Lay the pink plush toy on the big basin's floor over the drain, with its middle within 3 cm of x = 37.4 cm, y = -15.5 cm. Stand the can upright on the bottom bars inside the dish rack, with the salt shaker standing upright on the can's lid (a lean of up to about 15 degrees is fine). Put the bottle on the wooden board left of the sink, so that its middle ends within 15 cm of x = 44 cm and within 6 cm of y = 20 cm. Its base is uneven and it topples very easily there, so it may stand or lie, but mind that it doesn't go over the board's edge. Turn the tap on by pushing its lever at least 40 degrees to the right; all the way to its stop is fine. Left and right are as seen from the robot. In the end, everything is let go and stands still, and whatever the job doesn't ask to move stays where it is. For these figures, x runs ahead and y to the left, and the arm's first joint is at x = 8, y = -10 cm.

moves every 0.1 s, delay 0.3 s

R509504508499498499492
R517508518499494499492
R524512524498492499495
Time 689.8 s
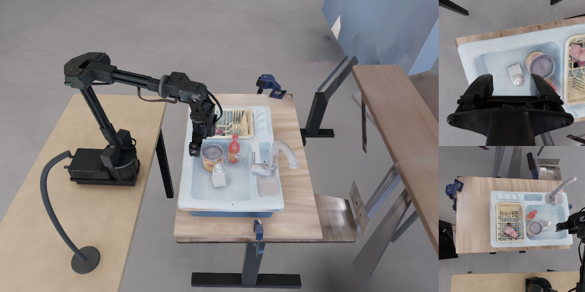C548 R486645384495600507517494598049

R527513527498490499500
R524511526499491499500
R524511526498492499500
R524512525498492499500
R521511523498492499500
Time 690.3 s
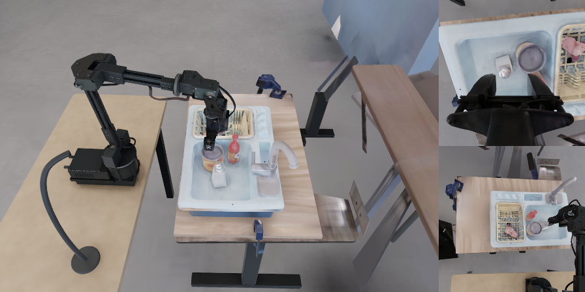C548 R495649392496600505510495599041

R514508515498494500500
R511507513498495499500
R511508511498495499500
R510508511498495500500
R508507510498496499500
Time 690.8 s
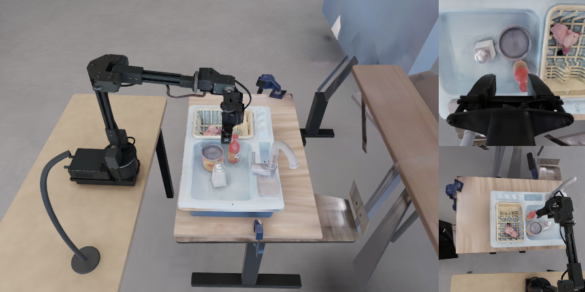C548 R504654401498600504501496600041

R507506509498497499500
R505504508499497500500
R505505507499496500500
R506505507499496499500
R506504508499497499500
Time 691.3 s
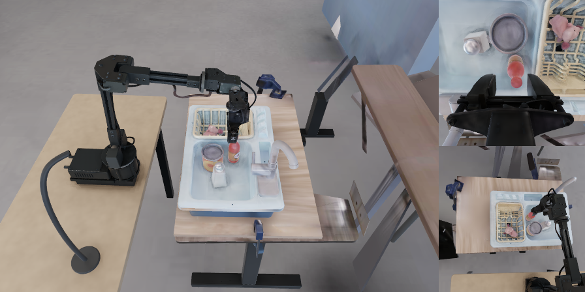C548 R508657405499600503498497600041

R504503506498497500500
R502501504
R501501503
R500500502
R500500502
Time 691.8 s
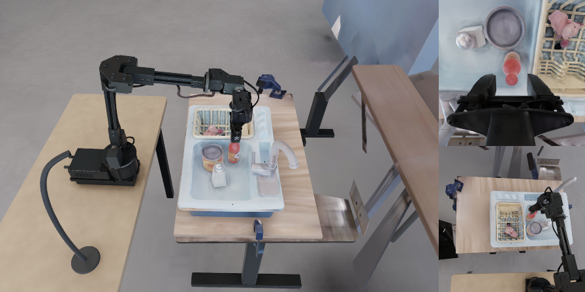C548 R510658406499600502496498600041

R500500502
R500500502
R501500501
R501500501
R500501500
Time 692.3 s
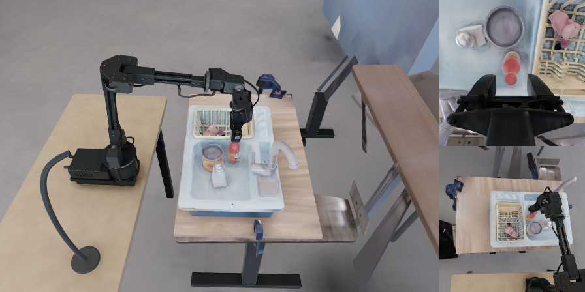C548 R510658407499600501495499600041

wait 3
R499509500
R498518500
R499519499
R497520499
R497515499
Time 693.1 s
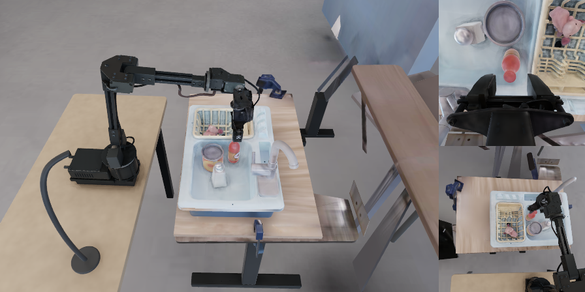C548 R511659407501600501494499600041

R497511500
R498506500500500500460
R499503499500500500460
R499502499500500500475
R499502500500500500485
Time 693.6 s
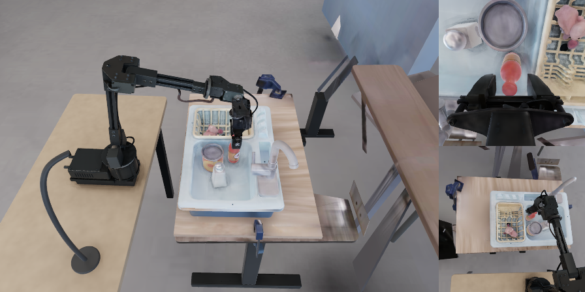C548 R510666407501600501494499600034

R499502500500501500486
R499502499500501501486
R499486499
R499469499
R499474499
R502488500
R500494500
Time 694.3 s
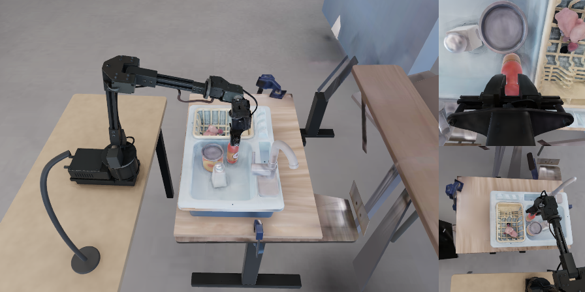C548 R509665407498600501494499600015

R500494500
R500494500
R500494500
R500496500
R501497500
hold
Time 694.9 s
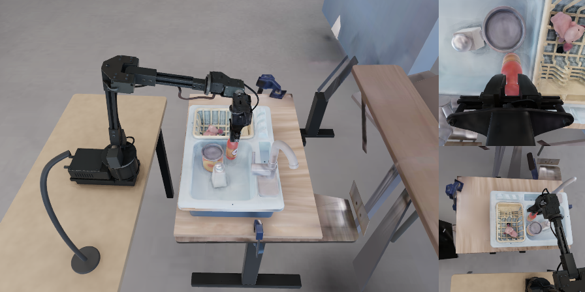C548 R509662407497600501494499600015

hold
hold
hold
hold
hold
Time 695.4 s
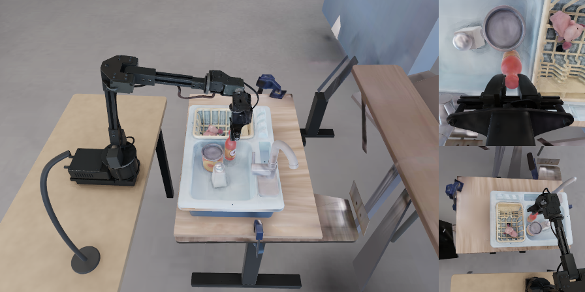C548 R510661407498600501494499600014

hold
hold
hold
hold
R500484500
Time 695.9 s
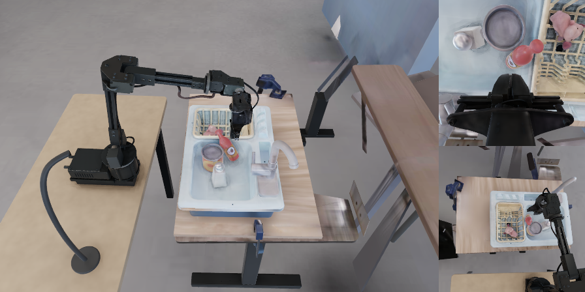C548 R510661407498600501494499600000

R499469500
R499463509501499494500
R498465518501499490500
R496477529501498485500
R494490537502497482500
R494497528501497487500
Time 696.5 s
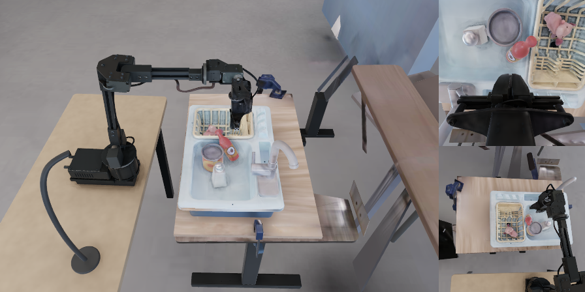C548 R509650408502600501495499600000

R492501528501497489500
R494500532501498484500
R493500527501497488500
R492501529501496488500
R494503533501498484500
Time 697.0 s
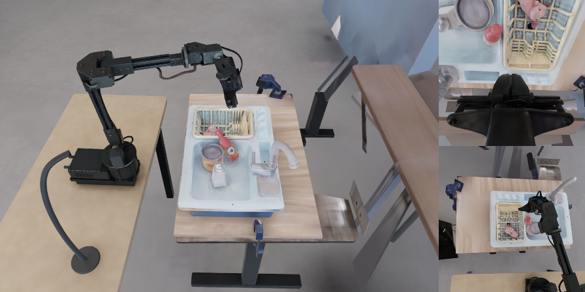C548 R508644422528596504494497600000

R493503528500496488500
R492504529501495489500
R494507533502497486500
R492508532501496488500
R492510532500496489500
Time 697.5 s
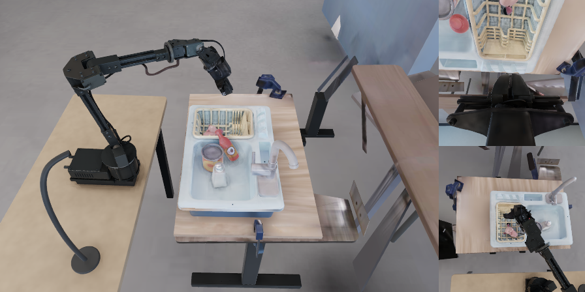C548 R506644436549587506492497600000

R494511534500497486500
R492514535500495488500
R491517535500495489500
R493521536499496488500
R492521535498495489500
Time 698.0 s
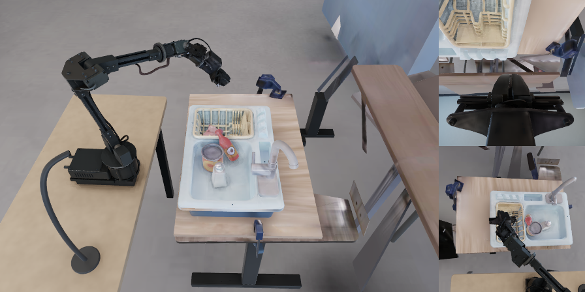C548 R505644448569572508493496600000

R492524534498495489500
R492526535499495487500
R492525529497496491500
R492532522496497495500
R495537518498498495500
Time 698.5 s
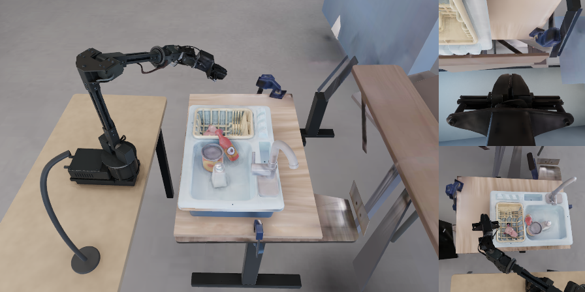C548 R503650465585550512489494599000

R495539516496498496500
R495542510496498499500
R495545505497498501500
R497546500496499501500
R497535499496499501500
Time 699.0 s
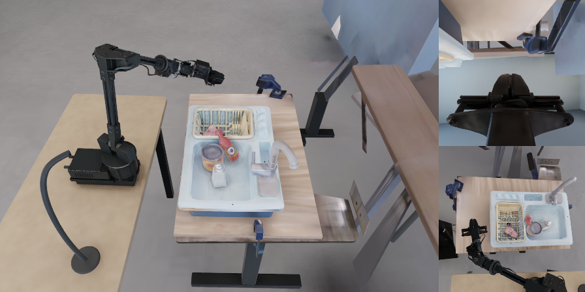C548 R502663475591540514487495599000

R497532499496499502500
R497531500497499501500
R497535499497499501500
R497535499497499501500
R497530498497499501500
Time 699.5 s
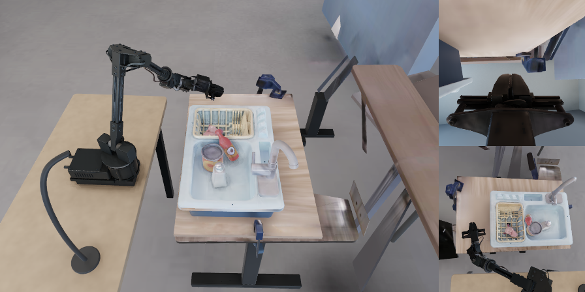C548 R501678476591540514487496599000

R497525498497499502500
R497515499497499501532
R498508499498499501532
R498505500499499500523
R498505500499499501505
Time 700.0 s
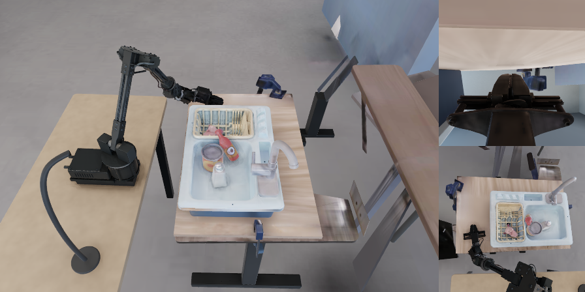C548 R501690476590541513487497599005

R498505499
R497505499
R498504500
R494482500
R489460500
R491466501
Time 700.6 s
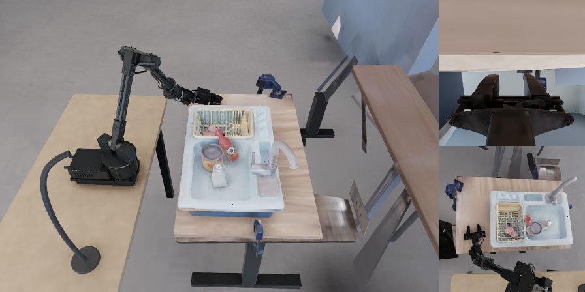C548 R501690476590541513487498599032

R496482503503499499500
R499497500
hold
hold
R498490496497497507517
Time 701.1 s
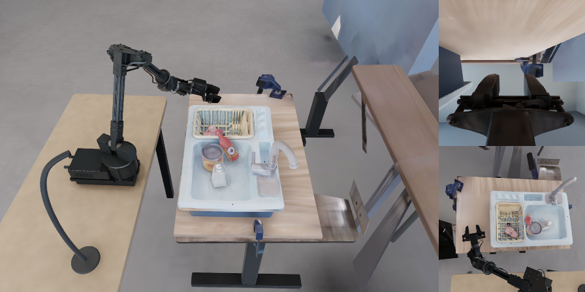C548 R498680476591540514486498599032

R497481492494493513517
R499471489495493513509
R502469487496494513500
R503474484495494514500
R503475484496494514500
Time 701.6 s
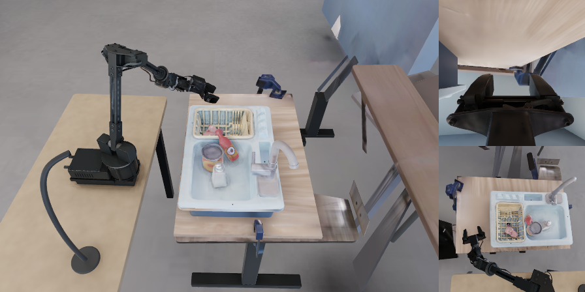C548 R495679476583553518476506597048

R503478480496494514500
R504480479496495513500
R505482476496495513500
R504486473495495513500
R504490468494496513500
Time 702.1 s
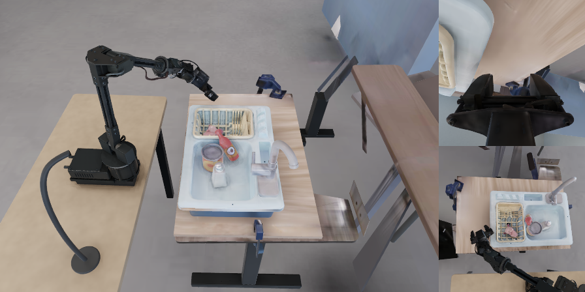C548 R493671467560578519457512589048

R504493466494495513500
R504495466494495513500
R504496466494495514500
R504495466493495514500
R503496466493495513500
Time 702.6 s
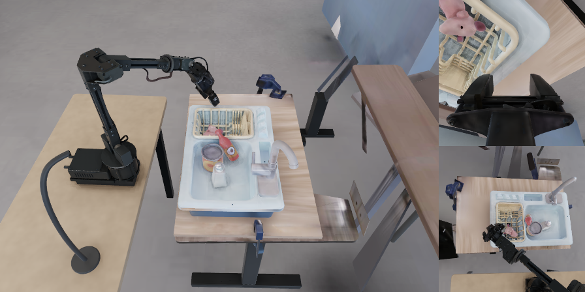C548 R492669454535592515440510580048

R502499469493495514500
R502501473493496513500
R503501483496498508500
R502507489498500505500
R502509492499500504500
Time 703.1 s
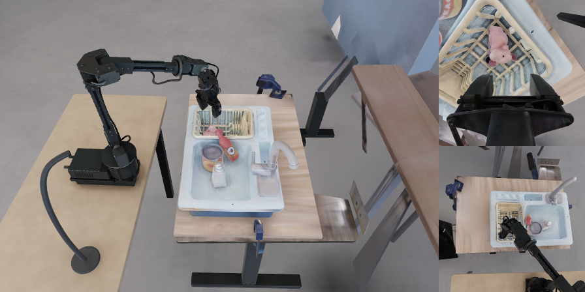C548 R492667439510599505428504569048

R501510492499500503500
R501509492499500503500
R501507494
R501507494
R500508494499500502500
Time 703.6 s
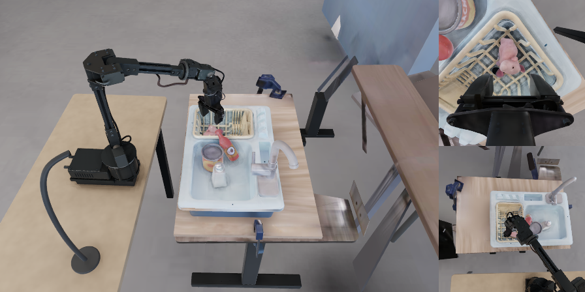C548 R493670435504600502425502567048

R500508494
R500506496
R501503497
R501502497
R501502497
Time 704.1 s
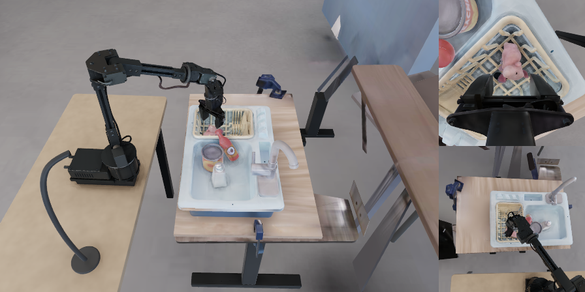C548 R493672433502600501425501566048

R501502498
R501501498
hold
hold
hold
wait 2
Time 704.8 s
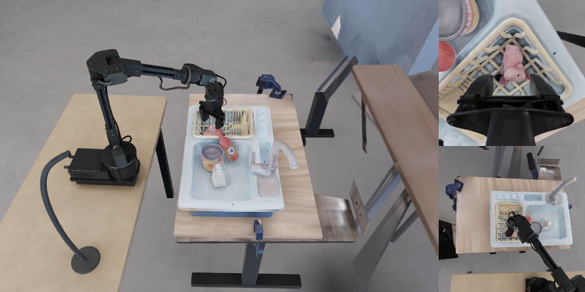C548 R493673432501600500425501566048

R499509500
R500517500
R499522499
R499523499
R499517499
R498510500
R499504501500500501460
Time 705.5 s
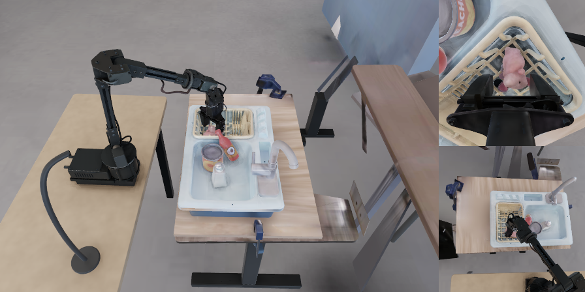C548 R494679432502600501425501566048

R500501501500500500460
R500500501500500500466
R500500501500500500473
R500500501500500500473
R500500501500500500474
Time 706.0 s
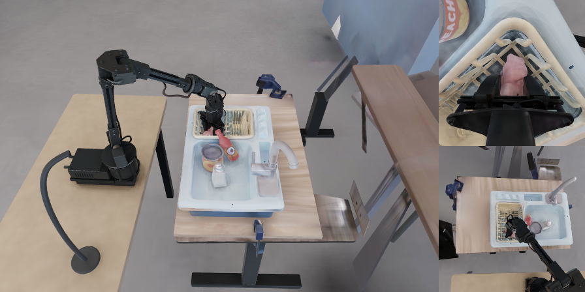C548 R493683432501600500425500566028

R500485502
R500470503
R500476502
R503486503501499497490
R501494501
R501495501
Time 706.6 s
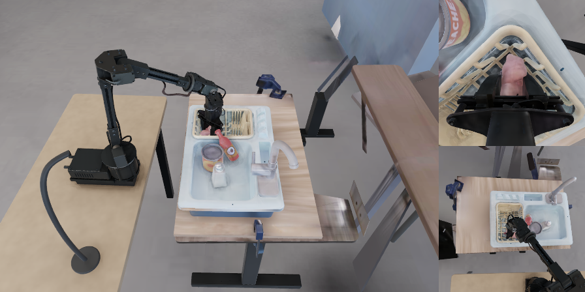C548 R492680431497600499425499567027

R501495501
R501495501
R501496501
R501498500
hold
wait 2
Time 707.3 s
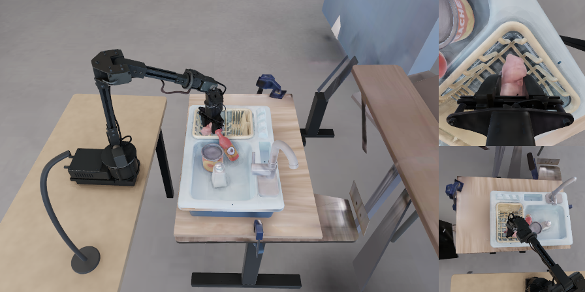C548 R492678432499600499425499567027

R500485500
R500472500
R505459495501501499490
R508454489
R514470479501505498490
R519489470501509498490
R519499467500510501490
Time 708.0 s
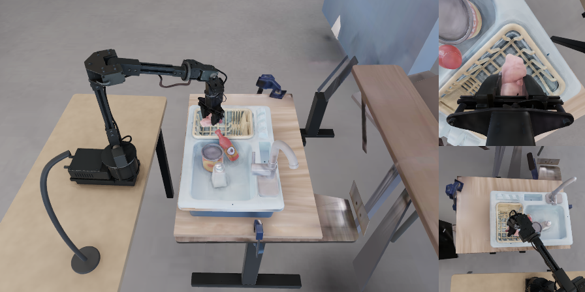C548 R493666431497600499425499566027

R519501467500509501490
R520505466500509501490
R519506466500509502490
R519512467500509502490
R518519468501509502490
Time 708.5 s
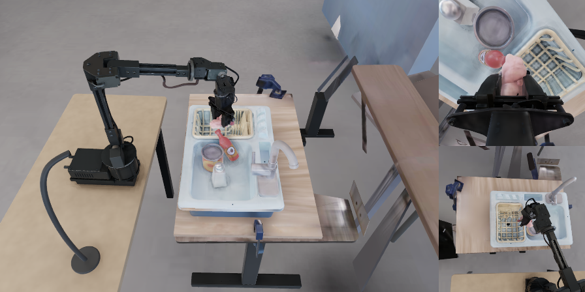C548 R501658417502600500434501575026

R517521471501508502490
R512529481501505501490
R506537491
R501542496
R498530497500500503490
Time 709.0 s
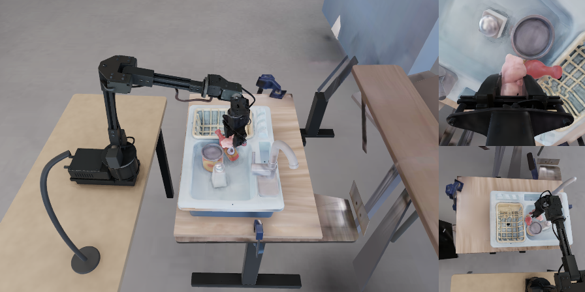C548 R510663403501600500444501583026

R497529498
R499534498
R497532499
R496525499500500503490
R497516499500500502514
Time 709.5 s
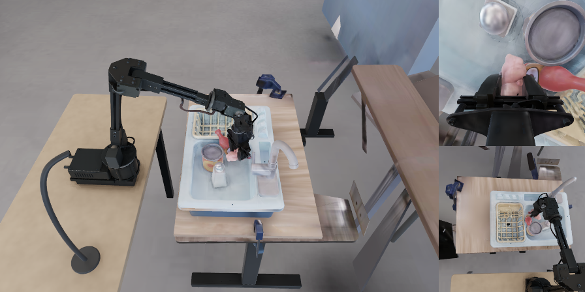C548 R513676402504600500445502583026

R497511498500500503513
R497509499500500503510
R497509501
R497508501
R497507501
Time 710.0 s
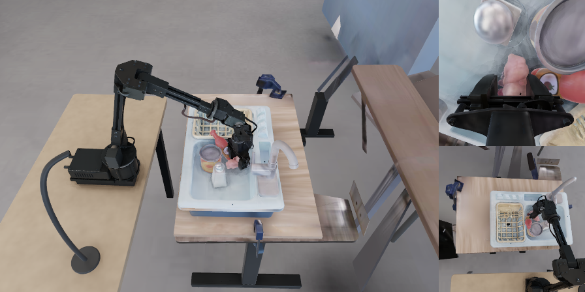C548 R513682400504600500446502584038

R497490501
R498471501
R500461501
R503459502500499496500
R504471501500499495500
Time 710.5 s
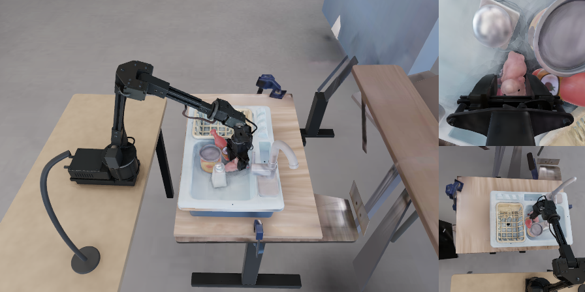C548 R511682400498600500446499584038

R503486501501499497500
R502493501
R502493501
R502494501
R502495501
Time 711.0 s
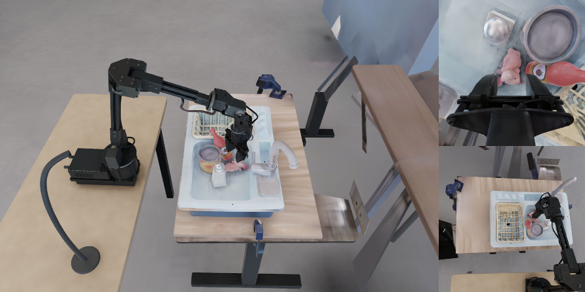C548 R510672400497600500446499584038

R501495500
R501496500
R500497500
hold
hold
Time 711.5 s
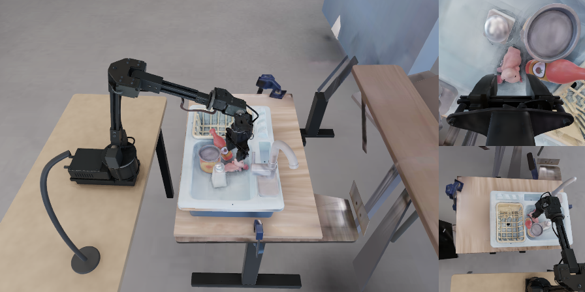C548 R511671400498600500445499584038

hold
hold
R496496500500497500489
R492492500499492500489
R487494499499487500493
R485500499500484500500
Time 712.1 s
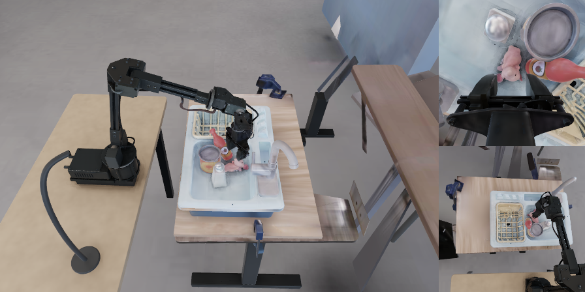C548 R511671400499600500445499584038

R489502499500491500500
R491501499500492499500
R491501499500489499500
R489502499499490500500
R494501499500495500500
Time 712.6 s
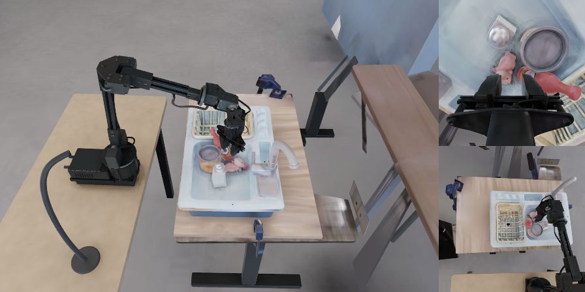C548 R506668400499600500428499570027

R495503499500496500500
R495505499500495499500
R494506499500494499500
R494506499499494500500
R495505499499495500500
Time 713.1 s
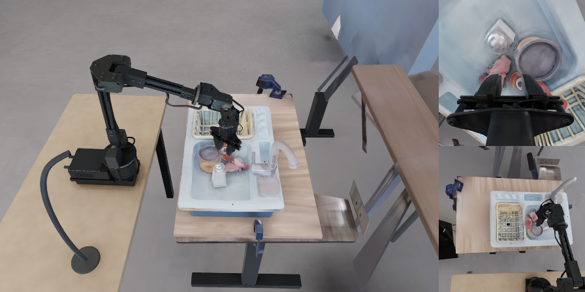C548 R502668400499600500419499559027

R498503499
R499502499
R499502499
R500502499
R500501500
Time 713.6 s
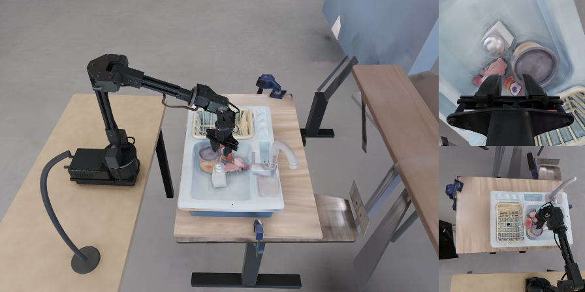C548 R501670400500600500415499553027

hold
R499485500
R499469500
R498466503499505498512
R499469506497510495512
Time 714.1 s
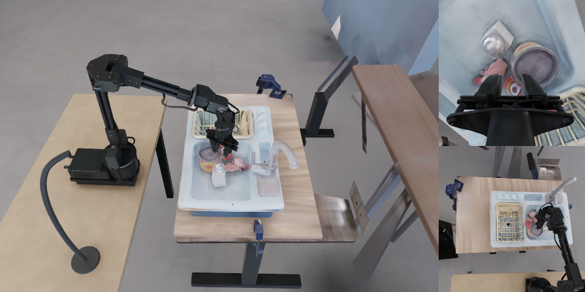C548 R500670400499600500415499553027

R498481507494515494507
R498488509493516493500
R497494510494515493500
R497496511495515492500
R495499511495515491500
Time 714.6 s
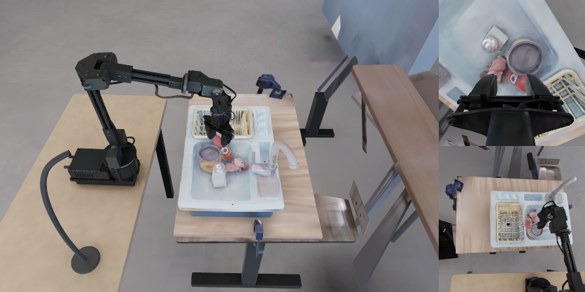C548 R498659401502600496424504565038

R495499511496515490500
R494498511497514489500
R495498511498514489500
R495498511499514488500
R495499512500513488500
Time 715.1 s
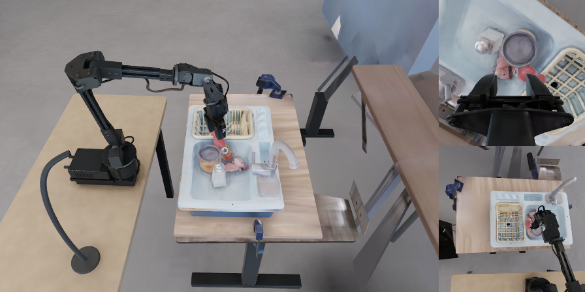C548 R497657406515598484452522585038

R494498512501513488500
R495498512502513487500
R495499511504512486500
R495499511505510487500
R496498507502505492500
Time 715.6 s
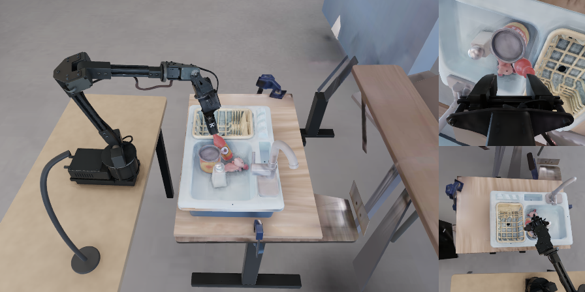C548 R495656410527593477481528594038

R498502505501502496500
R499505504501503496500
R499506504501503496500
R499506504501503496500
R498506503501503496500
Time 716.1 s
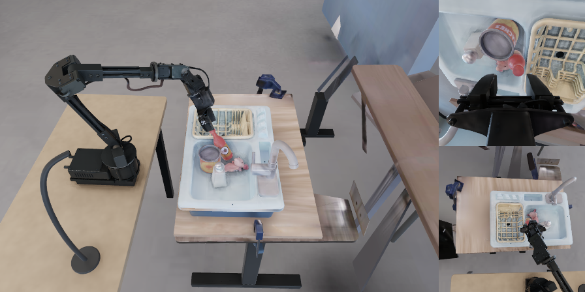C548 R493656414539589477502524597038

R499504503501501497500
R499501502
hold
hold
hold
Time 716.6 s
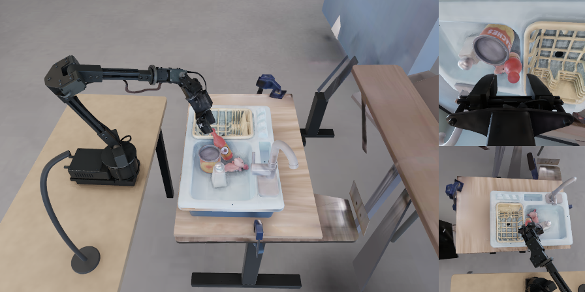C548 R492660415543587476508522597038

hold
R504508499
R507516497
R508520494
R508519494
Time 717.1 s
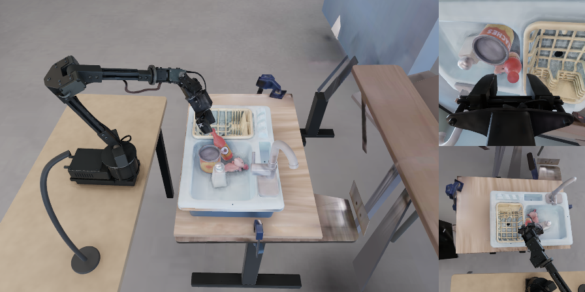C548 R493660415545587477508522597038

R506515494499502502500
R504512494
R502508495499501502462
R501505496499501502462
R501503497500501501477
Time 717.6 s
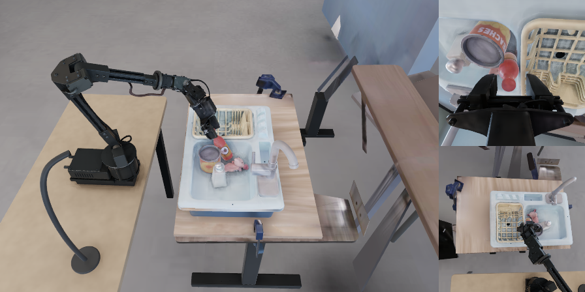C548 R496665415547586478507521598038

R500503497499501501486
R500503498499501501486
R500503498500501501486
R500487498
R500472498
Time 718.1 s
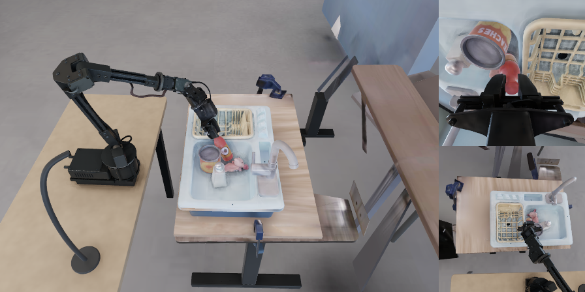C548 R496666414546586478507521597015

R500477498
R502487501
R500495501
R500495500
R500495501
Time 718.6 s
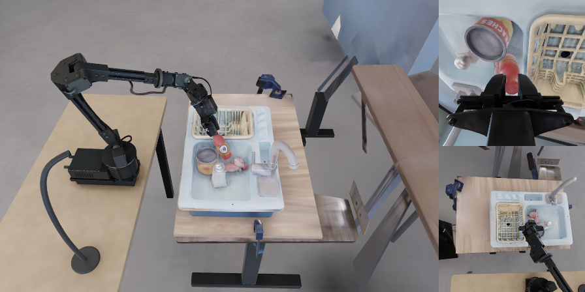C548 R496663413543587476507524597015

R500495501
R500496501
R500497501
hold
hold
hold
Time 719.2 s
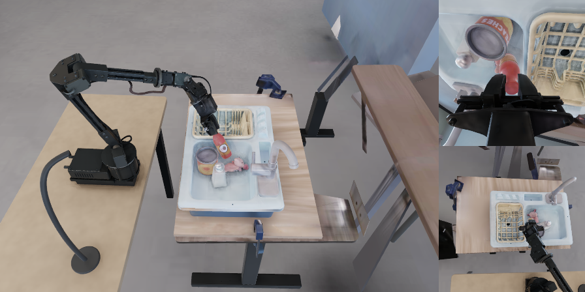C548 R496662413544587476508523597015

hold
R500485500
R500469500
R504461509501499496490
R507461519503497493490
R509477529504495490490
R510491537505493487490
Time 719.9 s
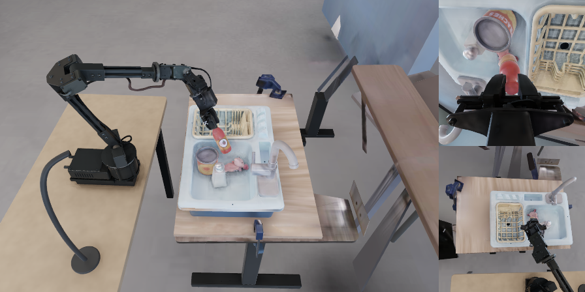C548 R496654413543587476508523597015

R509499535504493489490
R508502535503493489490
R509505538503493488490
R507508536502492490490
R504511536502493492490
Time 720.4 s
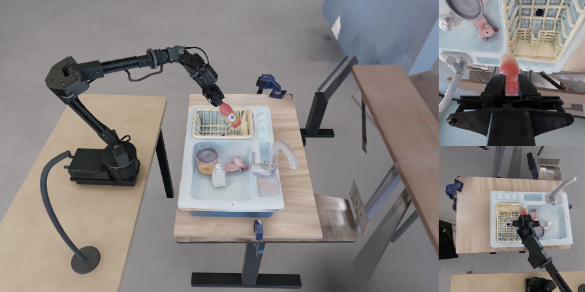C548 R500643426561578486506513599015

R501513538502494492490
R500517541502493492490
R498514527500494496490
R496516525499494496490
R496517531501495493490
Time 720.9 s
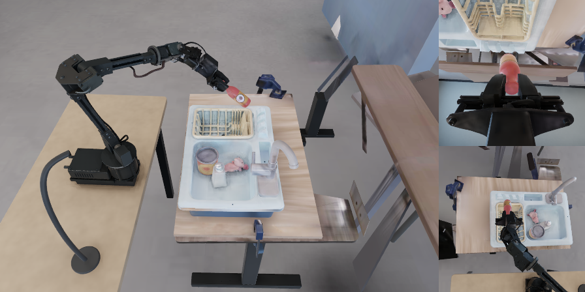C548 R504643443577564497501504600015

R494522539501493493490
R494519527499494497490
R494519526499494496490
R495520532502495493490
R492526537500493493490
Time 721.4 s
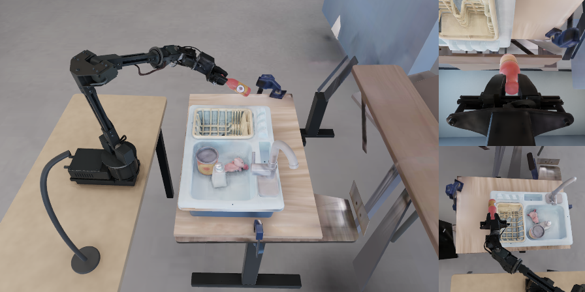C548 R503648457584555504495501600015

R493522526498494496490
R494526519499496498490
R496531518500498497490
R495539521498497497490
R495529514498497498490
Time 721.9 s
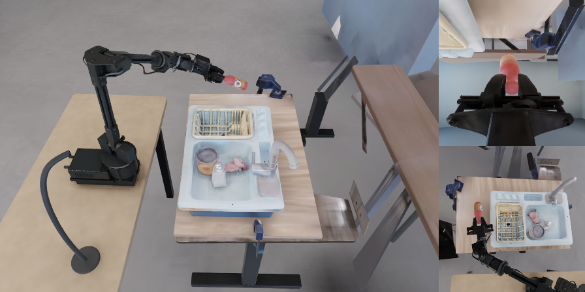C548 R502655469589545511489498599015

R495531507497497500490
R497536503
R497547501496499501490
R496536500496499501490
R496530500497498501490
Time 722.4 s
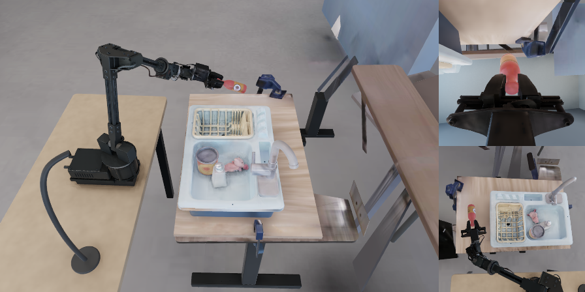C548 R501665476591540514487495599015

R497529500
R497534499497499501490
R497535498497499502490
R497529499497499502490
R496529498497499503490
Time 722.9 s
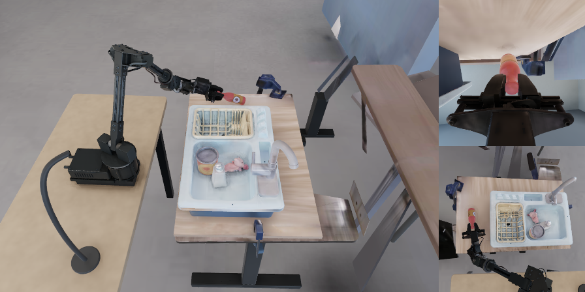C548 R501681476591539514487496599015

R496525498497499503518
R496520498496499504518
R496514499497499503514
R497507500
R497506499
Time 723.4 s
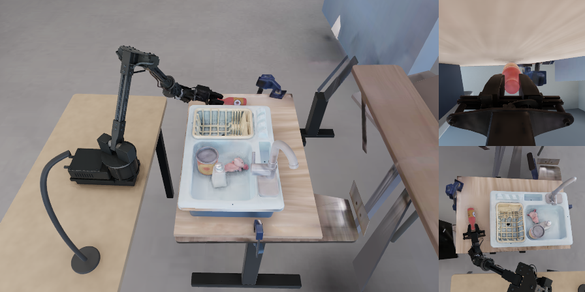C548 R501687476592537513487497599018

R497507499
R498506500
R493483500
R488459500
R492464502
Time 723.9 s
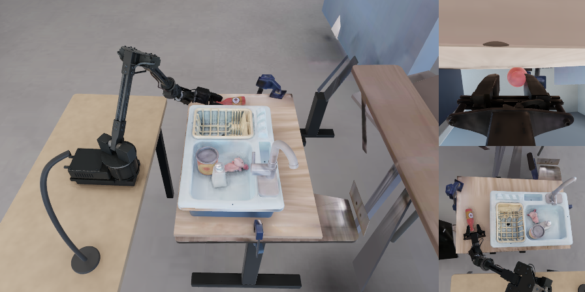C548 R501690476591539513487499599032

R497480504504499499500
R499496500
hold
hold
R498489495500501507494
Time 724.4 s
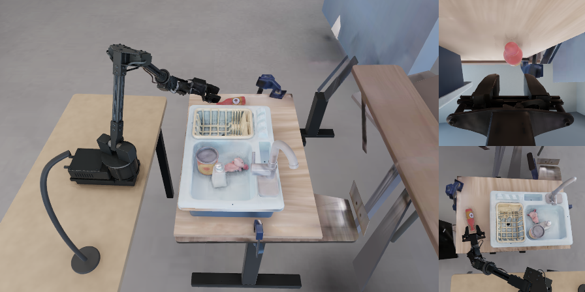C548 R498680477591540513486499599032

R498480491499503515494
R500470489502504516500
R501469488504505516500
R502472485503506516500
R503473485503506515500
R502478476503505514500
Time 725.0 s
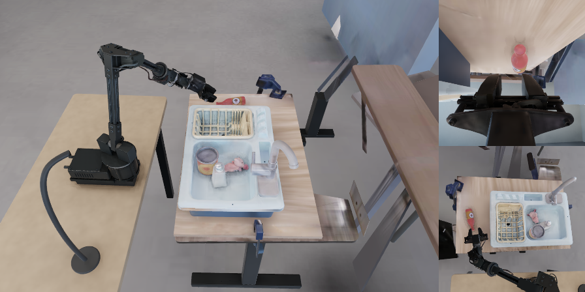C548 R494678472579561509487502599027

R503480467503505511500
R503483464502506509500
R502489462501505508500
R500495459500505509500
R500497458500506509500
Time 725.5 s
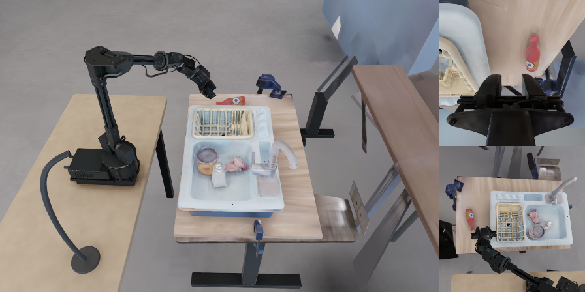C548 R494668463560579508493496600027

R500496459500505509500
R500498457500505510500
R500497457500506509500
R499498457500506509500
R499498457500505510500
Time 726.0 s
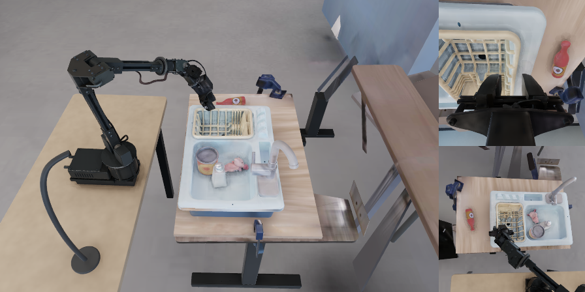C548 R493666446546589505497496600027

R499498457500505510500
R499498457500506510500
R497499458500506510500
R498498458500505509500
R498497458500505509500
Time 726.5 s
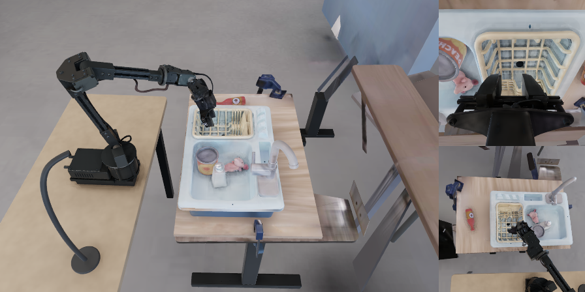C548 R492666426530595503502496600027

R498497461500506509500
R499499465500505509500
R500498474500504506500
R499503479500504505500
R499505483500502505500
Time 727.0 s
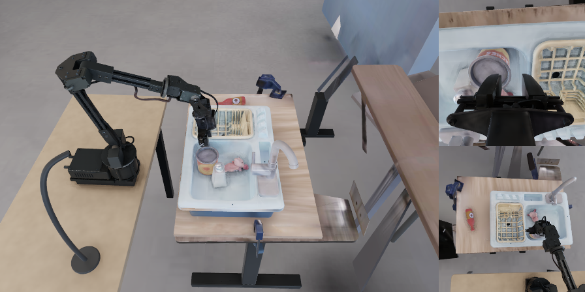C548 R490667407512599501506498600027

R499505484500502505500
R500504487500502504500
R500503490500502503500
R500503491500501503500
R500502491
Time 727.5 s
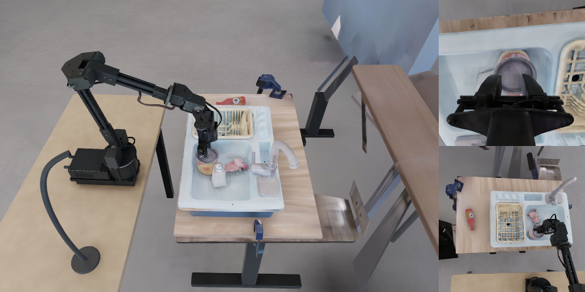C548 R489669399505600500509499600027

R499502490500502502500
R500502490500502503500
R500502493
R500501496
R500499498
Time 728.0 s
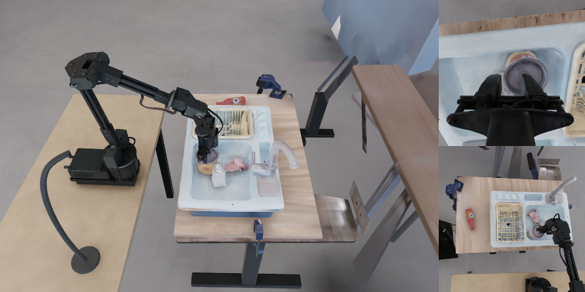C548 R489670395502600500511499599027

R500499497
R500499497
hold
hold
hold
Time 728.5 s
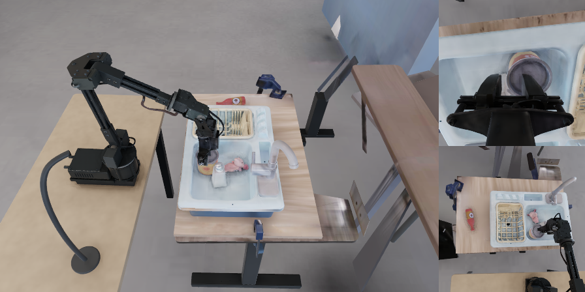C548 R489670394500600501511499599027

hold
R500510500
R501519500
R501516500
R497511501
R497509501
R498507500500500500474
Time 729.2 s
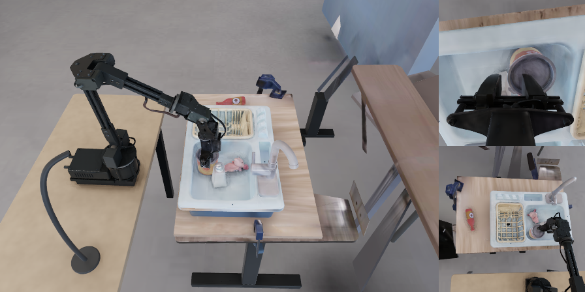C548 R490673394501600500512499599027

R498504500500500500474
R498503500500500500487
R498503501500500500493
R499503501500500500494
R499503500500500500494
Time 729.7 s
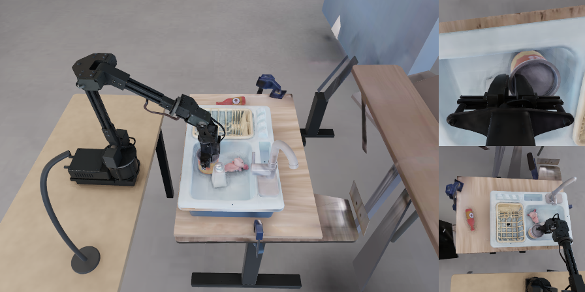C548 R490675394501600501512499599008

R499487500
R499472500
R500477501
R501487501
R501494500
R501495500
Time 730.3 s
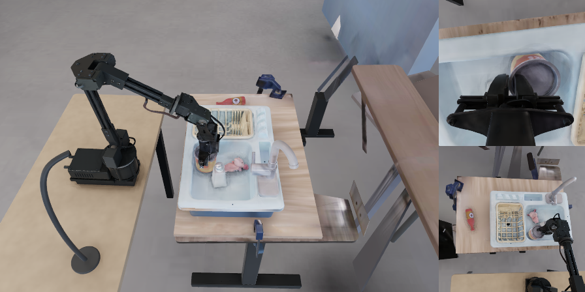C548 R489672394498600502512499599008

R501495500
R501494500
R500496500
R501497500
hold
hold
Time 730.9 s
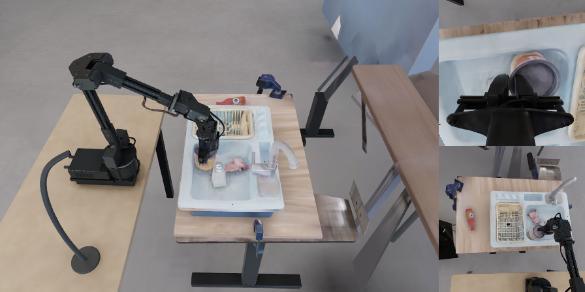C548 R488671394498600502512499599008

hold
hold
R500485500
R499471501
R503462512
R505460524
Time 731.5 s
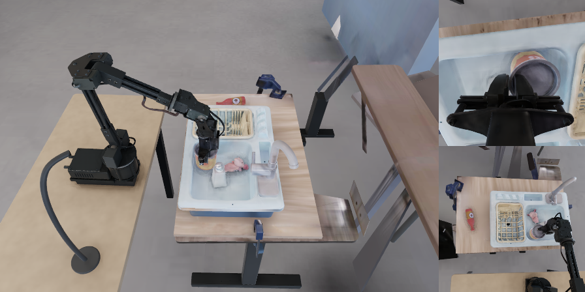C548 R489669394498600502512499599008

R507476534
R507493539
R506501540
R504502526
R504505526
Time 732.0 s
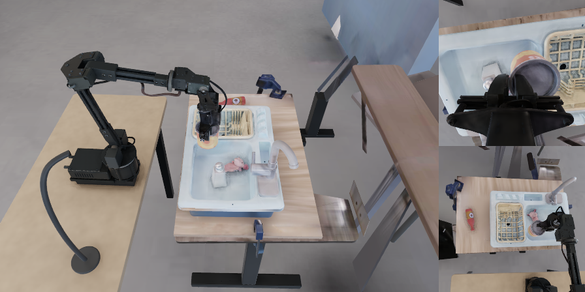C548 R490654402500600502514499599008

R506506532
R507507539
R504506527
R502518520
R504529519
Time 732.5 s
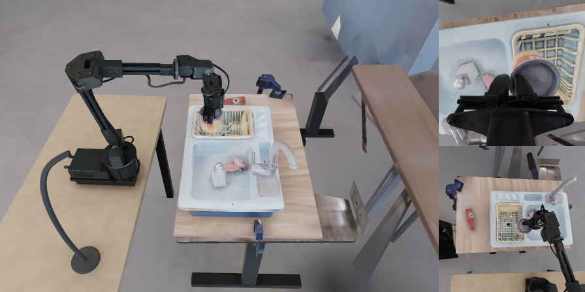C548 R493653417500600502513498599008

R503536520
R499541512499499503494
R498541505
R497529501
R497520501
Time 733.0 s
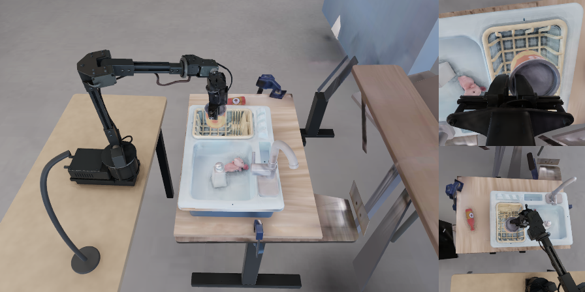C548 R496662427502600503512497599008

R499517501
R499514501499500501518
R498509501499500501518
R498505501499500501513
R498506500
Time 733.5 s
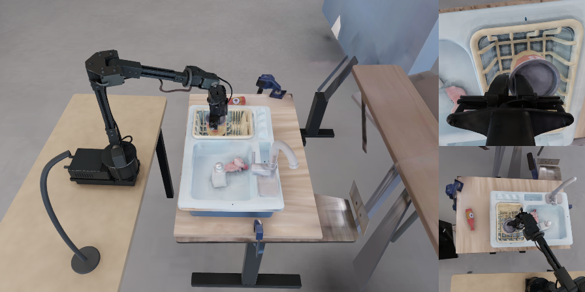C548 R495672428502600503512497599009

R498506500
R498506500
R498505501
R499483501
R500463500
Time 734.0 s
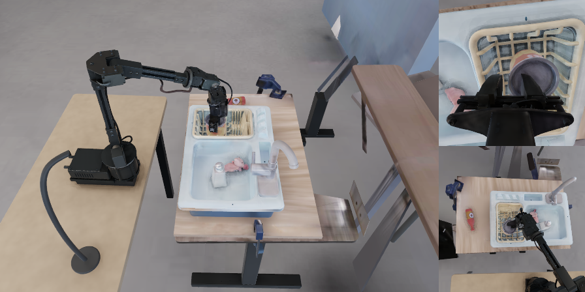C548 R495672428501600502512498599024

R499471500
R503484502501500496500
R500495500
R501495500
R501496500
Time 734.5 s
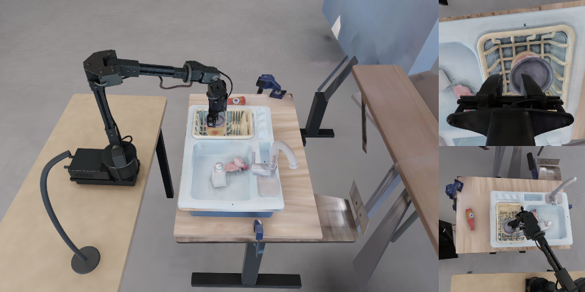C548 R494667428498600501512500599024

R500496500
R501496500
R501497500
hold
hold
hold
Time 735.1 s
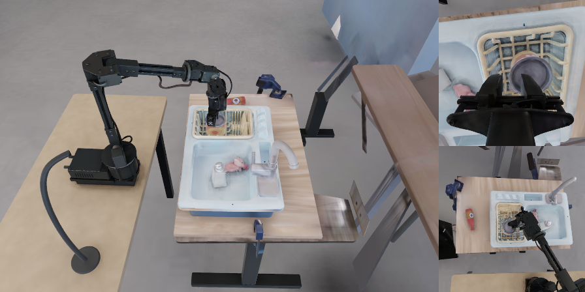C548 R494666428499600501512500599024

R501497487500497500525
R503495474500494500525
R504497464500494500514
R504501458500496501500
R505502458500496501500
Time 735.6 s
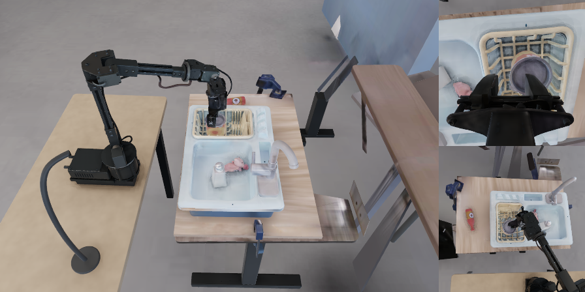C548 R494665426499600501507499600041

R503502473
R502502473501498500500
R502503467501494501500
R503502463500496500500
R502503472
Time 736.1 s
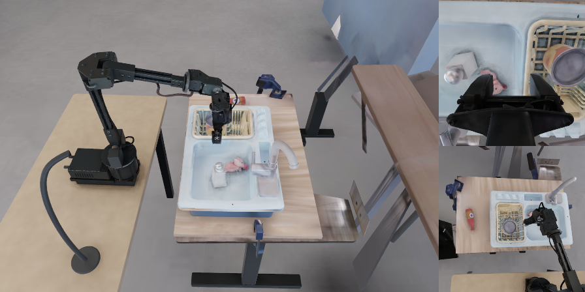C548 R497664410500600501497499600048

R502505479501499501500
R502507481501497501500
R502506482
R502506485500499501500
R503506488
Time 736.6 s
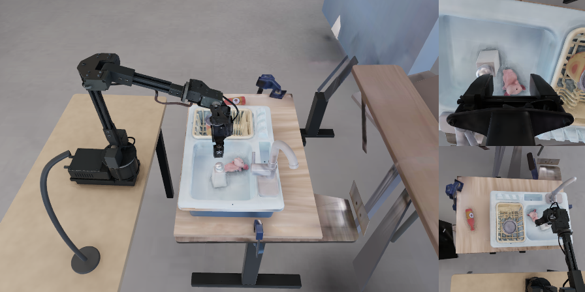C548 R498664397500600500488500599048

R503506490501499500500
R503506490
R502505490501499500500
R502505490
R502505492
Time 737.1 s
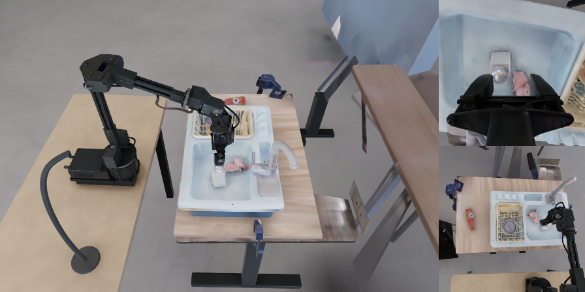C548 R498665392500600500485499599048

R502505495
R502504497
R502503498
R501504498
R501504498
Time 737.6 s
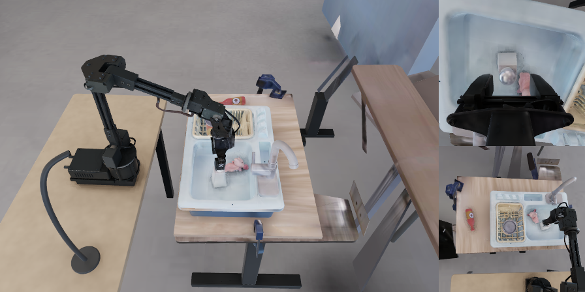C548 R498665389500600500484500599048

R500503498
hold
hold
hold
hold
R499509500
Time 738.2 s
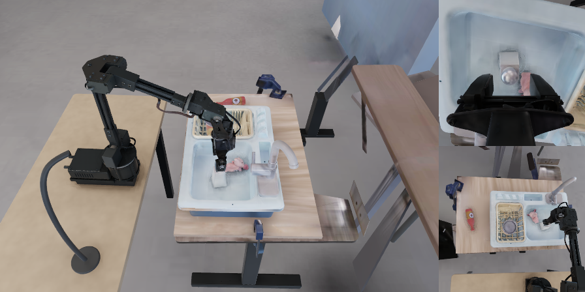C548 R499666388500600500484500599048

R498517500
R498520500
R497521500
R498515500
R496512501
R497506501500500501460
R498503501500499501460
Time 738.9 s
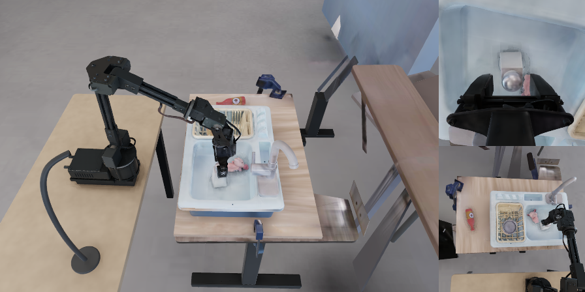C548 R500673388502600500484500599048

R499501501500499501466
R499501501500500501472
R498501500500500501472
R498501500500500501472
R499486501
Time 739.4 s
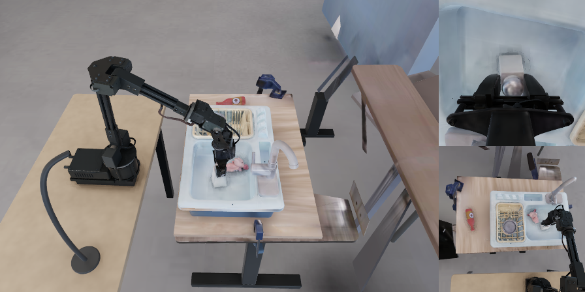C548 R499675388502600500483500599029

R499470501
R500476500
R504486499499500497490
R501494500
R501495500
R501495501
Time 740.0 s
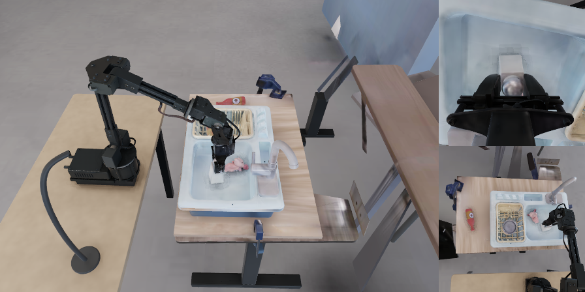C548 R498671388497600501483499599029

R501495500
R501496500
R500497501
R500498501
hold
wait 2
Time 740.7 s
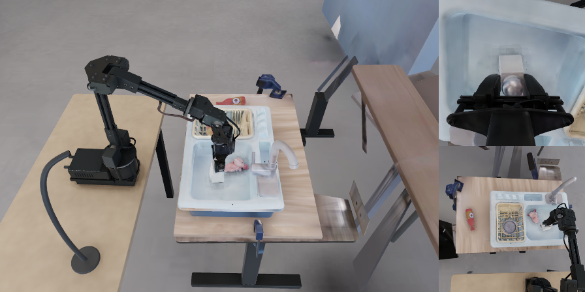C548 R498669388498600501483499599029

R500485500
R500469500
R501456509
R501452518
R501470529
R501489537
R499499540
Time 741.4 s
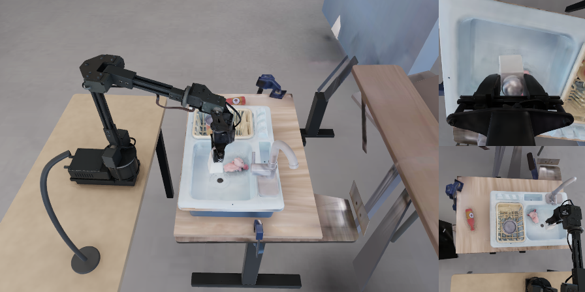C548 R497659388497600501484499599029

R498500528
R498501528
R498501534
R498502540
R499503529
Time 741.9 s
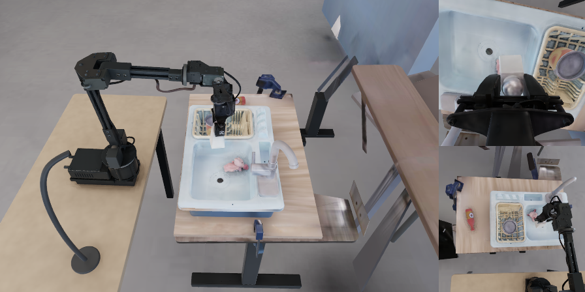C548 R498651404500600501485499599029

R499503528
R499503533
R499503536
R499505530
R500509522
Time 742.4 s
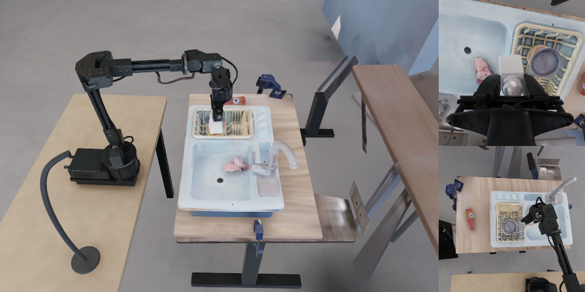C548 R497650419500600501485499599029

R500513516
R500514513
R500513511
R500511509
R500510508
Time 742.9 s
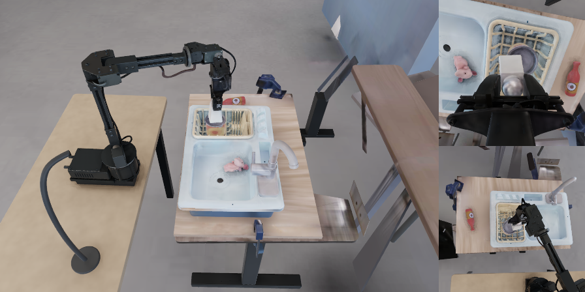C548 R497652430500600501484499599029

R500510507
R500511507
R499512508
R499509505
R500507503
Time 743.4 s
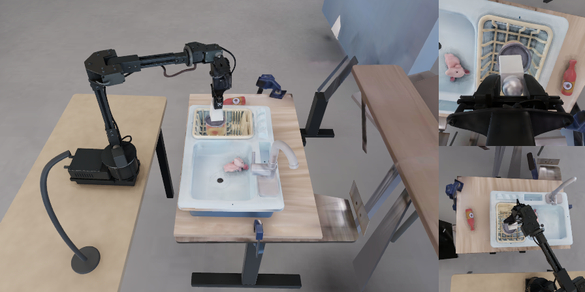C548 R497653433501600502484499599029

R500506501
R500506502
R500505502
R500506502
R500504501
R500503501
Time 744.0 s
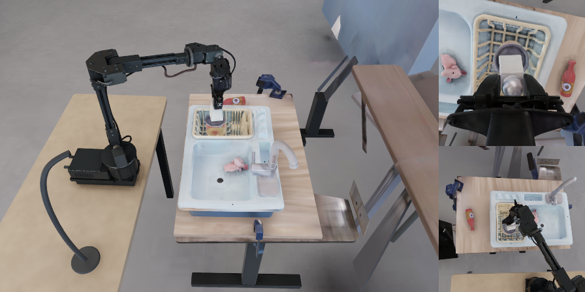C548 R497655435501600502484499599029

hold
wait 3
R499505499
R497509498
R497508498
R499504499
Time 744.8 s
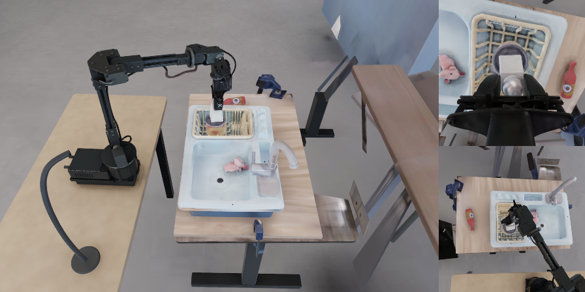C548 R497657435500600501484499599029

R500500500501500499518
R500500500500500499518
R499500499500500500515
R500498499
hold
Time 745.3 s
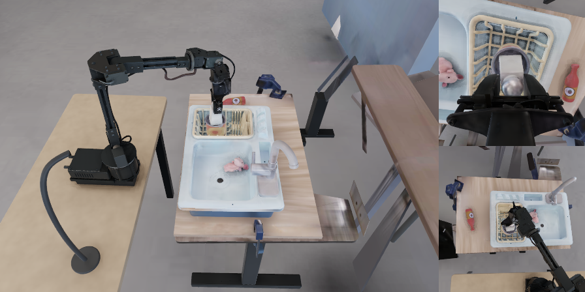C548 R497660435500600501484499599038

R500498499
hold
R500476499
R500452499
R502463501
R502484501501500497500
R500497499
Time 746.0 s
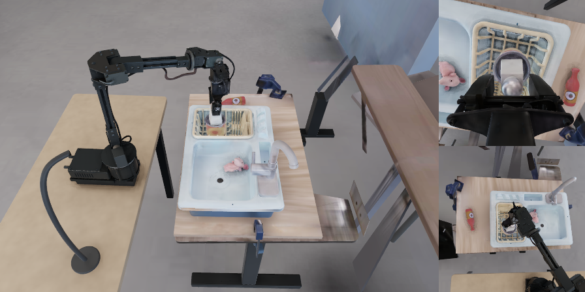C548 R496656435496600500484500599046

hold
hold
hold
hold
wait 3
R505504488500497500500
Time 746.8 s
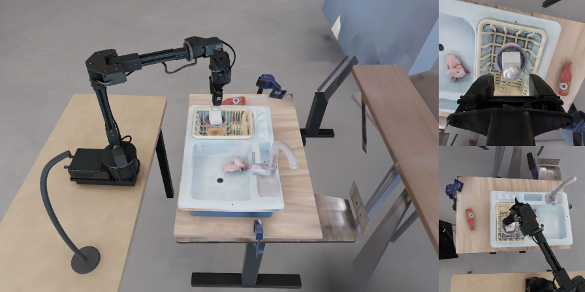C548 R496650435498600500484499599046

R510509474500494500500
R513512467500494500500
R515513463500496500500
R513515464500496500500
R514516464500495501500
R514516464500495501500
R514518464499496501500
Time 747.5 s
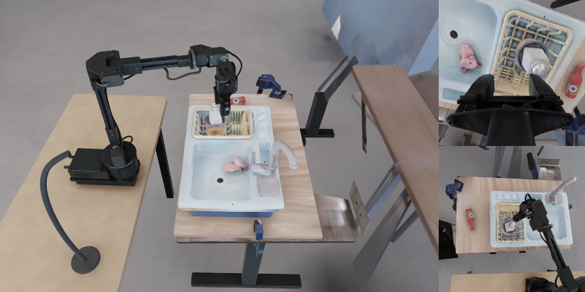C548 R502651424501600501471499596046

R513522466499496501500
R512526469500495501500
R509527473500496502500
R505520481500498502500
R502520490
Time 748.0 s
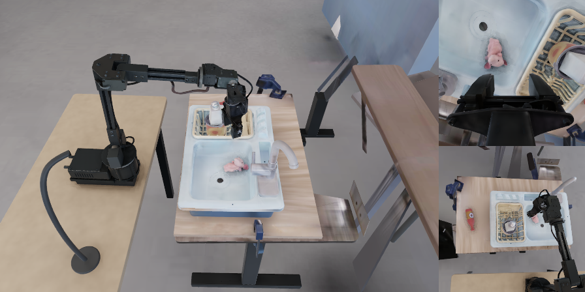C548 R508658408503600501460500592046

R501522495
R499523497
R499520497
R499517497
R499515497
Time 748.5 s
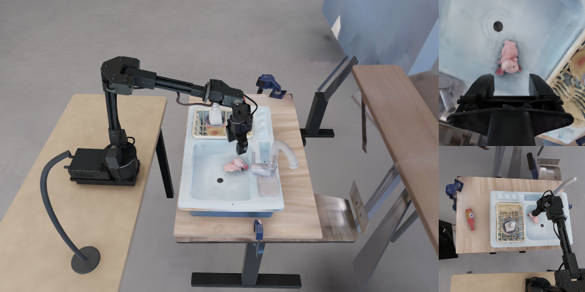C548 R511665402503600500457501590046

R499514497
R499514497
R499514497
R499512497
R499509498
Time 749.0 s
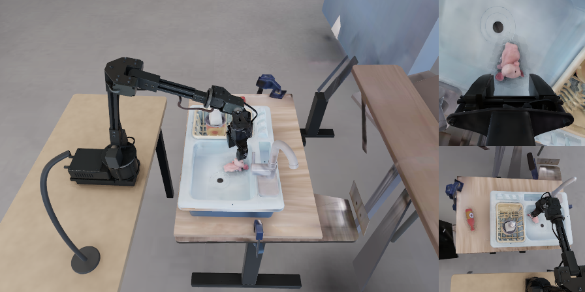C548 R511671401503600501457501590046

R499507498
R499507498
R498506498
R498506498
R499506498
R499504498
R499502499
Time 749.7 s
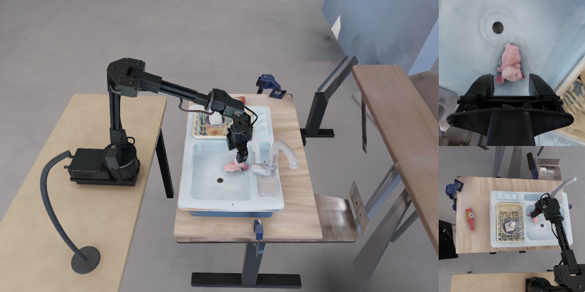C548 R511673401502600501457500590046

hold
hold
R500509500
R500518500
R498523499
R498522499
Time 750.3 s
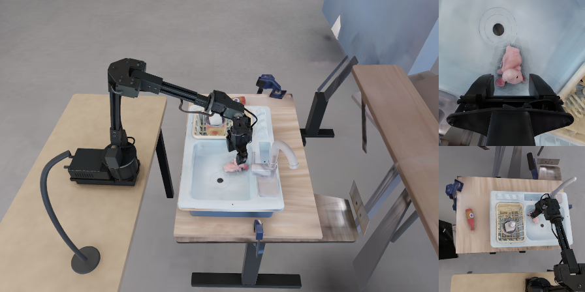C548 R511674400501600501457500590046

R499514500
R498509500
R499506500
R499504500500500501460
R499502500500500501460
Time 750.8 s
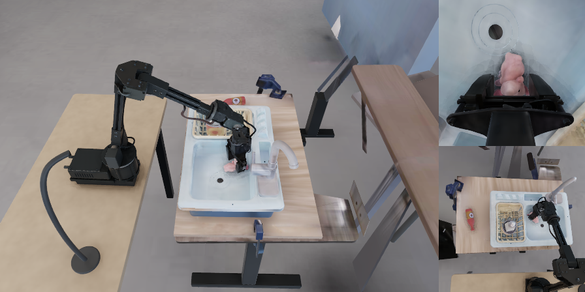C548 R511684400501600501457500590046

R500500500500500500469
R500500500500500500474
R500500500500500500475
R500500500500500500475
R501488500
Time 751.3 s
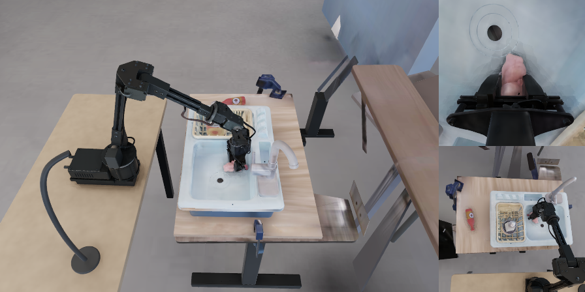C548 R511685400501600501457500590026

R501476500
R501481500
R503488500
R502493500
R502494500
R502494500
R502494500
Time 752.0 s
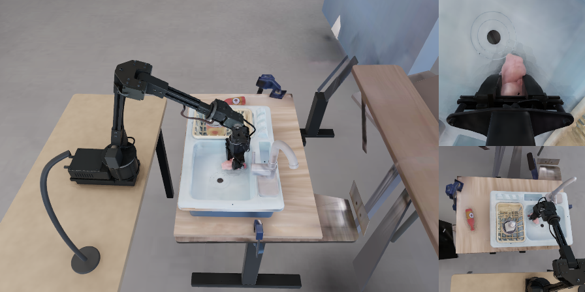C548 R509683400497600501457498590026

R502495500
R501497500
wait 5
R489503490
R477505481
R472507474
R472511473
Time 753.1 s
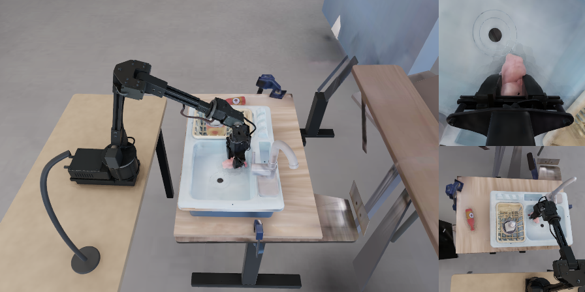C548 R510681400499600501456499590026

R483508483
R493508492
R498512499
R498510500500500500519
R497506500500500501519
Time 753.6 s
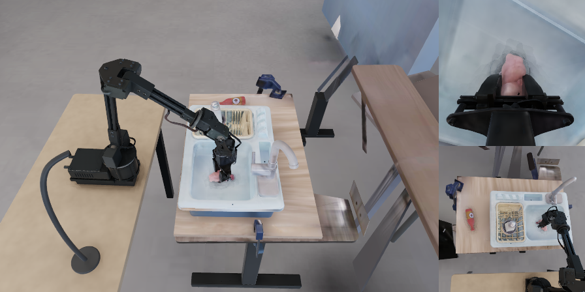C548 R500683390500600500457500590026

R498504500500500501515
R498504500
R498504500
R498504500
R498504500
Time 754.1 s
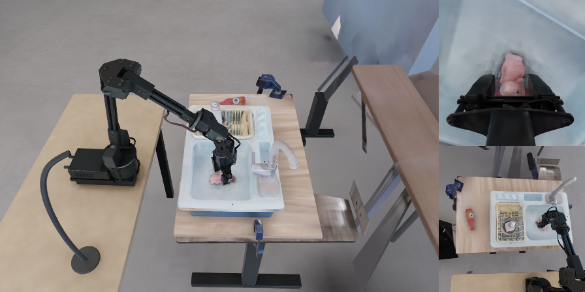C548 R501684390502600500457501590043

R500488500
R501472500
R501466500
R504465499
R502479500
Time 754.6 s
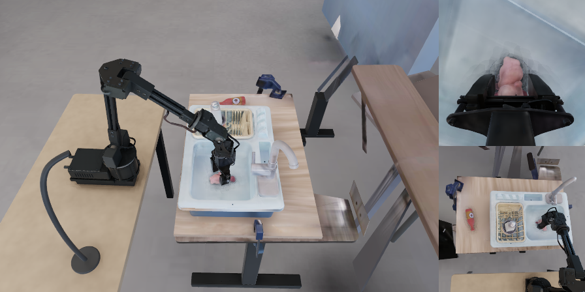C548 R499684390498600501457498590043

R502490500
R501495500
R501496500
R501496500
R501495500
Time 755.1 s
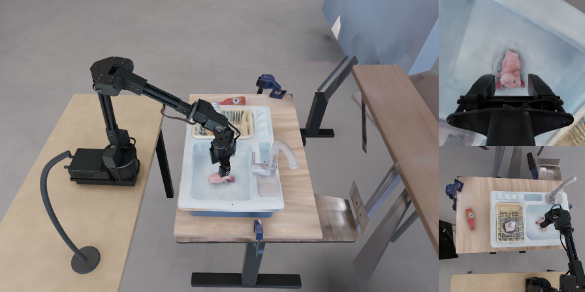C548 R499675390498600501457499590043

R501497500
R501498500
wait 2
R506492507501505496500
R511485513502509492500
R515480518503511488500
R517481521504512487500
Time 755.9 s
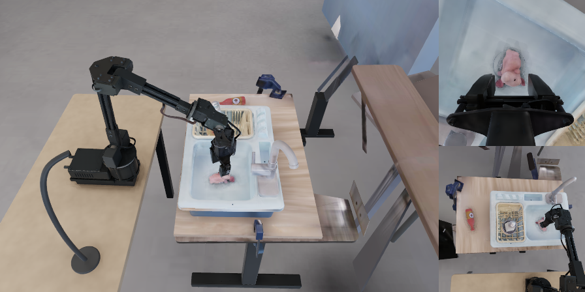C548 R500674390499600500458499591043

R522481520503512487500
R526483518503512487500
R529486515503511487500
R531489513504511488500
R529495505503507492500
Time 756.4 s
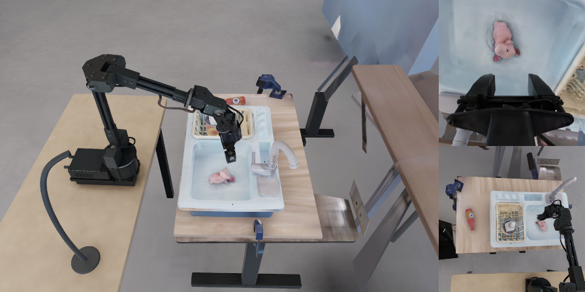C548 R507665396518598502480501598043

R526501497501503497500
R515504492
R505502490
R501499488
R501498486
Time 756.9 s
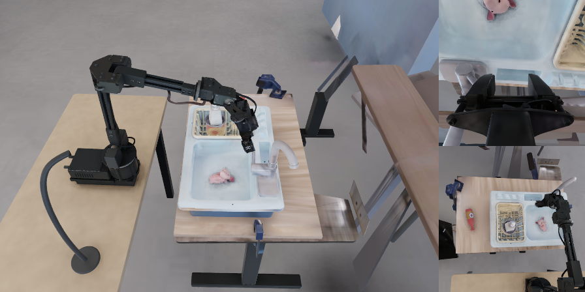C548 R520658398534594502493501600043

R500500486
R500502485
R500504486
R501505487
R496502496
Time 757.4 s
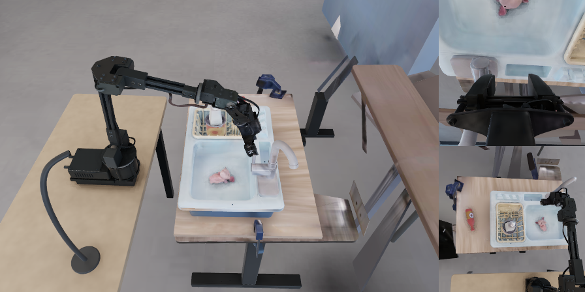C548 R521656392535594502493501600043

R492498504
R483490511501500501506
R477481516501500500506
R473475518
R472475521
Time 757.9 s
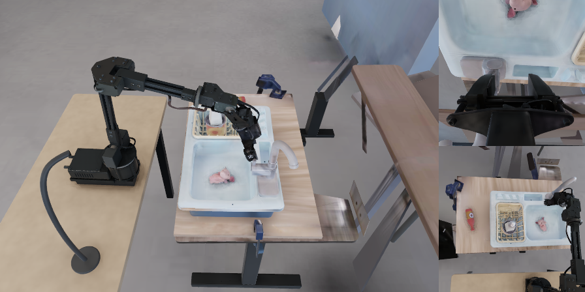C548 R520655389534594502493500600045

R483485514
R493496507
R498503502
R499504502
R499504502
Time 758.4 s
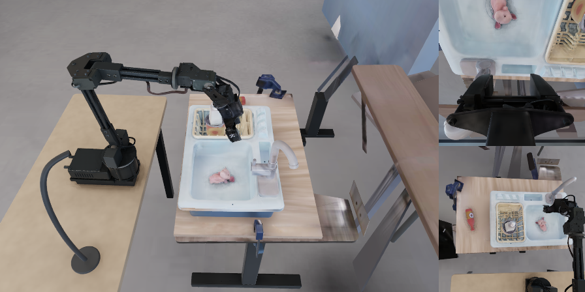C548 R510644396536593503494499600048

R499504502
R499503502
R500502501
hold
hold
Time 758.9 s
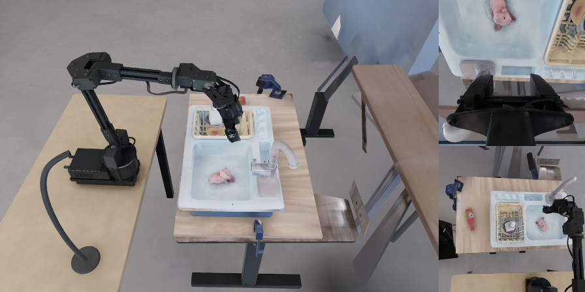C548 R509645396535594503494499600048

hold
hold
hold
hold
hold
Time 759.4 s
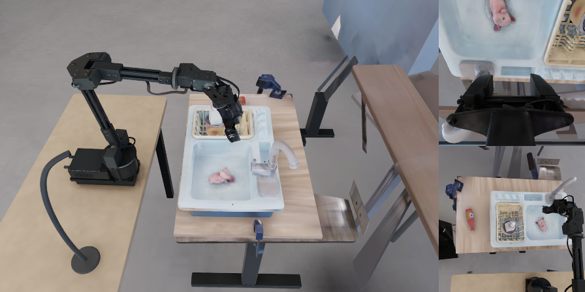C548 R509645396535594503494499600048

hold
hold
hold
hold
hold
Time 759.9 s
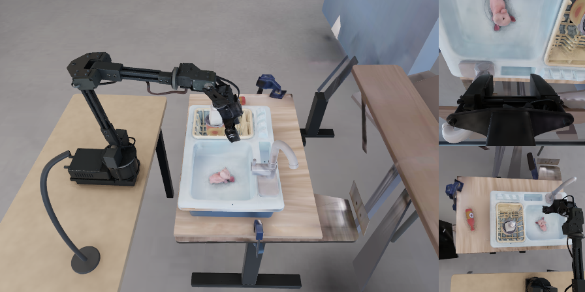C548 R509645396535594503494499600048

done
